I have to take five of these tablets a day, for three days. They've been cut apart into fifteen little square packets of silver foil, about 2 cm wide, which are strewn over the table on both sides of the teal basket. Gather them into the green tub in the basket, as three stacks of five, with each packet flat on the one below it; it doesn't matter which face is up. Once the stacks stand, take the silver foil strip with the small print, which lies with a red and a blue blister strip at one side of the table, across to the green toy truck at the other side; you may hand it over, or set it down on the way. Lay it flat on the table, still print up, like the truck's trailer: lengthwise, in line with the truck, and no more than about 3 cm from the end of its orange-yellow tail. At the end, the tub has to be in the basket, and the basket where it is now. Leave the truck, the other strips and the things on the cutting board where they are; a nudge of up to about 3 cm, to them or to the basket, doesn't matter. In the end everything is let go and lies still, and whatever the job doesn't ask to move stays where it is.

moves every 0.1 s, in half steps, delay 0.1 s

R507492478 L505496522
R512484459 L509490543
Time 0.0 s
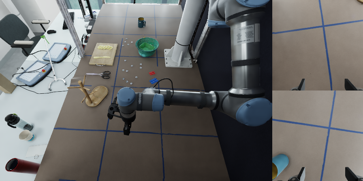C555 R493704725500600501490499599088 L489700321501600497520503598088

R526468413500500500493 L520480592500500500494
R538454375500500500493 L527470635500500500494
R548444336500502500487 L537462675500500500489
R558438308500502500487 L543458704500500500489
R564440289500504500486 L548458721500498500488
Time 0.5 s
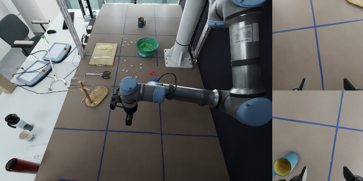C555 R497699711500600501490499600081 L491697336501600497520503598083

R567444278500504500487 L551460731500498500490
R570454272500506500486 L552466737500498500488
R571462269500506500487 L553470739501496502490
R573472268500508500486 L554476741503496501487
R572480266500510500487 L554480744503494501489
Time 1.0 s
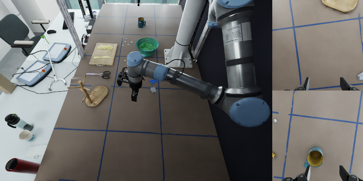C555 R505692681500600501492499600068 L498692367501600497519503598072

R571490264498510501485 L554488744503494501487
R571498264498512501485 L554492744503492501489
R571502264498512501484 L554498744503492501486
R571506264498512501485 L555502743503490501488
R570508272498512501486 L555504743503490501486
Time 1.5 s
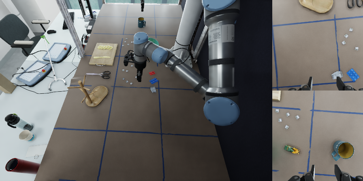C555 R516690646500600501498499600048 L505690403501600498516502599058

R568508280498512501487 L555506743503490501488
R559506314498510501491 L555506743503490501486
R549504346498510501491 L556506744503490501489
R533502396500506500500 L554506736503490501487
R520500435 L552506728503490501489
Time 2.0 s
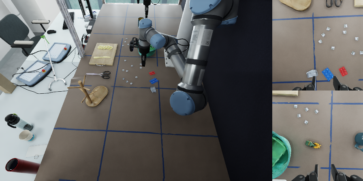C555 R526692612500600500504500600033 L514691443501600499510501600042

R511500465 L544506692503492501491
R505500484 L538504659503494501493
R502500492 L525502607
R503500496 L517502566
L510500536
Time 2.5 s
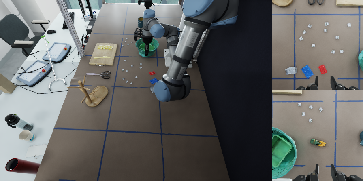C555 R528692606500600500505500600031 L519692469500600500506500600032

L505500518
L502500508
L500500504
hold
hold
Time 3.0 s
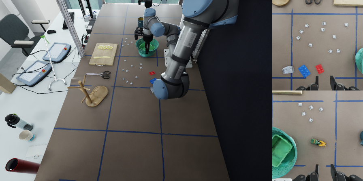C555 R528692606500600500505500600031 L521692473500600500506500600031

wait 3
R482510496 L496514509
R463520490 L492528518
R433556481500490500500 L486564533500486500500
R406588473499478498500 L480596543500474500500
R393612469499454498500 L476618549500450500500
R387626467499432498500 L477630551500430500500
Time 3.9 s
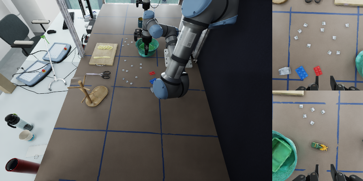C555 R521698604500600500501500600031 L519698477500600500501500600031

R390630468500414500500 L476632549500412500500
R394632471500402500500 L480630547500400500500
R396632472500396500500 L479630545500394500500
R396634472500392500500 L481630544500392500500
R395640470500402500500 L479634545500400500500
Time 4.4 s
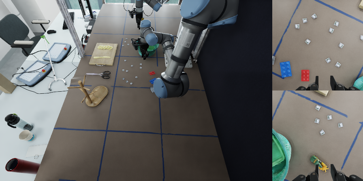C555 R505717600500600500459500591031 L515718484500600500457500590031

R394644471500412500500 L479638545500410500500
R407632475500438500500 L482626539500436500500
R422616478500460500500 L486612533500458500500
R447582485500478500500 L490580524500476500500
R468552490500488500500 L494550514500488500500
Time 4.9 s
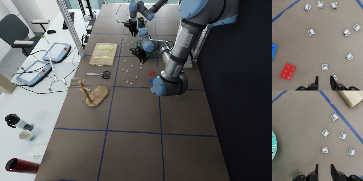C555 R491736596500600500427500568031 L513736490500600500425501566031

R483530493 L498528508
R493514495 L498514505
R497508495 L499506503
R498504496
R500502496
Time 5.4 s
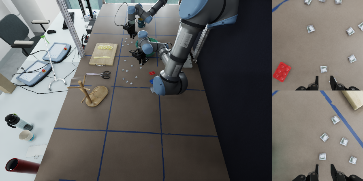C555 R487742595500600500423500564031 L512742491500600499422501562031

hold
hold
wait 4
L495516496
L489534492500502500500
L488548491
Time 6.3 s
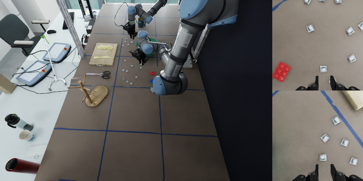C555 R487742595500600501423500564031 L512742491500600500422501562031

L487558489
L491554491
L494548494
L497538495
L500530496
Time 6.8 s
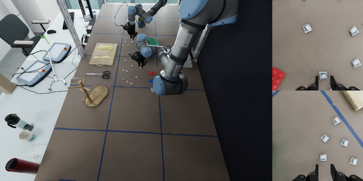C555 R487742595500600500423500564031 L510750491500600500422500563031

L501520497
L501514497
L499508498
L499506498
L499504498
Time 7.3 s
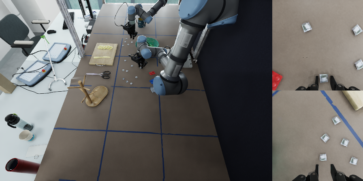C555 R487742595500600501423500564031 L510753490500600500422500563031

hold
hold
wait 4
L500500500500500500470
L500500500500500500470
L500500500500500500470
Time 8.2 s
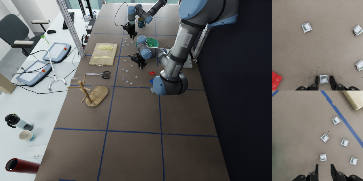C555 R487742595500600500423500564031 L510753490500600500422501563031

hold
L501476502500500500479
L501454502500500500481
L505408513500500500481
L507368526500500500481
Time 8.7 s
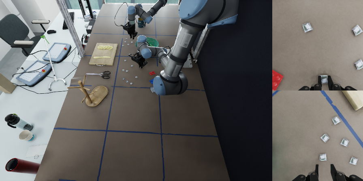C555 R487742595500600501423500564031 L510751490500600499422501563019

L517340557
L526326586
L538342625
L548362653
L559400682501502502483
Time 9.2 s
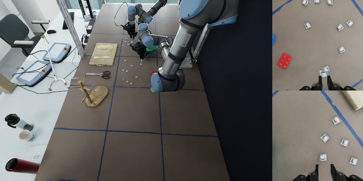C555 R487742595500600500423500564031 L513729500500600499422501563014

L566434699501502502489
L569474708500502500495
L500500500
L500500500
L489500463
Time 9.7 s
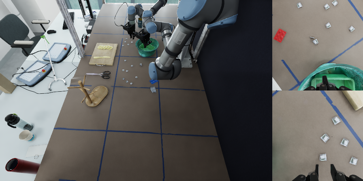C555 R487742595500600500423500564031 L521721524500600500423500563000

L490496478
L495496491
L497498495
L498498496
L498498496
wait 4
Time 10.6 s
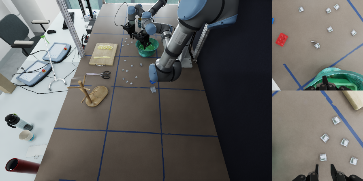C555 R487742595500600501423500564031 L519720520500600500423501564000

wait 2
R494516494 L493502488
R491534487 L489502474
R490548485 L478524451501488502514
R491558484 L469546433501476502508
R494554489 L462570421501454502521
R496546493 L459586411501438502521
R498536496 L459598411500432500521
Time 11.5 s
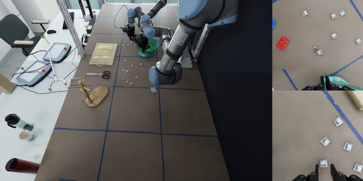C555 R486749593500600501423500564031 L516725513500600500417500556009

R500528496 L459604411500434500520
R501518497 L465596426500450500515
R501512497 L472588440500464500510
R501508497 L481562460500480500505
R501504497 L489542476500488500500
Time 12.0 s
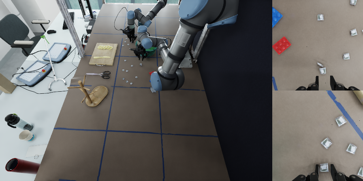C555 R486752593500600501423500564031 L510739501500600500405500530030

L493524488
L497512495
L498506496
L499504498
hold
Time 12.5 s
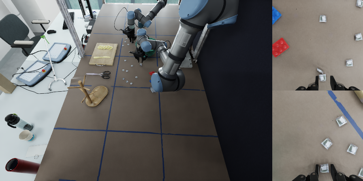C555 R486753593500600500423500564031 L509743499500600500403500526031

hold
hold
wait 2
R501500502500500500469
R501500502500500500469
R501500502500500500469
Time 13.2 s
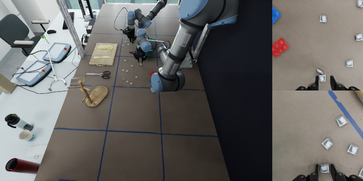C555 R486753592500600500423500564031 L509743498500600500403500526031

hold
R500480500500500500481
R500460500500500500481
R508416494500500500481
R513378491
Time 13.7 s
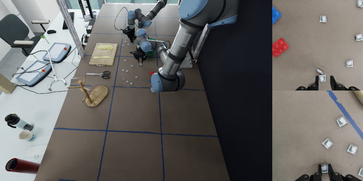C555 R486751592500600500423500564019 L509743498500600500403500526031

R534350470
R555332455
R584342428
R607358408
R631394384
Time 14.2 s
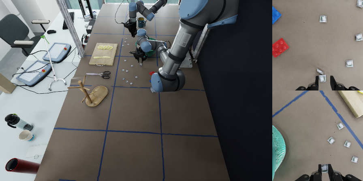C555 R492730587500600500423500564019 L509743498500600500403500526031

R647428371
R654470365
R659502360
R649536368
R639562378
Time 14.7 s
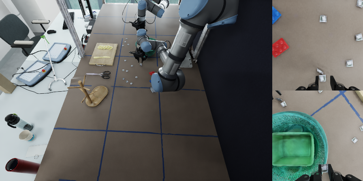C555 R513721568500600501423500564019 L509743498500600500403500526031

R608574406
R580578430
R549560456
R527540474
R513524486
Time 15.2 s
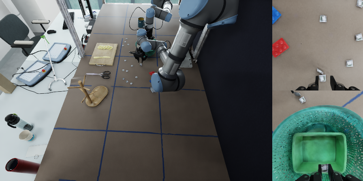C555 R529730555500600500423500564019 L509743498500600500403500526031

R507512492
R503506496
hold
hold
hold
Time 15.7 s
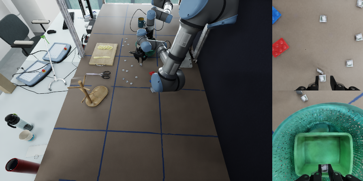C555 R530733553500600500423500564019 L509743498500600500403500526031

hold
R499522498 L506512515
R498546496 L511526528
R500564496 L512542530
R501578497 L510556527
R500572500 L507554517
R501564502 L505550509
R502548504 L502538504
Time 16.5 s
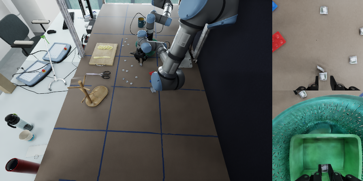C555 R530741552500600500423500564019 L510749502500600500403500526031

R502536504 L501530502
R502524504 L501520502
R502514504 L502514499
R500508504 L502508499
R500506504 L502506499
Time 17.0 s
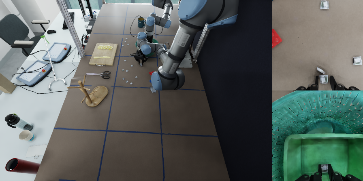C555 R530746552500600500423500564019 L510753502500600500403500526031

R500504504
R500504504
R501502502
hold
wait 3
R500500500500500500514 L500500500500498500469
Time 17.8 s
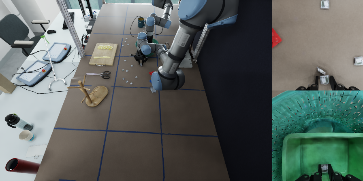C555 R530747553500600500423500564019 L511753502500600500403500526031

R500500500500500500512 L500500500500498500469
R500500500500500500512 L500498500500498500469
R500500500500500500512
R498478501500500500506 L500478500500500500479
R496458502 L500458500500500500481
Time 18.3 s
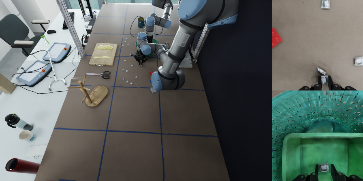C555 R530747553500600500423500564031 L511753502500600500403500525019

R484414509500504500500 L502414508500502500481
R470378516498506501500 L502378512500504500481
R441360529498520501500 L510346531500514500490
R417352544498534501500 L515324549502522499490
R391372559498550501500 L529332580502532499490
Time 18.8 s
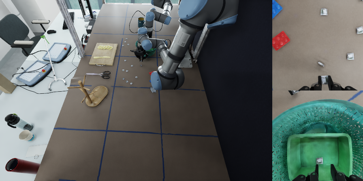C555 R528737554500600501425500566031 L511743503500600499403500526019

R374392570498564501500 L539346606502540499490
R362426576498574501500 L550388636501546502490
R353452581500580500500 L561426660501550502490
R349484583500582500500 L568474673501550502490
R348508584499584498500 L570510681500548500490
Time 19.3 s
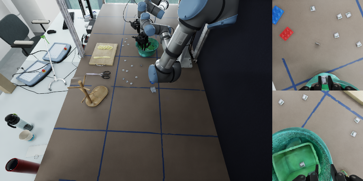C555 R508721566500600501451499587031 L518721521500600500411500546019

R349538583498580501500 L569542674500540500490
R351562582498576501500 L565564667500532500490
R367594574498564501500 L554568639500522500490
R383618565498552501500 L543568611500514500490
R415616545498534501500 L530550573500508500490
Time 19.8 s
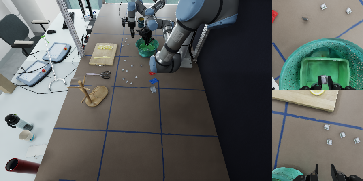C555 R486728578500600500489500599031 L527727545500600500422500562019

R442610531500520500500 L517532545
R467578518500510500500 L509516525
R480548509 L505506513
R490526503 L502502508
R495512498 L501500506
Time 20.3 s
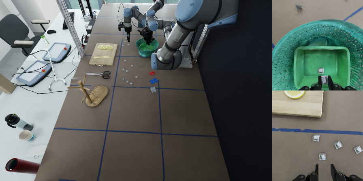C555 R478742583500600500501499600031 L530732552500600499423500564019

R496504497 L500498504
hold
hold
hold
hold
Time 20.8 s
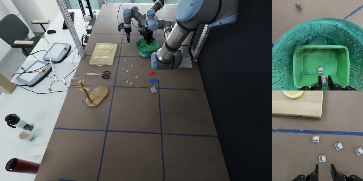C555 R477743583500600500501500600031 L530732553500600500423500564019

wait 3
R496516500 L504524495
R488532499 L508548494
R487546500 L508568494
R487554500 L509586491
R491550500 L506578494
R496544500 L504568495
R498534501 L503552496
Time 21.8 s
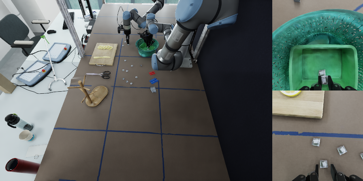C555 R475749583500600500501500600031 L531740552500600500423500564019

R500526500 L503540496
R500518500 L503528496
R500510500 L501520497
R500506500 L501512497
L501508497
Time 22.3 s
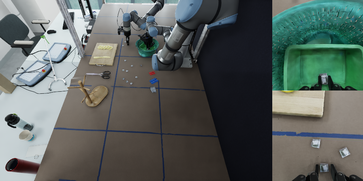C555 R475752583500600500501500600031 L531745552500600500423500564019

L501506497
L501506497
L501506497
L501504497
hold
hold
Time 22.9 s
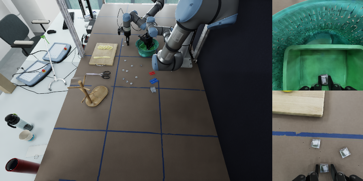C555 R475753583500600500501500600031 L531747552500600500423500564019

hold
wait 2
R500500500500502500469 L500498500502500499514
R500500500500502500469 L500500500502500499512
R500500500500502500469 L500498500502500499512
L500498500500500500512
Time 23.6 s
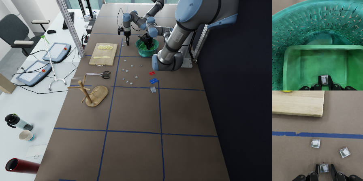C555 R475753583500600500502500600025 L531747552500600500423500564019

R500480500500500500481 L497476499500500500510
R502460499500500500481 L496456497
R509418495500496500481 L490416478
R517380493500494500490 L483382459
R539358484500480500490 L469364421500502500500
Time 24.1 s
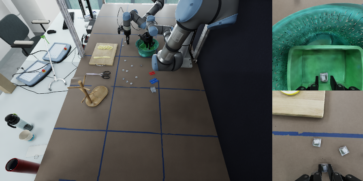C555 R476748582500600500502500600019 L531742551500600500423500564031

R558344473500466500490 L457358387500504500500
R583356460500450500490 L446378352500508500500
R602370450500436500490 L439398326500510500500
R622400439500426500490 L434436309500512500500
R634424433500420500490 L428464298498512501500
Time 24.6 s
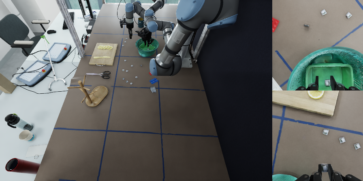C555 R485727577500600500482500598019 L525723534500600501425500566031

R641454429500418500490 L428504298498512501500
R646474426500416500490 L428536298498512501500
R652498423500420500490 L435578315500512500500
R657514420500422500490 L439612331500510500500
R655536421500436500490 L452632364500508500500
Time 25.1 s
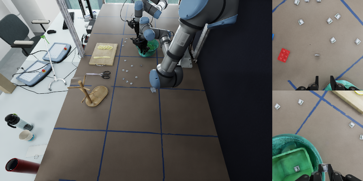C555 R506720565500600500443500582019 L514725504500600500429500571031

R653550422500448500490 L462644396500506500500
R625560437500466500490 L476630429
R598562450500478500490 L484614454
R563548469500488500490 L490588473
R536534483500494500490 L496570484
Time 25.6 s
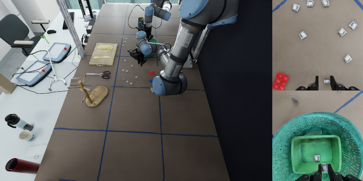C555 R527727554500600500425500566019 L509743490500600501432500573031

R519522492 L505546497
R510512497 L514530509
R504508500 L520518516
R503504501 L525510521
R501504502 L528504526
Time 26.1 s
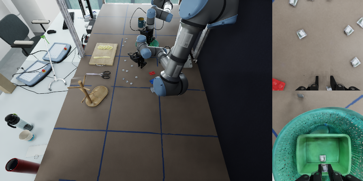C555 R530730553500600500424500564019 L509750489500600500432500573031

L529502528
L525488534
L522472545
L517458552
L512448557
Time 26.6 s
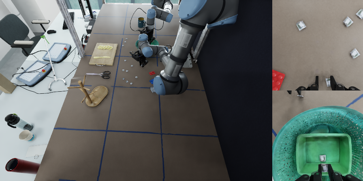C555 R530731553500600500423500564019 L513749493500600500432500573031

L508456545
L505470531
L503482519
L503492510
L503496505
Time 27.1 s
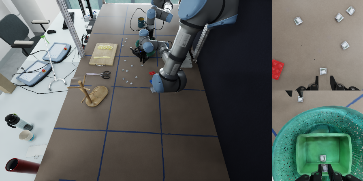C555 R530731553500600500423500564019 L514744499500600500432500573031

L502498504
hold
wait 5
R502522499 L495518496
R502546499 L493534490
R502568499 L493546490500502500500
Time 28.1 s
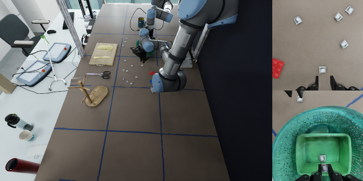C555 R530731553500600500423500564019 L514743500500600500432500573031

R503582501 L492554489
R503576501 L495550491
R503566501 L496544493
R501550502 L497536495
R502538504 L498528496
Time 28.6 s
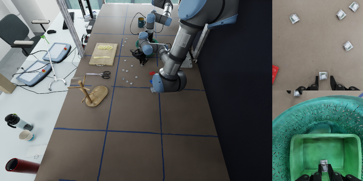C555 R530741552500600499423500564019 L513750499500600500432500574031

R502526504 L500520496
R502518504 L501512497
R503510501 L501508497
R503508501 L501506497
R503504501 L499504498
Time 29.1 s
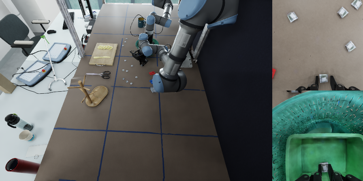C555 R530744553500600500423500564019 L513753499500600500432500574031

hold
hold
hold
hold
hold
R498498501500500500514 L500498500500500500470
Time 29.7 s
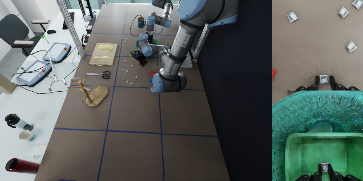C555 R530745553500600500423500564019 L513753499500600500432500574031

R500498500500500500512 L500500500500500500470
R500498500500500500512 L500498500500500500470
R500498500500500500512
R498478501500500500506 L500478500500500500479
R496458502 L500458500500500500481
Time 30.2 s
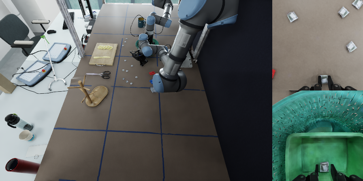C555 R530745553500600500423500564031 L513753498500600500432500574019

R482416512 L502416508500500500481
R467378520500502500500 L503380514500500500481
R434362542500510500500 L510350536500496500490
R406358562500516500500 L518328559
R374384583500526500500 L527334592500490500490
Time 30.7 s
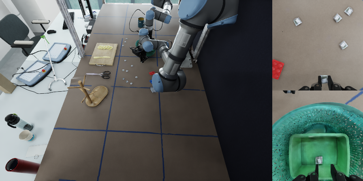C555 R526732556500600500424500565031 L514740500500600500432500573019

R353412599500534500500 L537346621500488500490
R340448608500542500500 L547382652500486500490
R333476612500546500500 L555416675500484500490
R330510619500550500500 L561460690500486500490
R330530619500550500500 L563496698500486500490
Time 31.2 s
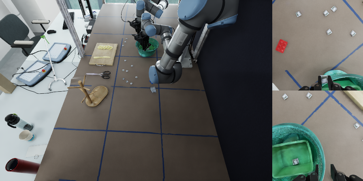C555 R505720570500600500437500578031 L519720519500600500428500569019

R332556618500548500500 L561530690500488500490
R333572617500544500500 L557554678500490500490
R345594608500536500500 L547564643500494500490
R359610601500528500500 L535568608
R390606575498518501500 L524552571
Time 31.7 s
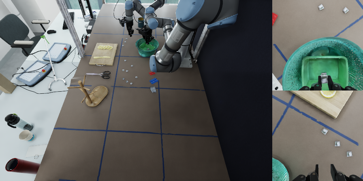C555 R482727585500600501456499590031 L527723544500600500424500565019

R420602554498510501500 L516536542
R450574534 L508520523
R472548520 L505510513
R484526509 L504504507
R493512504 L503502505
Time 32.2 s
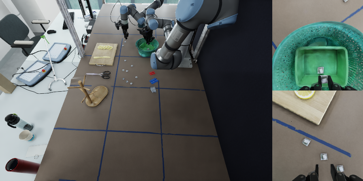C555 R469742595500600500463500593031 L530730552500600499423501564019

R496506500 L502500504
hold
hold
hold
hold
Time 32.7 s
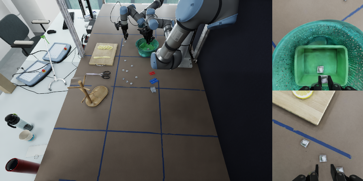C555 R468743595500600500463500593031 L530730553500600500423500564019

hold
R495514498 L505524497
R488532495 L509546495
R488544495 L509568495
R488552495 L509584491
R494550497 L505576493
R498544496 L503566494
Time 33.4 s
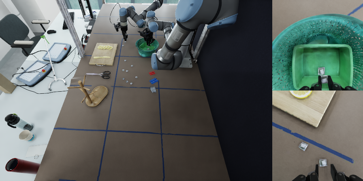C555 R466747595500600500463500593031 L531736553500600500424500564019

R501534497 L502552495
R502528499 L500540496
R502518499 L500526496
R502512499 L500518496
R502508499 L500510496
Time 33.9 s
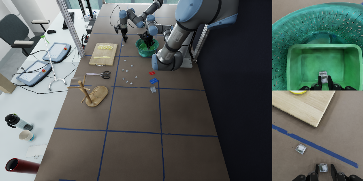C555 R466752595500600500463500593031 L531743552500600500424500564019

R504504498 L501508497
R504504498 L501506497
R504502498 L501504497
L501504497
L501502497
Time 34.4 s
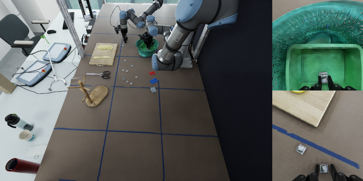C555 R466753595500600500463500593031 L531744552500600500424500564019

hold
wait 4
R499500503500502500469 L500500500501500502514
R499500503500502500469 L500500500501500502512
R499500503500502500469 L500500500501500502512
L498498501500500500512
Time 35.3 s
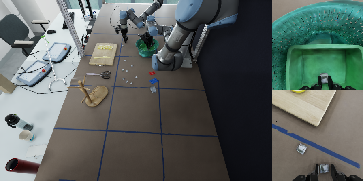C555 R466753594500600500463500593025 L532744552500600500423500564019

R502480499500500500481 L499476498502500499511
R504460498500500500481 L498456496
R522422486500498500481 L491416475
R540392474 L481382456
R570374453500490500490 L467372413500496500500
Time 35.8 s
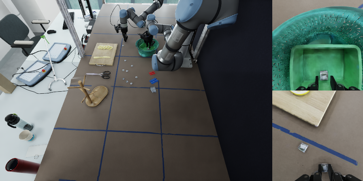C555 R467750594500600500463500593019 L532741552500600500423500564031

R597366436500484500490 L454372377498492501500
R621376421500472500490 L442398341498486501500
R641388411502464499490 L434422318498482501500
R650406403502458499490 L430454302500478500500
R657420400502452499490 L428476294500474500500
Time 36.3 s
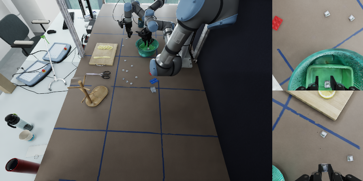C555 R482730584500600500454500589019 L525723533500600500421500561031

R663436397500450500490 L426500290500472500500
R666448395500450500490 L426516290500470500500
R670466390500452500490 L425532293500470500500
R674480388500456500490 L426542295500472500500
R668504390500464500490 L427556296500474500500
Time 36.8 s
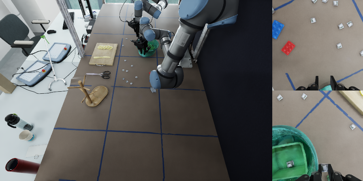C555 R506721569500600501434500575019 L514723502500600500413500549031

R659524394500472500490 L428566298500476500500
R626544417499482498490 L434580309500482500500
R591556437497488499490 L438590320500486500500
R558546460497494499490 L450592356499490498500
R532534476 L461588389499494498500
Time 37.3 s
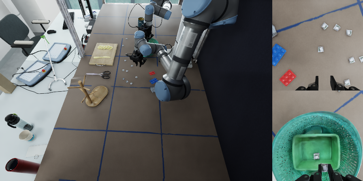C555 R527724555500600500424500565019 L503734473499600500408499539031

R517522489 L474564430
R509512495 L484542458
R505506497 L490524478
R504504498 L493512488
L496506493
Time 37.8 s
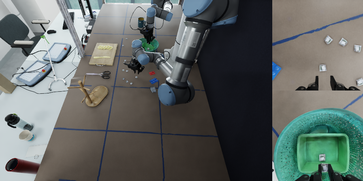C555 R530728553500600500424501565019 L500742462500600500407500537031

L497504495
L498502496
hold
hold
hold
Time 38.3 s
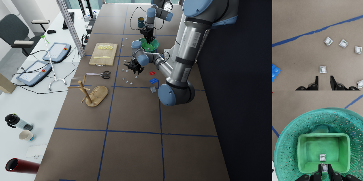C555 R530728553500600500424501565019 L500743461500600500407500537031

hold
R500522500 L497516495
R500546500 L496532488
R500566500 L496544488
R502580499 L496552488
R503574501 L499550494
R503564501 L500544496
R503550501 L502534499
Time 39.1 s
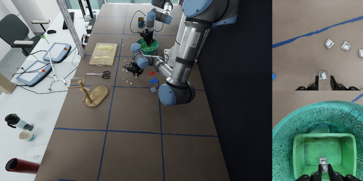C555 R530737553500600500424501565019 L499749460500600500407500537031

R503538501 L503526501
R502524499 L502518504
R502516499 L502510504
R502510499 L502506504
R502506499 L502504504
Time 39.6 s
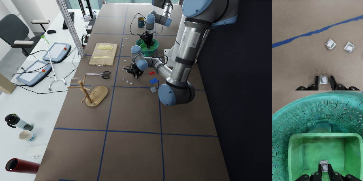C555 R530742553500600500424501565019 L498753459500600500407500537031

L502502504
hold
hold
hold
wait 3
R499500503501500502514 L499500498501500502469
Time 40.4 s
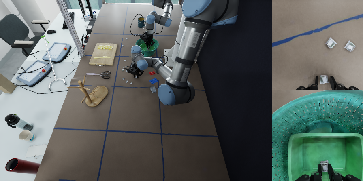C555 R530742553500600500424501565019 L499753460500600500407500537031

R499500503501500502512 L499500498501500502469
R499500503500500500512 L500500500500500500469
R500498500500500500512 L502498499
R498476501500500500506 L505482509500500500479
R496454502 L508464519500500500481
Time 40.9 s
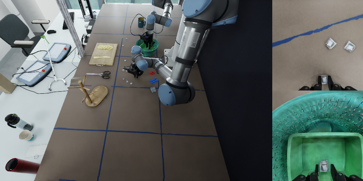C555 R530743553500600500424500565031 L499753460500600500407500537019

R482412517 L517438552500500500481
R468376529 L527416583500500500481
R435366560500506500500 L537402621500504500490
R407368589500512500500 L546394645500508500490
R380398614500522500500 L552394665500514500490
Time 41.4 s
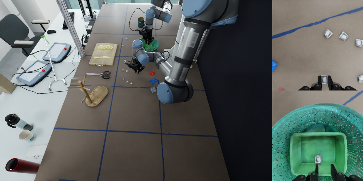C555 R528732555500600500424500565031 L501745466500600500407500537019

R362430636500528500500 L556396676500518500490
R352466647500534500500 L557402683500522500490
R348494652500538500500 L560406688500526500490
R346520653500540500500 L561414690500528500490
R346540653500540500500 L563422693500530500490
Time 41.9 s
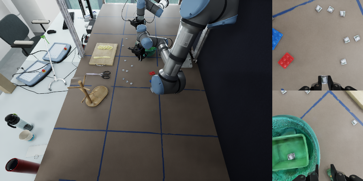C555 R506720576500600500434500575031 L510729495500600500411500546019

R348560652500538500500 L563434698500530500490
R347574650500534500500 L564446699500528500490
R356590643499528498500 L565470701500526500490
R365602634499522498500 L566490703500524500490
R394600607500514500500 L560532683500518500490
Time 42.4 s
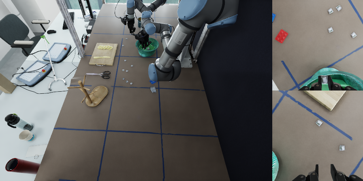C555 R486728596500600501448499586031 L518720522500600500418500557019

R421594581498508501500 L553568662500514500490
R450568552 L538584618500510500490
R469544528 L525592580
R483524514 L516570546
R490510507 L509548525
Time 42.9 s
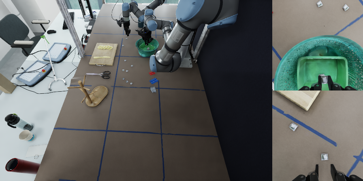C555 R473742610500600500453500589031 L526729546500600500423500564019

R495504503 L505526513
R496500500 L501512506
L500506504
hold
hold
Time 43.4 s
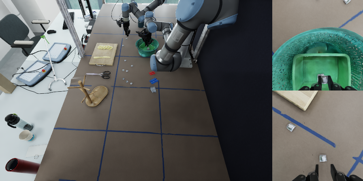C555 R472743611500600500454500589031 L527733549500600500424500565019

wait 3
R496516497 L498520492
R490534494 L497544486
R488546495 L497566486
R490556494 L499582485
R493550495 L499576489
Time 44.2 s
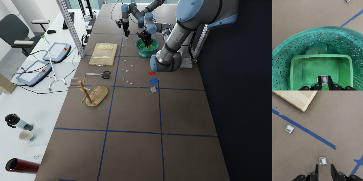C555 R471746610500600500454500589031 L527737548500600501424499565019

R498544496 L500566491
R499534498 L501550493
R501528497 L500538496
R502520499 L500526496
R502512499 L500518496
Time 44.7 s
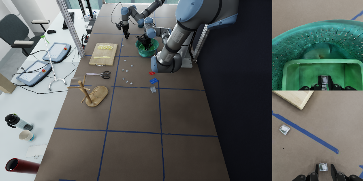C555 R470751610500600500454500589031 L526746548500600501424499565019

R502508499 L500512496
R502506499 L500508496
R502504499 L501504497
R502504499
hold
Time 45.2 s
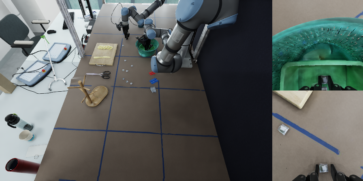C555 R470753610500600500454500589031 L526748547500600500424500565019

hold
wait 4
R500498500500502500469 L500498500500498500514
R500498500500502500469 L500498500500498500512
R500498500500502500469 L500500500500500500512
L500500500500500500512
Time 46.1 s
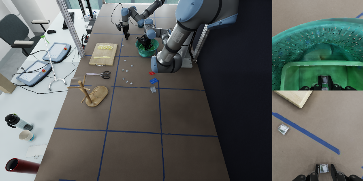C555 R470753610500600500454500589025 L527748547500600500423500564019

R505478493500500500481 L498478501500500500510
R509460488500500500481 L497456499
R533428464500498500481 L491410487500502500500
R556404443 L481372476500504500500
R583388417502492499490 L458352448500516500500
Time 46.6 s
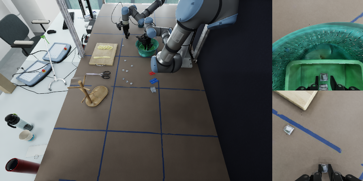C555 R471750608500600500454500589019 L527745547500600500423500564031

R604382394502486499490 L440348419500528500500
R621386378502478499490 L419374387500544500500
R630392369500472500490 L406402367500556500500
R636400361500466500490 L396440354500568500500
R638408356500462500490 L394470348500574500500
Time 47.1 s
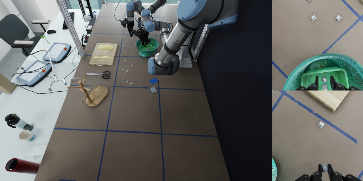C555 R487732591500600500447500585019 L517723534500600500435500576031

R642422351500460500490 L393498347500580500500
R644432350500460500490 L393516347500582500500
R649454345500462500490 L392534349500584500500
R651472342500464500490 L392546349500582500500
R640514355500472500490 L391560347500578500500
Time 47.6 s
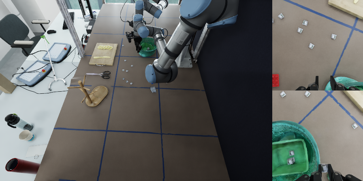C555 R508720569500600500432500573019 L501722512500600500471500596031

R628552366500478500490 L390574346500572500500
R595574402500486500490 L392588349500558500500
R566586433500492500490 L396598352500546500500
R540568460 L414594378500530500500
R520548478 L431588401500518500500
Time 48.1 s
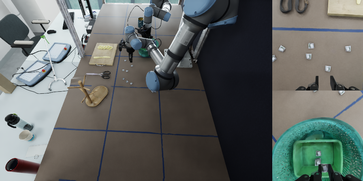C555 R525727551500600500424500565019 L486734490500600500506500600031

R510528490 L455564433500510500500
R504516495 L471542459
R504508498 L483524477
R502504499 L491512487
L494506492
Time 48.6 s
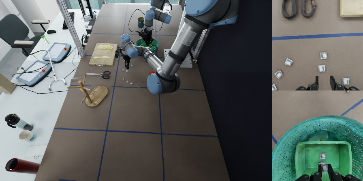C555 R527731549500600500424500565019 L479742480500600500512500599031

L495504496
L496502497
hold
hold
hold
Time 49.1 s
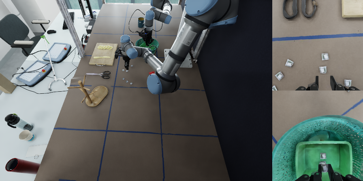C555 R527732549500600500424500565019 L478743479500600500512500599031

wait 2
R494524497 L494516501
R490548494 L488532502
R489568492 L488544502
R491580491 L488552504
R494574494 L493548504
R496564497 L497544504
R499548498 L500534504
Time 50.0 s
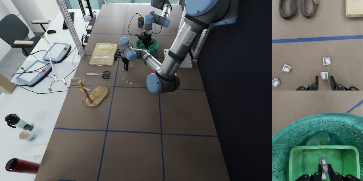C555 R525741548500600500424500565019 L476749479500600500512500599031

R500536500 L502526504
R500524500 L504518503
R500516500 L504512503
R500510500 L504508503
R500506500 L504504503
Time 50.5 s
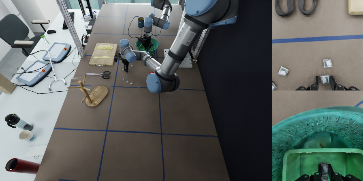C555 R525746548500600500424500565019 L476753479500600500512500599031

L504504503
L502502504
hold
hold
hold
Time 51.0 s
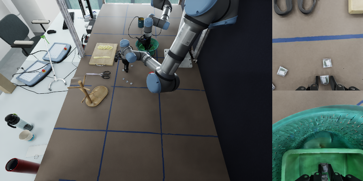C555 R525746548500600500424500565019 L476753479500600500512500599031

hold
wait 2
R500498500500500500514 L499500498500500500470
R500498500500500500512 L499500498500500500470
R500498500500500500512 L499500498500500500470
R500498500500500500512
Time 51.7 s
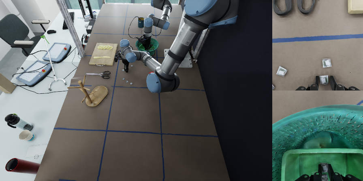C555 R525746548500600500424500565019 L476753480500600500512500599031

R500478500500500500506 L504480503500500500479
R498458501 L506460508500500500481
R490414503500498500500 L525424534500498500481
R480376509 L542398557500496500481
R452350521498490501500 L564384586500484500490
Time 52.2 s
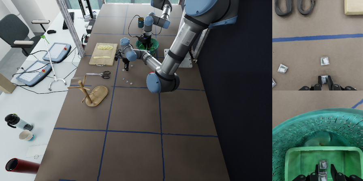C555 R525743548500600501424500565031 L477750481500600500512500599019

R425336533498484501500 L583378612500472500490
R388364553497476499500 L596388628500456500490
R359394567499468498500 L601396637500444500490
R338442578500462500500 L603410638500432500490
R325482585500458500500 L604420639500426500490
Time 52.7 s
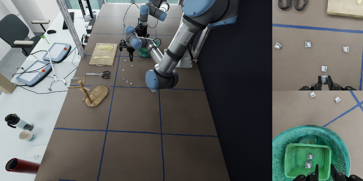C555 R513721554500600500418500557031 L489732497500600500495500600019

R322522587500456500500 L604430639500420500490
R320548588500454500500 L605438641500418500490
R322572587500456500500 L606448643500416500490
R325588585500460500500 L608456646500418500490
R335598582498468501500 L614470652500422500490
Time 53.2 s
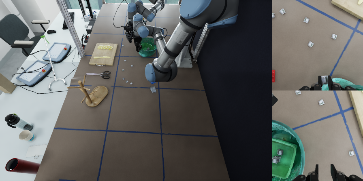C555 R486725567500600501407500537031 L504722518500600500455500589019

R342604578498476501500 L615484656500428500490
R371596565498484501500 L613518651500442500490
R396584551500490500500 L606546643500454500490
R432560534 L584566609500470500490
R459538520 L560576579500482500490
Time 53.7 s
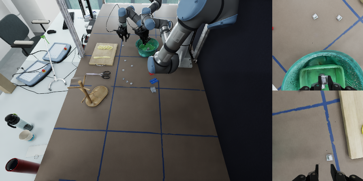C555 R466738577500600500403500526031 L519721539500600500429500570019

R476520511 L537560548500490500490
R487508505 L521542527
R491502500 L512524514
R495500498 L506512508
L503504505
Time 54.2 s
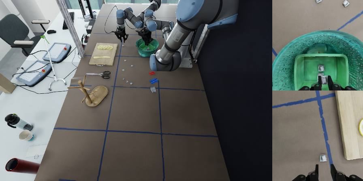C555 R461743580500600501403500524031 L526730548500600500423500564019

hold
hold
hold
hold
hold
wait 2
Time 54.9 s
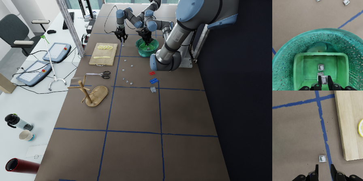C555 R461743580500600500403500524031 L527731549500600500423500564019

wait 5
R500518496 L499524494
R499534489 L498548488
R498546488 L498570488
R496552484 L498586488
R497546486 L500578491
R497540490 L502568495
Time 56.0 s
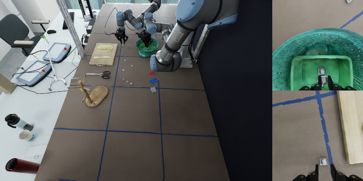C555 R461748579500600501403500524031 L526737548500600500423500564019

R498530492 L503552496
R497522495 L504540498
R497514495 L504528498
R498508496 L504520498
R498504496 L504514498
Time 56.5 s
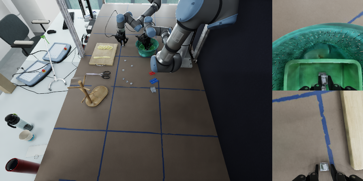C555 R461753578500600501403500524031 L526744547500600500423500564019

R498500496 L504510498
R498498496 L504506498
R498498496 L504504498
R498498496
R498498496
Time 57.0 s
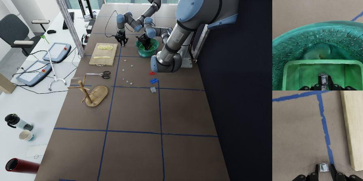C555 R461753578500600501403500524031 L526745547500600500423500564019

hold
hold
hold
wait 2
R500500500500500500469 L500498500500500500514
R500502500500500500469 L500498500500500500512
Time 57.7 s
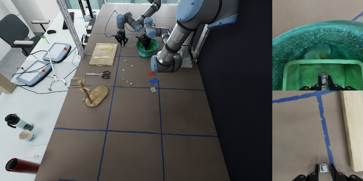C555 R461753578500600500403500524031 L526746547500600500423500564019

R500500500500500500469 L500498500500500500512
L500498500500500500512
R504476498500500500481 L499476498500500500511
R507454496500500500481 L496452497
R532410487500502500481 L491408480
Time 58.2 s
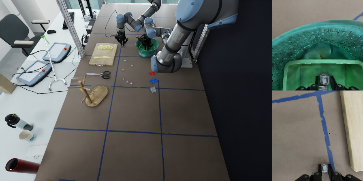C555 R461752577500600500403500524019 L527745547500600500423500564031

R555374480500504500490 L482370462
R593358466500514500490 L468356419500506500500
R624352452500522500490 L455354383500510500500
R654366440500532500490 L443382347500516500500
R674380431500540500490 L435408319500522500500
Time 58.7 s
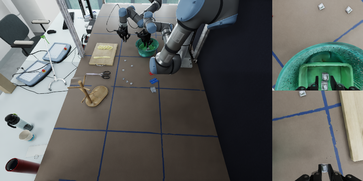C555 R470735573500600500404500529019 L524728539500600500425500566031

R687402425500546500490 L429444304501528502500
R695418423500550500490 L426470295501532502500
R702444419500550500490 L425494293501536502500
R707462416500550500490 L424508291500540500500
R702500419500542500490 L425524293500542500500
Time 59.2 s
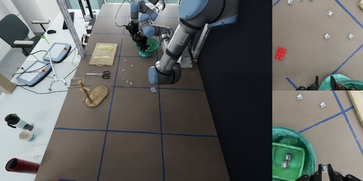C555 R498720561500600500414500550019 L513721510500600500435500576031

R694532421500534500490 L426534295500542500500
R649558440500522500490 L427544296502540499500
R609576457499514498490 L427552296503538501500
R566562476499506498490 L427560296503534501500
R537544489 L427568296503532501500
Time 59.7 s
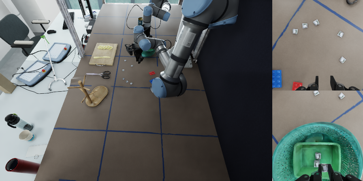C555 R523725550500600500423500564019 L502727479500600500452501588031

R519528497 L428574303500524500500
R509514500 L432578310500518500500
R505508502 L443572342500512500500
R504506503 L453564371500506500500
R501504502 L468544415
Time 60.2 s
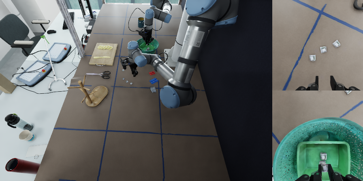C555 R527729549500600500423500564019 L492739450500600500463500593031

L479528448
L488514473
L492506486
L494500494
L496498497
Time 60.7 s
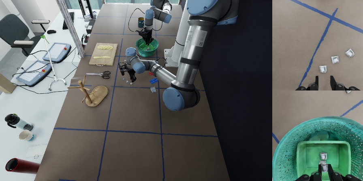C555 R527730549501600500423500564019 L490743442501600500464500593031

L496498500
hold
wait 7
R496522497 L496516497
R493546495 L490532494
R490566494 L488546495
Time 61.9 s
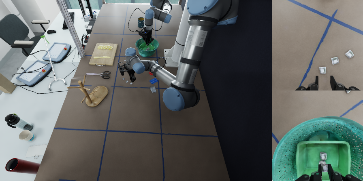C555 R526730549501600500423500564019 L489744442500600500464500593031

R493580495 L489554497
R496576497 L492550498
R500566500 L497544499
R501552502 L497534499
R502540504 L500526500
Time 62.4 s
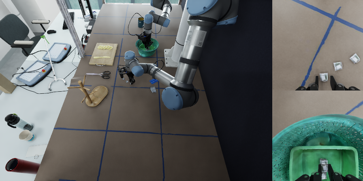C555 R525740548501600500423501564019 L487750441500600500464500593031

R502526504 L500516500
R502518504 L501510502
R502512504 L501506502
R504508503 L501504502
R503506501
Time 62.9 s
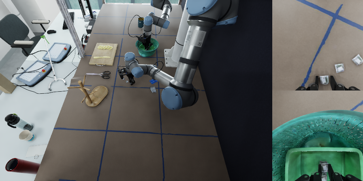C555 R525743548501600500423501564019 L487753441500600500464500593031

R503504501
R501504502
hold
hold
hold
hold
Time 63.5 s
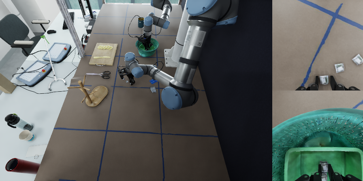C555 R525744548501600500423500564019 L487753441500600500464500593031

hold
R500498500500500500514 L500500500500502500469
R500498500500500500512 L500500500500502500469
R500498500500500500512 L500498500500502500469
R500498500500500500512
R499476503500500500506 L505486513500500500479
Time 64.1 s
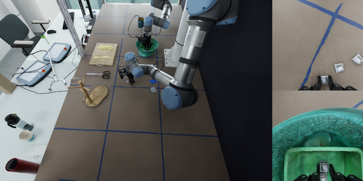C555 R525744548501600500423500564028 L487753441500600500464500593020

R498454505 L511472528500500500481
R491412530500504500500 L524450566500498500481
R482378555500508500500 L539434602500498500481
R470368593500522500500 L550422636500494500490
R461366623500536500500 L559416661500490500490
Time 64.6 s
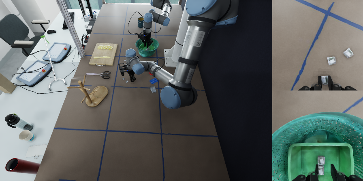C555 R524735551501600500424500565031 L490748448500600500464500593019

R454384647500552500500 L565414676500484500490
R451400662500566500500 L570414685500478500490
R450420670500576500500 L572418689500472500490
R448434673500582500500 L573420690500468500490
R447448676500586500500 L573424690501462502490
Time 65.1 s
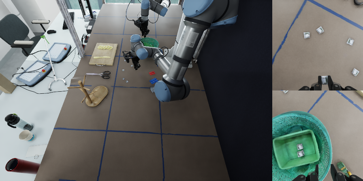C555 R518718573501600500445500583031 L499736474500600500456500590019

R446458679500588500500 L574428692501460502490
R444468684500584500500 L574432692500458500490
R443476690500580500500 L573436695500458500490
R442486692500566500500 L574442697500458500490
R442492692498554501500 L575450698500460500490
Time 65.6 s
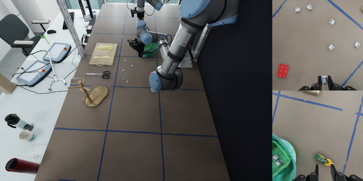C555 R509713600501600500486500599031 L510725503500600500439500579019

R449502668498536501500 L576462700500464500490
R458512643500522500500 L577470704500468500490
R471512597500512500500 L573498695500476500490
R483510561500506500500 L570522685500482500490
R490506532 L554544643500488500490
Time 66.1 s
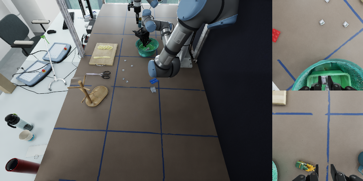C555 R502713624501600500504500600031 L521721533500600500426500567019

R495504516 L540560604500494500490
R498502508 L525550564
R497500504 L514538535
L508522519
L503512510
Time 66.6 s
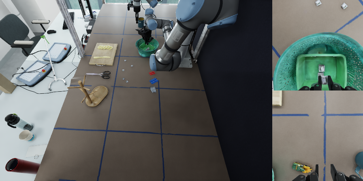C555 R501713627500600500505500600031 L526727548500600500424500565019

L503504505
L502502504
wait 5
L497522495
L496546488
L496568488
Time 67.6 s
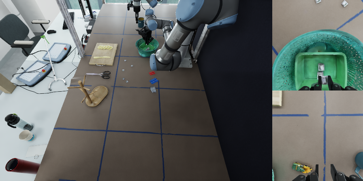C555 R501713627500600500505500600031 L527729549500600500424500565019

L497584486
L499576489
L500566491
L499550494
L499538494
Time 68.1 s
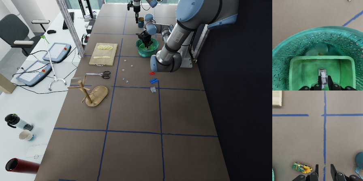C555 R501713627501600500505500600031 L526739548500600500424500565019

L500526496
L500518496
L500512496
L500508496
L500504496
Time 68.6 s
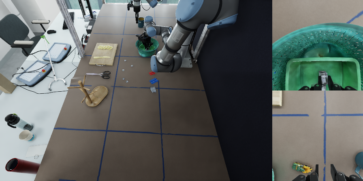C555 R501713627500600500505500600031 L526743548500600500424500565019

hold
hold
hold
L500500500500500500514
L500500500500500500512
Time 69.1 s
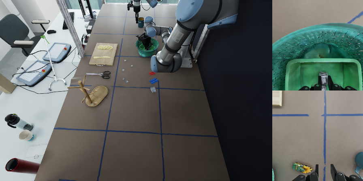C555 R501713627500600500505500600031 L526743547500600500424500565019

L500498500500500500512
L500498500500500500512
L499476498500500500511
L498454501
L486412487
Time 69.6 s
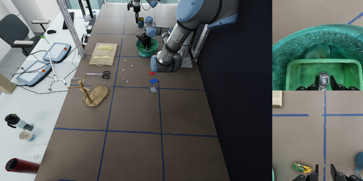C555 R501713627500600500505500600031 L527743547500600500424500565031

L472378474500502500500
L445366443500514500500
L421368415500524500500
L397400389500540500500
L383430370500552500500
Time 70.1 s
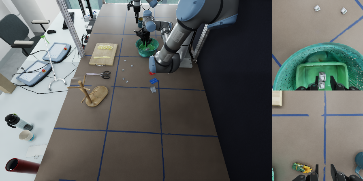C555 R501713627500600500505500600031 L521727541500600499427501568031

L377464364502564499500
L375490360502572499500
L375514360502576499500
L374528363503580501500
L375542365501580502500
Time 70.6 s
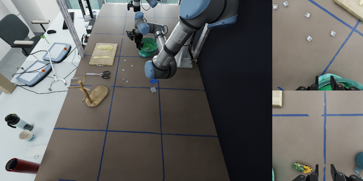C555 R501713627500600500505500600031 L503722521501600499453501588031

L375552365501580502500
L374566363500574500500
L373574361500568500500
L376582362500554500500
L380586365500542500500
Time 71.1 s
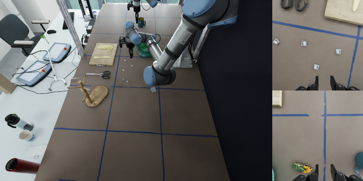C555 R501713627500600500505500600031 L485730500500600500491500600031

L397580385500528500500
L416574407500518500500
L444552437503510501500
L463534461
L480518479
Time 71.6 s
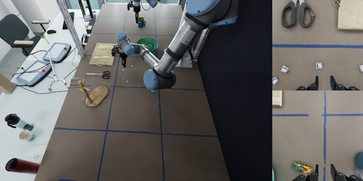C555 R501713627500600500505500600031 L471742484500600500506500600031

L487508489
L493504495
L495500498
L496500500
hold
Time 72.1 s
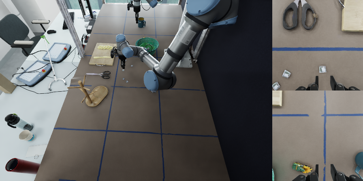C555 R501713627500600500505500600031 L469743482500600501507499600031

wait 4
L495514503
L488532502
L488544502
L488554502
L494550501
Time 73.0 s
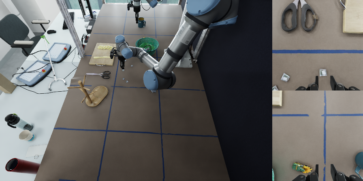C555 R501713627500600500505500600031 L467746482500600501507499600031

L498546501
L501536502
L503528501
L503518501
L503512501
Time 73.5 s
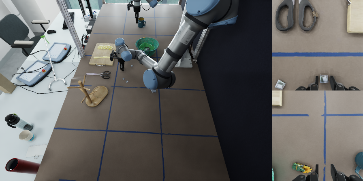C555 R501713627500600500505500600031 L466752482500600501507499600031

L503508501
L504506503
L504504503
hold
hold
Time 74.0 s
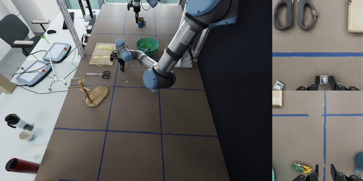C555 R501713627500600500505500600031 L467753482500600501507499600031

hold
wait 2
L499498498497500499469
L499498498497500499469
L499498498497500499469
hold
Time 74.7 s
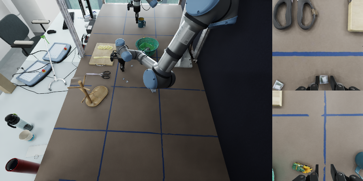C555 R501713627500600500505500600031 L467753483500600500507500600026

L505480504500500500479
L510460510500500500481
L533430537501498502481
L555406559501496502481
L578394585501484502490
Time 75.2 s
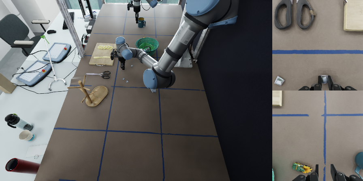C555 R501713627500600500505500600031 L468749484500600499507501600019

L600390605502474499490
L611394622502460499490
L618400627502448499490
L619410629500436500490
L619420629500428500490
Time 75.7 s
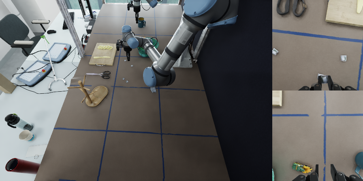C555 R501713627500600500505500600031 L482733500500600500491500600019

L620430631500424500490
L620438631500420500490
L624448633500420500490
L625456635501420502490
L630472641501426502490
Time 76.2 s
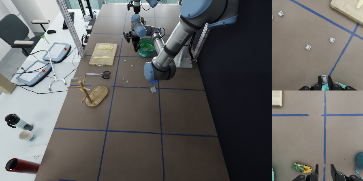C555 R501713627500600500505500600031 L500723520500600499453501588019

L635488646501432502490
L626524637502444499490
L617560625502456499490
L587578594502472499490
L561588567502482499490
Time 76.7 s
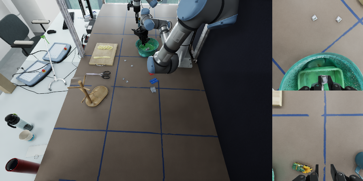C555 R501713627500600500505500600031 L517722538500600499428500570019

L537568539500492500490
L520548521
L511528512
L506514506
L503508505
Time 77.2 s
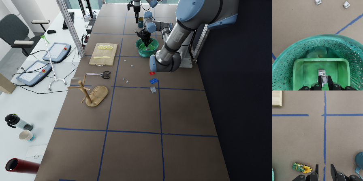C555 R501713627500600500505500600031 L525732546500600499424500565019

L502504504
hold
hold
hold
hold
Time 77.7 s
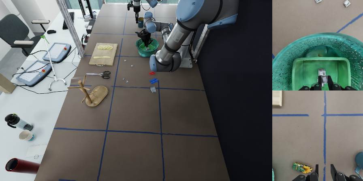C555 R501713627500600500505500600031 L525733547500600500424500565019

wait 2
L493512488
L486526478
L482548471
L477568465
L480572472
L486568478
L490556485
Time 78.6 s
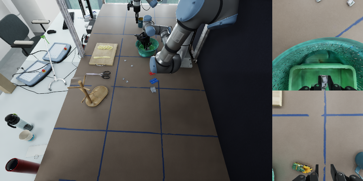C555 R501713627500600500505500600031 L523740544500600500424500565019

L493546490
L496534493
L497528495
L500520496
L500514496
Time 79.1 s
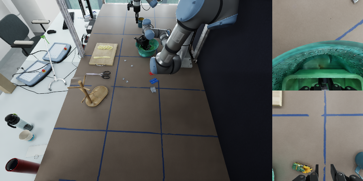C555 R501713627500600500505500600031 L522746543500600500424500565019

L501508497
L501506497
L501504497
hold
hold
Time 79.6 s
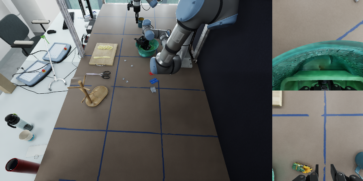C555 R501713627500600500505500600031 L522748542500600500424500565019

hold
hold
L500498500500500500514
L500500500500500500512
L500498500500500500512
L500498500500500500512
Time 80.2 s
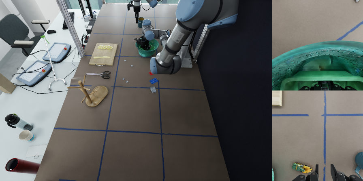C555 R501713627500600500505500600031 L522748542500600500424500565019

L499478498500500500511
L498456501
L492410493500498500500
L486372487500496500500
L467344463500486500500
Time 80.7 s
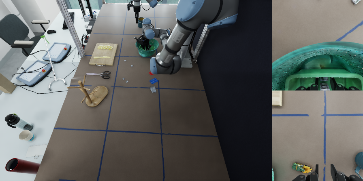C555 R501713627500600500505500600031 L522743542500600499423501564031

L451330442503478501500
L426358408503468501500
L405392378501460502500
L390448359500454500500
L383492349500450500500
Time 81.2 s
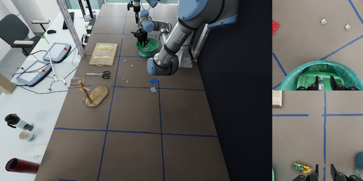C555 R501713627500600500505500600031 L514722532500600500416500555031

L382538348500450500500
L384570351500452500500
L393598364500460500500
L401620374500466500500
L425616402500478500500
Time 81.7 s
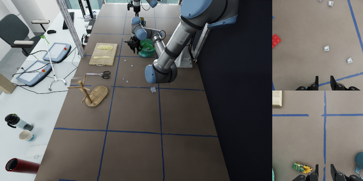C555 R501713627500600500505500600031 L499726512500600499406500534031

L443608428501486502500
L465578455501492502500
L479550473
L488528486
L492514493
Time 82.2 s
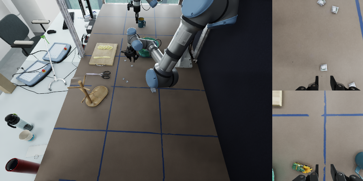C555 R501713627500600500505500600031 L490742499500600500403500525031

L494506497
L495502498
L496500500
hold
hold
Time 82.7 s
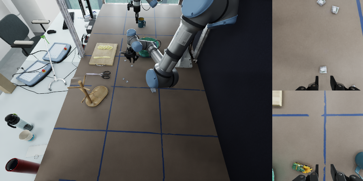C555 R501713627500600500505500600031 L489743499500600500403500525031

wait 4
L499516494
L498532488
L497546486
L499556485
L501552488
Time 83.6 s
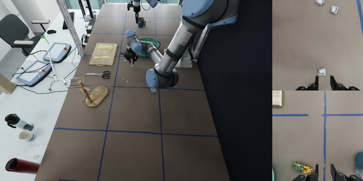C555 R501713627500600500505500600031 L488746498499600500403499525031

L502546492
L504536495
L504530495
L505522497
L505514497
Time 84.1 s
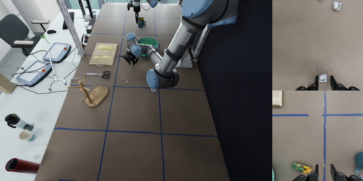C555 R501713627500600500505500600031 L488751497499600500403499524031

L504510498
L504508498
L504506498
L504506498
L504504500
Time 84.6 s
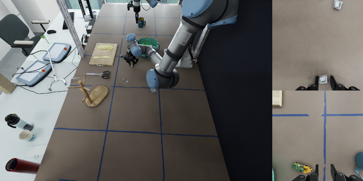C555 R501713627500600500505500600031 L488753497499600500403499524031

L504504498
hold
hold
hold
hold
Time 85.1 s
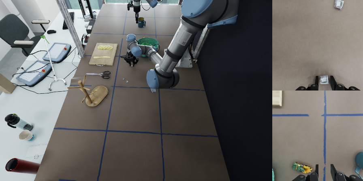C555 R501713627500600500505500600031 L488753497500600500403500525031

hold
L498498501500500500469
L498498501500500500469
L498498501500500500469
hold
L501476502500500500479
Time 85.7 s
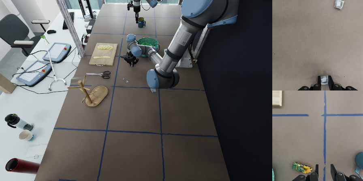C555 R501713627500600500505500600031 L488753497500600500403500525020

L502454504500500500481
L512412518502502499481
L522376533502504499481
L544354560502514499490
L562344585500522500490
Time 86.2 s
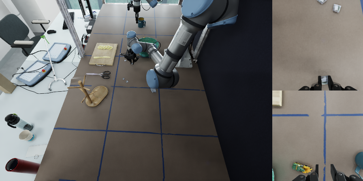C555 R501713627500600500505500600031 L489747498500600500403500525019

L582354610500532500490
L597370630500540500490
L609396644500548500490
L616418653500550500490
L623450661500550500490
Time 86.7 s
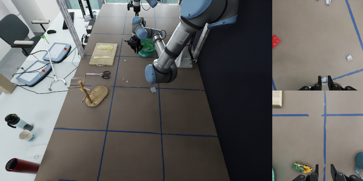C555 R501713627500600500505500600031 L501724515500600500409500541019

L627474668500548500490
L620518660500540500490
L613554648500532500490
L586574613500522500490
L561584581502514499490
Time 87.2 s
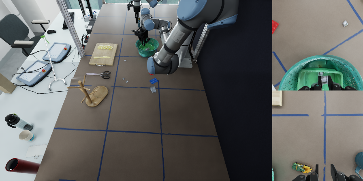C555 R501713627500600500505500600031 L517722537500600499420500559019

L538564550502508499490
L521544527
L512524514
L506512508
L505506504
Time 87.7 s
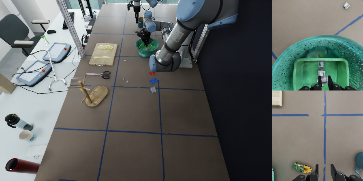C555 R501713627500600500505500600031 L525731546500600500423500564019

L504502503
hold
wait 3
L492512489
L486526478
L482548471
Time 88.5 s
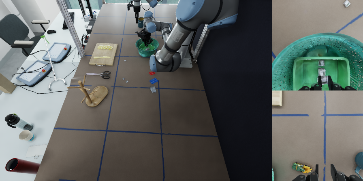C555 R501713627500600500505500600031 L525732547500600500423500564019

L477568465
L480572472
L486570478
L490558485
L493548490
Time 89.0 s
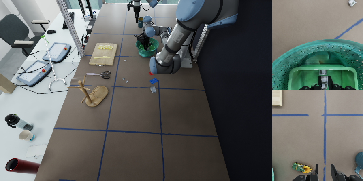C555 R501713627500600500505500600031 L523741543500600501423500564019

L496536493
L497528495
L500520496
L500514496
L500510496
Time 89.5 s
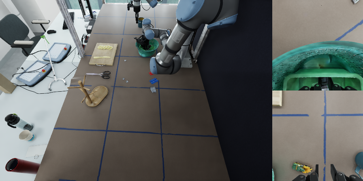C555 R501713627500600500505500600031 L522745543500600501423500564019

L500508496
L500506496
L501504497
hold
hold
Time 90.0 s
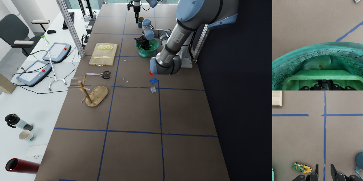C555 R501713627500600500505500600031 L522747542500600500423500564019

hold
hold
L498498501500500500514
L498498501500500500512
L498498501500500500512
L500498500500500500512
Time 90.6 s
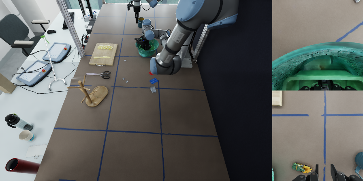C555 R501713627500600500505500600031 L522747542500600500423500564019

L500476500500500500511
L497456499
L493412488
L485374476
L472352443501504502500
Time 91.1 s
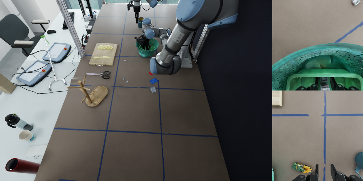C555 R501713627500600500505500600031 L522742541501600500423501564031

L457342412500506500500
L441364373500512500500
L430386345500516500500
L421422322500520500500
L414452310500524500500
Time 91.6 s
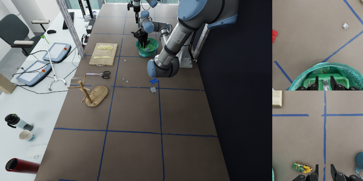C555 R501713627500600500505500600031 L515721528500600500426500567031

L413482304500526500500
L411504300500528500500
L410522303501530502500
L410536303501530502500
L411550305501530502500
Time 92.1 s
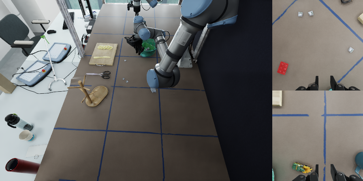C555 R501713627500600500505500600031 L502719498501600500436501577031

L412560307501528502500
L413572308500526500500
L413582308500522500500
L418590317500516500500
L423596328500512500500
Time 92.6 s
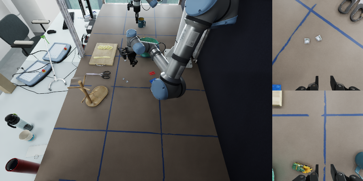C555 R501713627500600500505500600031 L490727472500600500447500585031

L439590360500508500500
L452582390
L467558427
L481538456
L489522476
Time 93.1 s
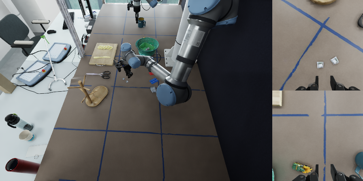C555 R501713627500600500505500600031 L480741450500600500451500587031

L493510488
L496504493
L497502495
hold
hold
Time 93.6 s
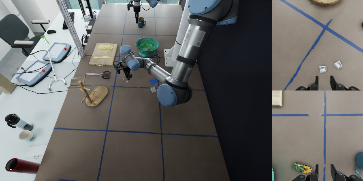C555 R501713627500600500505500600031 L479743448500600500451500587031

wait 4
L495516498
L489532497
L488544495
L489552497
L493550499
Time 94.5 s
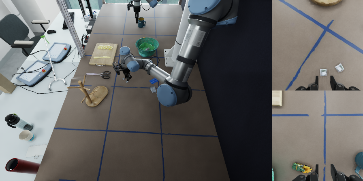C555 R501713627500600500505500600031 L478746447500600500451500587031

L496544502
L499534503
L501526502
L502518504
L502512504
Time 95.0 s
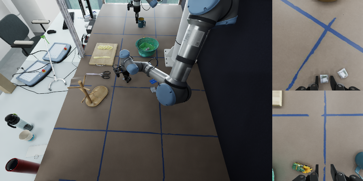C555 R501713627500600500505500600031 L477752446500600500451500587031

L502506504
L502504504
L502502504
hold
hold
hold
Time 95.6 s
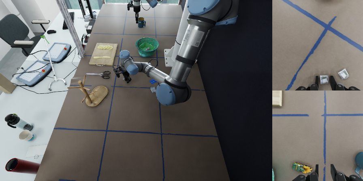C555 R501713627500600500505500600031 L477753447500600500451500587031

hold
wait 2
L499500498500500500469
L499500498500500500469
L499500498500500500469
hold
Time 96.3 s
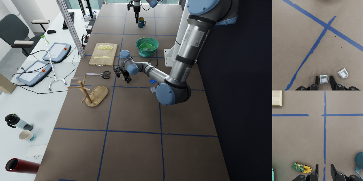C555 R501713627500600500505500600031 L478753447500600500451500587026

L508484514500500500479
L514468531500500500481
L533444571500498500481
L551424609500498500481
L569412645500494500490
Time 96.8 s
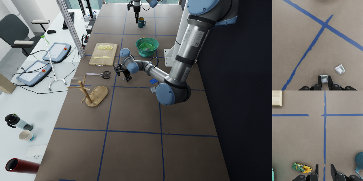C555 R501713627500600500505500600031 L479750450500600500451500587019

L582404669500492500490
L589402684500486500490
L594404692500482500490
L597408698500476500490
L598412699500472500490
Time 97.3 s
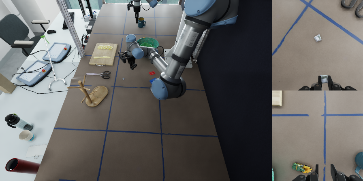C555 R501713627500600500505500600031 L489738472500600500448500585019

L601418700500468500490
L602422702500468500490
L603430704500468500490
L602436706500468500490
L604452710500470500490
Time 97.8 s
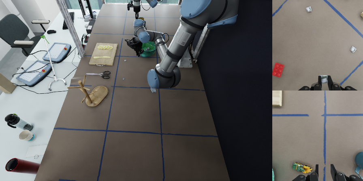C555 R501713627500600500505500600031 L504726503500600499435501576019

L605466712500472500490
L599502701500478500490
L594534692500484500490
L573560645500490500490
L552576606
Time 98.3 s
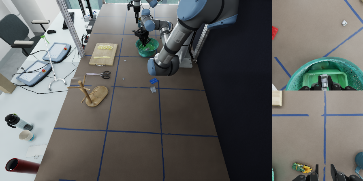C555 R501713627500600500505500600031 L520722536500600499425501566019

L534562563
L519544535
L509524518
L505512509
L503504505
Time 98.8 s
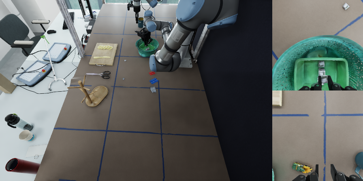C555 R501713627500600500505500600031 L525730546500600499423501564019

L502500504
hold
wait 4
L493512488
L486526478
L482550471
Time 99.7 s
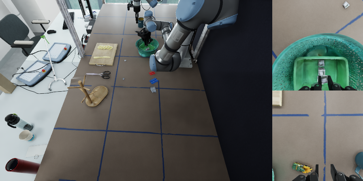C555 R501713627500600500505500600031 L525731547500600500423500564019

L479570468
L483574473
L488572482
L492560486
L495548491
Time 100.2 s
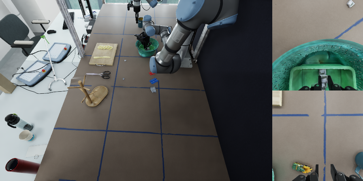C555 R501713627500600500505500600031 L523739543500600500423500564019

L497538495
L500530496
L500522496
L500514496
L500510496
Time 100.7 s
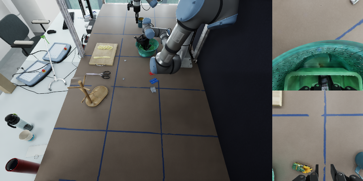C555 R501713627500600500505500600031 L522744543500600500423500564019

L500508496
L501506497
L501504497
hold
hold
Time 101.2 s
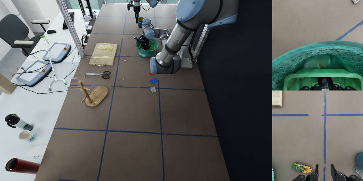C555 R501713627500600500505500600031 L522745542500600500423500564019

hold
L500500500500500500514
L500500500500500500512
L500500500500500500512
L500500500500500500512
L499476498500500500511
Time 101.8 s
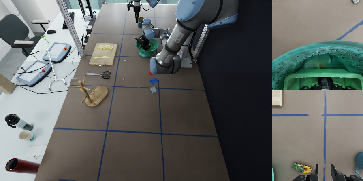C555 R501713627500600500505500600031 L522745542500600500423500564026

L497452499
L486402494500506500500
L471360488501512502500
L437344472503530501500
L410342460503546501500
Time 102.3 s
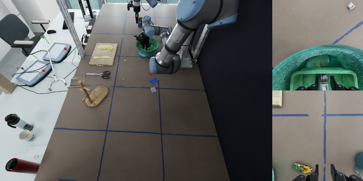C555 R501713627500600500505500600031 L521737541500600499425501566031

L380380442502564499500
L358416431502578499500
L348464425500586500500
L343500419500592500500
L342540417501592502500
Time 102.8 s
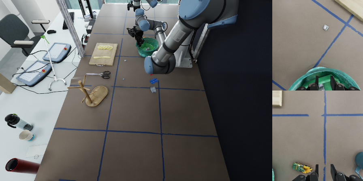C555 R501713627500600500505500600031 L506721534500600500446501584031

L342564417501590502500
L348592420503578501500
L355612424500566500500
L384612440500546500500
L412608454500528500500
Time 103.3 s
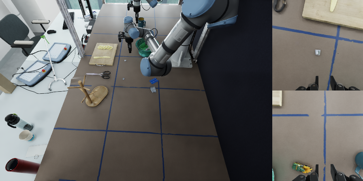C555 R501713627500600500505500600031 L482732521500600500492500600031

L443578469500516500500
L465550482500508500500
L479526491
L489510497
L493502499
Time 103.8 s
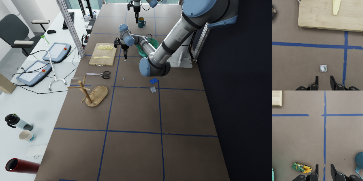C555 R501713627500600500505500600031 L473743516500600499501501600031

L495498503
L495496503
L497496504
L497496504
hold
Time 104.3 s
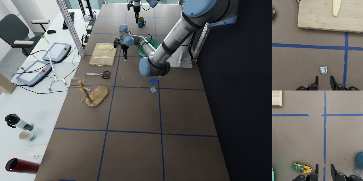C555 R501713627500600500505500600031 L473743516500600499502501600031

hold
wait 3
L495518498
L488534499500498500500
L488546499
L488552499
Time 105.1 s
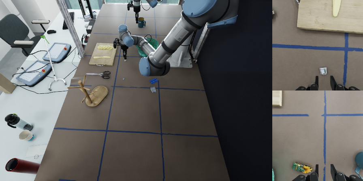C555 R501713627500600500505500600031 L472745516500600499501501600031

L494548501
L498544501
L501534502
L501528502
L504518503
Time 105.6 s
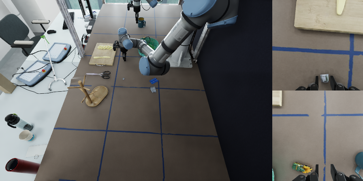C555 R501713627500600500505500600031 L470751516500600500501500600031

L504512503
L504508503
L504506503
L504504503
L504502503
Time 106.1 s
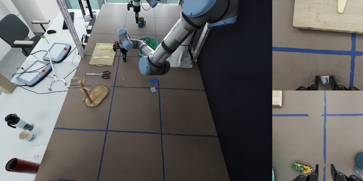C555 R501713627500600500505500600031 L470753516500600500501500600031

hold
hold
hold
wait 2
L499500498500500500469
L499500498500500500469
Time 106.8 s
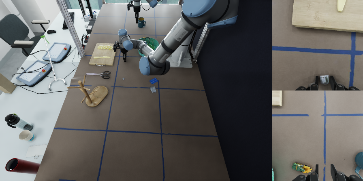C555 R501713627500600500505500600031 L471753516500600500501500600031

L499500498500500500469
L500498500
L500476500500500500479
L503452501500500500481
L518408508500494500481
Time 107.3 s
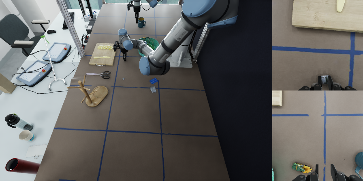C555 R501713627500600500505500600031 L471752516500600500501500600019

L533370514500488500481
L562352530500470500490
L587348544500452500490
L613366558500434500490
L632388568500422500490
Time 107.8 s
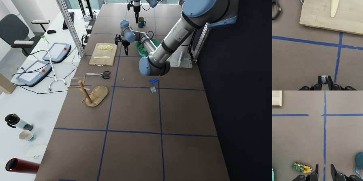C555 R501713627500600500505500600031 L477734520500600500490500600019

L645414579500414500490
L652434584500410500490
L661460588500410500490
L667478592500410500490
L671506594500422500490
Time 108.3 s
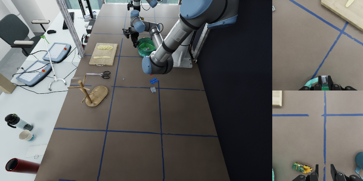C555 R501713627500600500505500600031 L496722531500600500453500588019

L671528594500434500490
L639548577500456500490
L609562559500472500490
L571552539500486500490
L542538523500492500490
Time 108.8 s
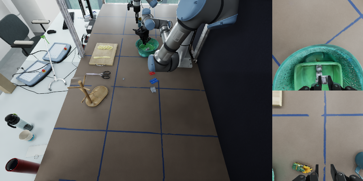C555 R501713627500600500505500600031 L521726544500600500425500566019

L521524514
L511512508
L505508504
L502504504
hold
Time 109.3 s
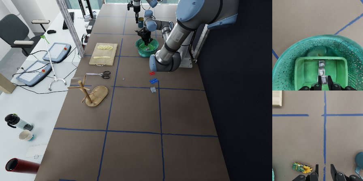C555 R501713627500600500505500600031 L525729547500600500423500564019

hold
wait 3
L493512488
L486526478
L482550471
L479570466
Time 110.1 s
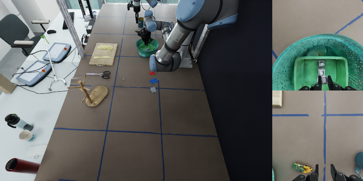C555 R501713627500600500505500600031 L525731546500600500423500564019

L483572473
L487568480
L491556487
L495546491
L496534493
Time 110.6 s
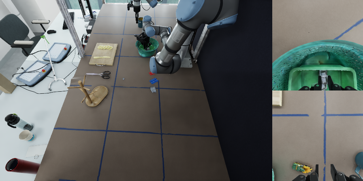C555 R501713627500600500505500600031 L523740543500600500423500564019

L499528494
L500520496
L500512496
L501508497
L501506497
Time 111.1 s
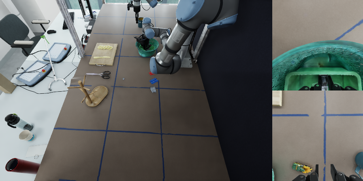C555 R501713627500600500505500600031 L522744543500600500423500564019

L501504497
L501504497
L501502497
hold
hold
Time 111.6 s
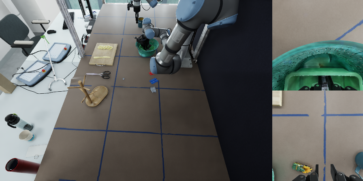C555 R501713627500600500505500600031 L522744543500600500423500564019

hold
L499500498500500500514
L500500500500500500512
L500498500500500500512
L500498500500500500512
L499476498500500500510
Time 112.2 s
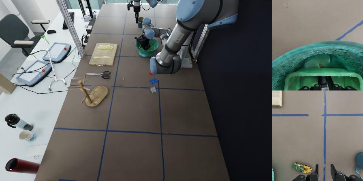C555 R501713627500600500505500600031 L522744542500600500423500564026

L497454499
L489410483
L476372468
L453356430
L434356395
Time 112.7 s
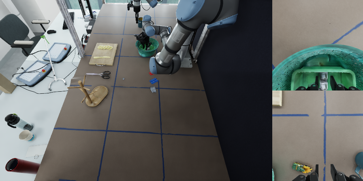C555 R501713627500600500505500600031 L522735541500600500423500564031

L413386358500496500500
L397416333
L388456317500494500500
L384484308500492500500
L382512305500492500500
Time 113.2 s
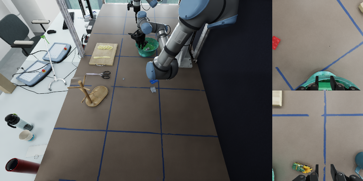C555 R501713627500600500505500600031 L510720523500600500422500563031

L380530306501490502500
L380546306501490502500
L381558307501490502500
L382570309502492499500
L384580310500494500500
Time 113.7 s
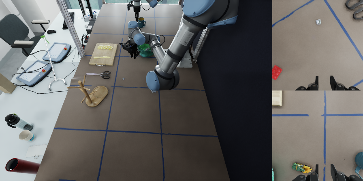C555 R501713627500600500505500600031 L491725491500600500419500559031

L389586319
L393590326
L411584355
L428574382
L451552422
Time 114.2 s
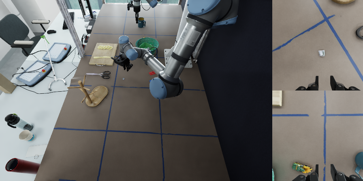C555 R501713627500600500505500600031 L475738465500600500418500557031

L469534451
L483518473
L491508487
L494504494
L495502496
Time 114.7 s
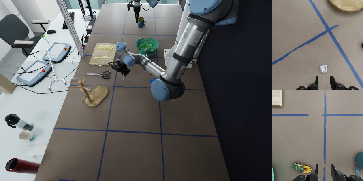C555 R501713627500600500505500600031 L471743457500600500418500557031

L496500497
hold
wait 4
L496516497500498500500
L494532492
L493546490
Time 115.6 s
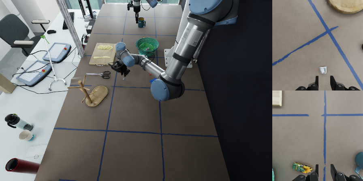C555 R501713627500600500505500600031 L470744456500600500418500557031

L494554492
L497550495
L499544498
L501534502
L502526504
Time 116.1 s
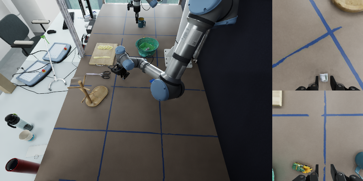C555 R501713627500600500505500600031 L469750455500600500417500556031

L502518504
L502512504
L502508504
L502504504
L502502504
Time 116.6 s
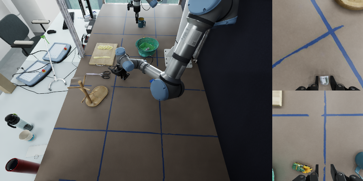C555 R501713627500600500505500600031 L469753455500600500417500556031

hold
hold
hold
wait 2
L500500500500500500470
L500500500500500500470
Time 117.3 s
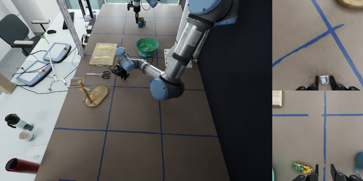C555 R501713627500600500505500600031 L469753455500600500417500556031

L500500500500500500470
L500498500
L509484513500500500479
L517470527500500500481
L538448562500500500481
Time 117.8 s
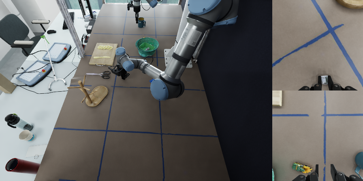C555 R501713627500600500505500600031 L469753456500600500417500556019

L557430594500500500481
L577418627
L592410650
L602408665500504500490
L609408673
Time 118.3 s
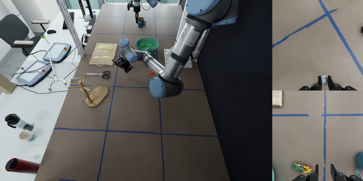C555 R501713627500600500505500600031 L478743470500600500417500556019

L612410678500508500490
L614414682502508499490
L614420684502510499490
L615424685500510500490
L617430689500510500490
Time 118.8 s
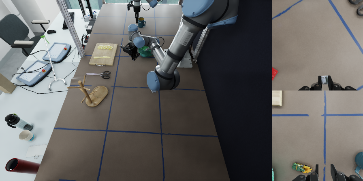C555 R501713627500600500505500600031 L495730497500600500420500559019

L618436691500510500490
L621448692500508500490
L622460693500508500490
L614492684
L610518675
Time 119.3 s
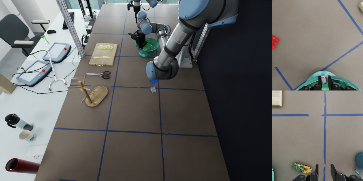C555 R501713627500600500505500600031 L512721526500600500423500563019

L584544636
L562562598
L538552562
L521538534
L511522517
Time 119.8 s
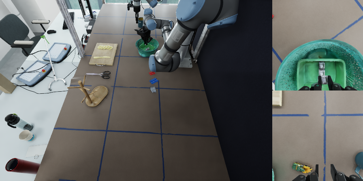C555 R501713627500600500505500600031 L524726545500600500423500564019

L505512509
L502506504
hold
hold
L498496496
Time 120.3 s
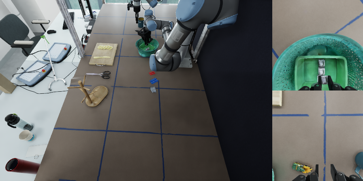C555 R501713627500600500505500600031 L525729547500600500423500564019

L498496496
L498496496
L498496496
L498498496
L498500496
hold
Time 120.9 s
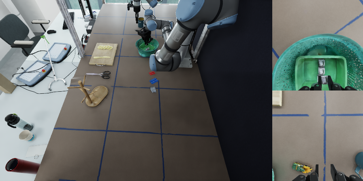C555 R501713627500600500505500600031 L525728547500600500423500564019

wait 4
L493514490
L487528480
L482550475
L480568472
L486570478
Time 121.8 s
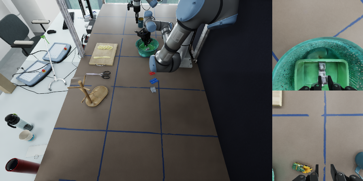C555 R501713627500600500505500600031 L524731545500600500423500564019

L490568485
L495556491
L497544495
L499534498
L502526499
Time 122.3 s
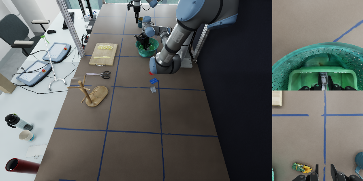C555 R501713627500600500505500600031 L522740542500600500423500564019

L503518501
L503512501
L503508501
L503504501
L503504501
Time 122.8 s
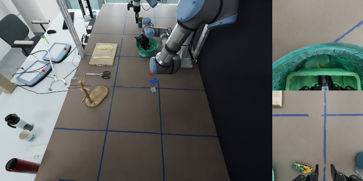C555 R501713627500600500505500600031 L522743542500600500423500564019

hold
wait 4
L500498500500500500514
L500500500500500500512
L500498500500500500512
L500498500500500500512
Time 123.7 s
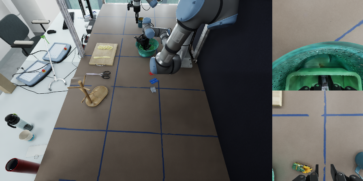C555 R501713627500600500505500600031 L522743542500600500423500564019

L500480500500500500511
L501460502
L508420511
L513384520
L527364542
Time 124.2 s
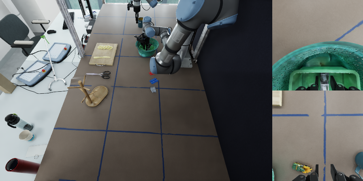C555 R501713627500600500505500600031 L523739542500600499423501564031

L540356558
L544390565
L547426566
L535456549
L522476533
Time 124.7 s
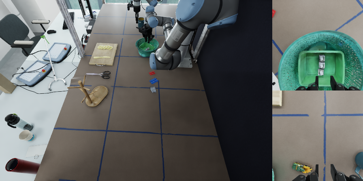C555 R501713627500600500505500600031 L528723549500600499423501564031

L512488518
L506494511
L503496505
L502498504
hold
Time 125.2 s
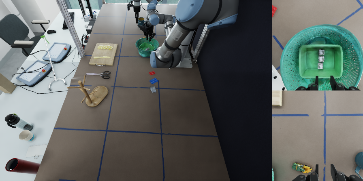C555 R501713627500600500505500600031 L531720553500600500423500564031

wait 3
L499496478
L500492457
L500494407
L500496364
L501504325500492500500
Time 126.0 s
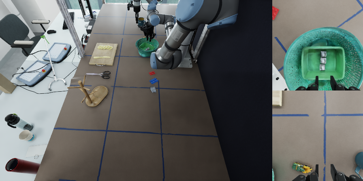C555 R501713627500600500505500600031 L531719549500600500423500564031

L503510299500484500500
L503516285500472500506
L503518278500462500506
L504522280500452500511
L504522282500446500511
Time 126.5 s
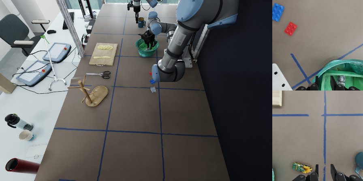C555 R501713627500600500505500600031 L532722520500600500417500556033

L505524286500440500512
L505526289500436500510
L505528289500434500512
L504528291501434502510
L503530290501434502511
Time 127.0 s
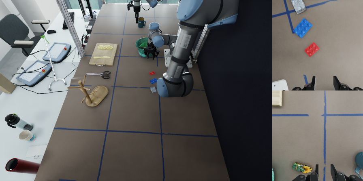C555 R501713627500600500505500600031 L532726487500600499404500528046

L505532289501436502509
L505536286500442500509
L506540283500448500507
L506544288502460499505
L504550291502470499500
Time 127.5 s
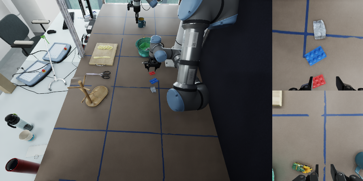C555 R501713627500600500505500600031 L533731459500600499400500499056

L504550325500480500500
L503552358500488500500
L503538403500494500500
L502526440
L500514466
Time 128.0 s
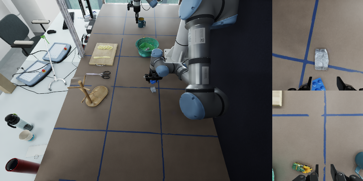C555 R501713627500600500505500600031 L534739432500600500401500487059

L499508482
L500504491
L500502496
hold
hold
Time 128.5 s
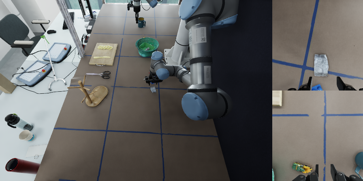C555 R501713627500600500505500600031 L534741428500600500401500486059

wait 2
L504512491
L507528480
L511548474
L511564469
L510566476
L507562483
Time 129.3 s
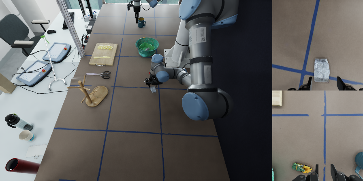C555 R501713627500600500505500600031 L535745425500600500401500486059

L504550491
L503538496
L503526501
L501516502
L501510502
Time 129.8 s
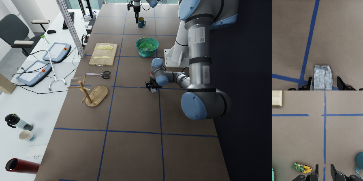C555 R501713627500600500505500600031 L535752423500600500401500486059

L501504502
L502502504
hold
hold
hold
hold
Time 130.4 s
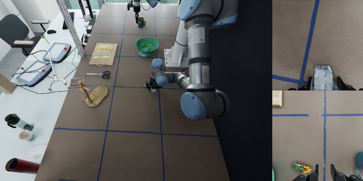C555 R501713627500600500505500600031 L535753424500600500401500486059

hold
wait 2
L499500498500500500460
L499500498500500500460
L499500498500500500460
hold
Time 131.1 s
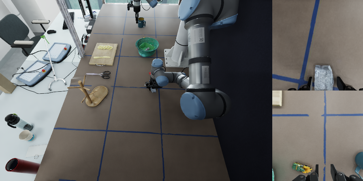C555 R501713627500600500505500600031 L535753424500600500401500486054

L497480506500500500460
L493460513500500500460
L477436551500500500460
L460418585500502500460
L442418629500508500490
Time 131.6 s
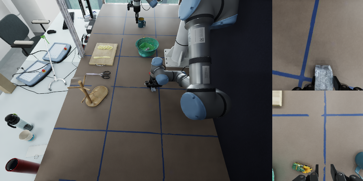C555 R501713627500600500505500600031 L534750426500600500401500486044

L428424661500512500490
L418438680500522500490
L412450692500528500490
L411462698500534500490
L409476699500538500490
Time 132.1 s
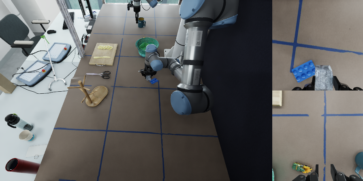C555 R501713627500600500505500600031 L524740449500600500400500494044

L410486700500542500490
L410496700500544500490
L410506700500542500490
L410516700500540500490
L412530695500534500490
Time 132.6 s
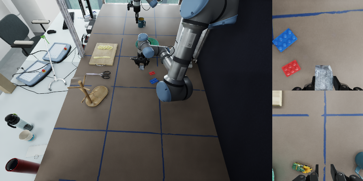C555 R501713627500600500505500600031 L510739479500600500401500516044

L413544690500530500490
L426554662500522500490
L439560635500514500490
L457558598500508500490
L471554568
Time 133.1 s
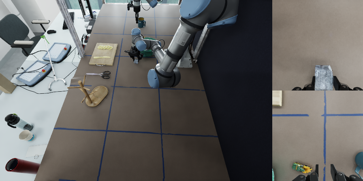C555 R501713627500600500505500600031 L498746505500600500404500529044

L484546543
L492538527
L497526515
L500516509
L501508506
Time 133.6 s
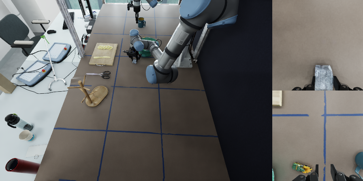C555 R501713627500600500505500600031 L495752512500600500405500531044

L502504504
hold
hold
hold
R499490482 L501500502500500500516
R499480464 L501500502500500500516
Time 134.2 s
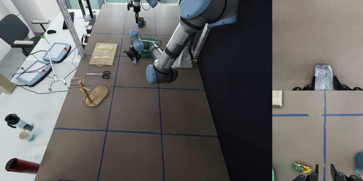C555 R501713627500600500505500600031 L495753512500600500405500531044

R497470418 L500500500500500500516
R495464376 L500498500500500500516
R493464338500488500500 L500478496500500500516
R492466311500478500500 L500458491
R493472302500462500505 L503422467500508500500
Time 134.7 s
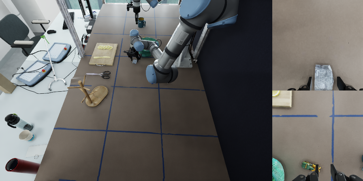C555 R500709613501600500504500600031 L495752513500600500405500531060

R493480297500450500505 L502396440500516500500
R495488301500436500509 L504384414500538500500
R494492303500428500509 L505380395500558500500
R495500310500420500509 L507390385500578500500
R496504314500416500508 L506400381500592500500
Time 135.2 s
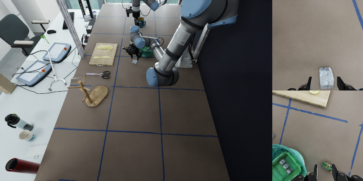C555 R499706587501600500481500598036 L496740506500600500408500540060

R495512317500412500509 L506410381500602500500
R494516319500410500509 L507418383500608500500
R495526321500410500508 L506424381500612500500
R495532321500410500508 L508428380501612502500
R495546321500414500508 L507432374501610502500
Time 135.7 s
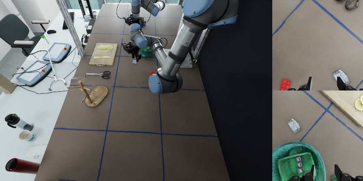C555 R498709557501600500437500577049 L497725487501600500444500583060

R495558321498416501507 L509432368501608502500
R495580326498424501507 L510434358500594500500
R495600330498430501507 L511434351500580500500
R496626352500446500500 L509448364500556500500
R496646375500458500500 L508462380500534500500
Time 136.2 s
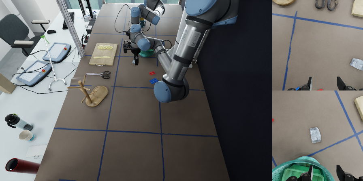C555 R497719531500600500411500545057 L499715467500600500494500600060

R498638412500474500500 L506476415500518500500
R500626441500484500500 L503484446500510500500
R502588465500492500500 L502490470
R503556480 L500494484
R503530489 L500496491
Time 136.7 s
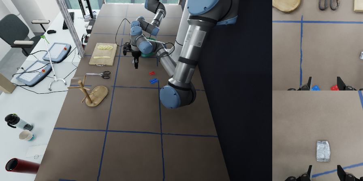C555 R496738518500600500405500532059 L500711455501600500505500600060

R502514492 L500498496
R502506495
R500502496
hold
hold
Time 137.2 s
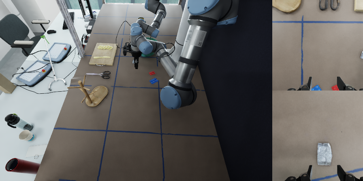C555 R497741517500600500405500531059 L500711454501600500506500600060

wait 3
R494514492
R488528482
R482548475
R481564474
R487566480
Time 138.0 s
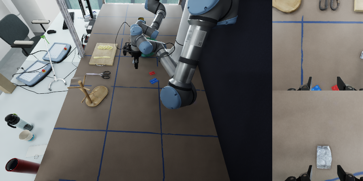C555 R496743516500600500405500531059 L500711454500600500506500600060

R492562486
R496550493
R498540496
R499528498
R500518500
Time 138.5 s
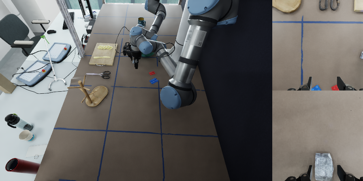C555 R494752513500600500405500531059 L499711454500600500506500600060

R500510500
R500506500
hold
hold
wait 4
R500500500500500500460
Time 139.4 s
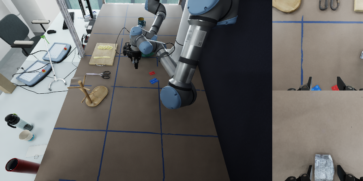C555 R494754513500600500405500531059 L500711454500600500506500600060

R500500500500500500460
R500498500500500500460
hold
R498476501500500500460
R495454503500500500460
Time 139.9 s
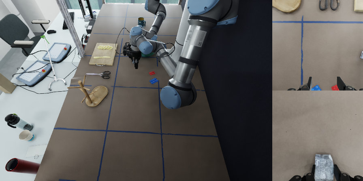C555 R494754513500600500405500531044 L500711454500600500506500600060

R474416523500500500460
R451384544
R436378591
R426382633
R439402674
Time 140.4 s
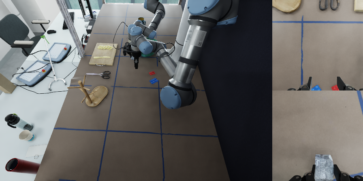C555 R489741517500600500405500531044 L500711454500600500506500600060

R451420701
R475440720
R496454729
R518466733
R535474735
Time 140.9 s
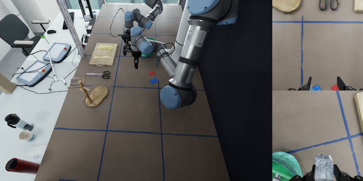C555 R483729546500600500405500531044 L500711454500600500506500600060

R552482733
R565486731
R580492725
R593494720
R607500713
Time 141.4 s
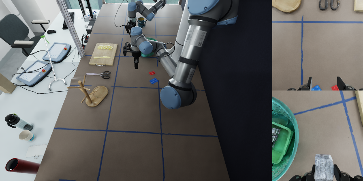C555 R491727581500600500405500531044 L500711454500600500506500600060

R618504707
R634514694
R644522684
R653546654
R655566628
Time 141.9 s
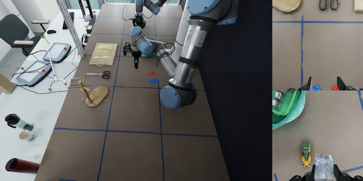C555 R507728608500600500405500531044 L500711454500600500506500600060

R623578586
R593584555
R557564531
R533544519
R517526511
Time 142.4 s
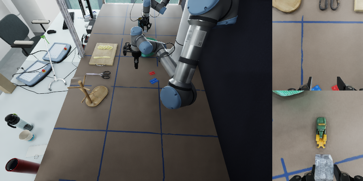C555 R526739623500600500405500531044 L500711454500600500506500600060

R508514507
R505508504
R503504505
R502502504
hold
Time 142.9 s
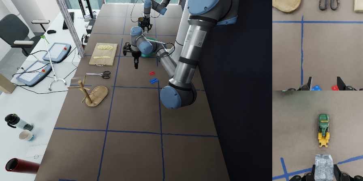C555 R527742624500600500405500531044 L500711454500600500506500600060

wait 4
R498516501
R499532503
R499546503
R500556500
R499552498
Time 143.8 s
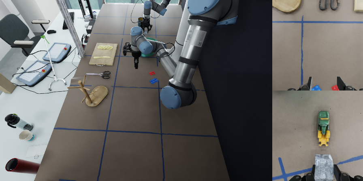C555 R528744625500600500405500531044 L500711454500600500506500600060

R499546498
R498536496
R500528496
R500518496
R500510496
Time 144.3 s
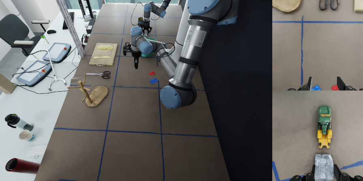C555 R528751625500600500405500531044 L500711454500600500506500600060

R500506496498500501516
R498502496498500501516
R499502498498500501516
R499500498500500500516
R500480500500500500512
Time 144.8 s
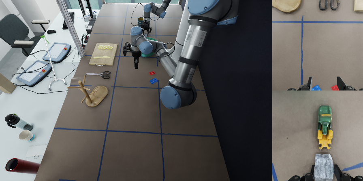C555 R527753625500600500405500531054 L500711454500600500506500600060

R500460500
R500418500
R501382502
R500352504
R502334504
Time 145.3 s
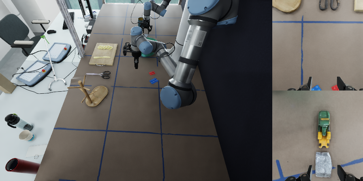C555 R527745624500600500405500531060 L500711454500600500506500600060

R502350504
R502370504
R502410504
R502442504
R502468504
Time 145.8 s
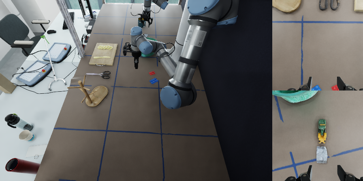C555 R527725624500600500405500531060 L500711454500600500506500600060

R502484504
R502492504
R502494504
R500496504
hold
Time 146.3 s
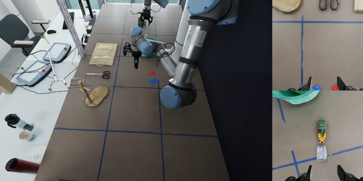C555 R527721624500600500405500531060 L500711454500600500506500600060

hold
hold
hold
hold
hold
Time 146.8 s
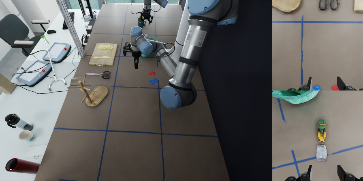C555 R527721625500600500405500531060 L500711454500600500506500600060

hold
hold
hold
hold
hold
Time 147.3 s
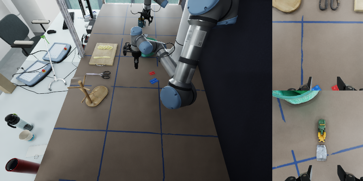C555 R527721625500600500405500531060 L500711454500600500506500600060

hold
hold
hold
hold
hold
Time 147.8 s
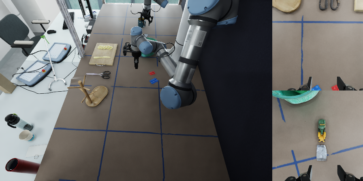C555 R527721625500600500405500531060 L500711454500600500506500600060

done
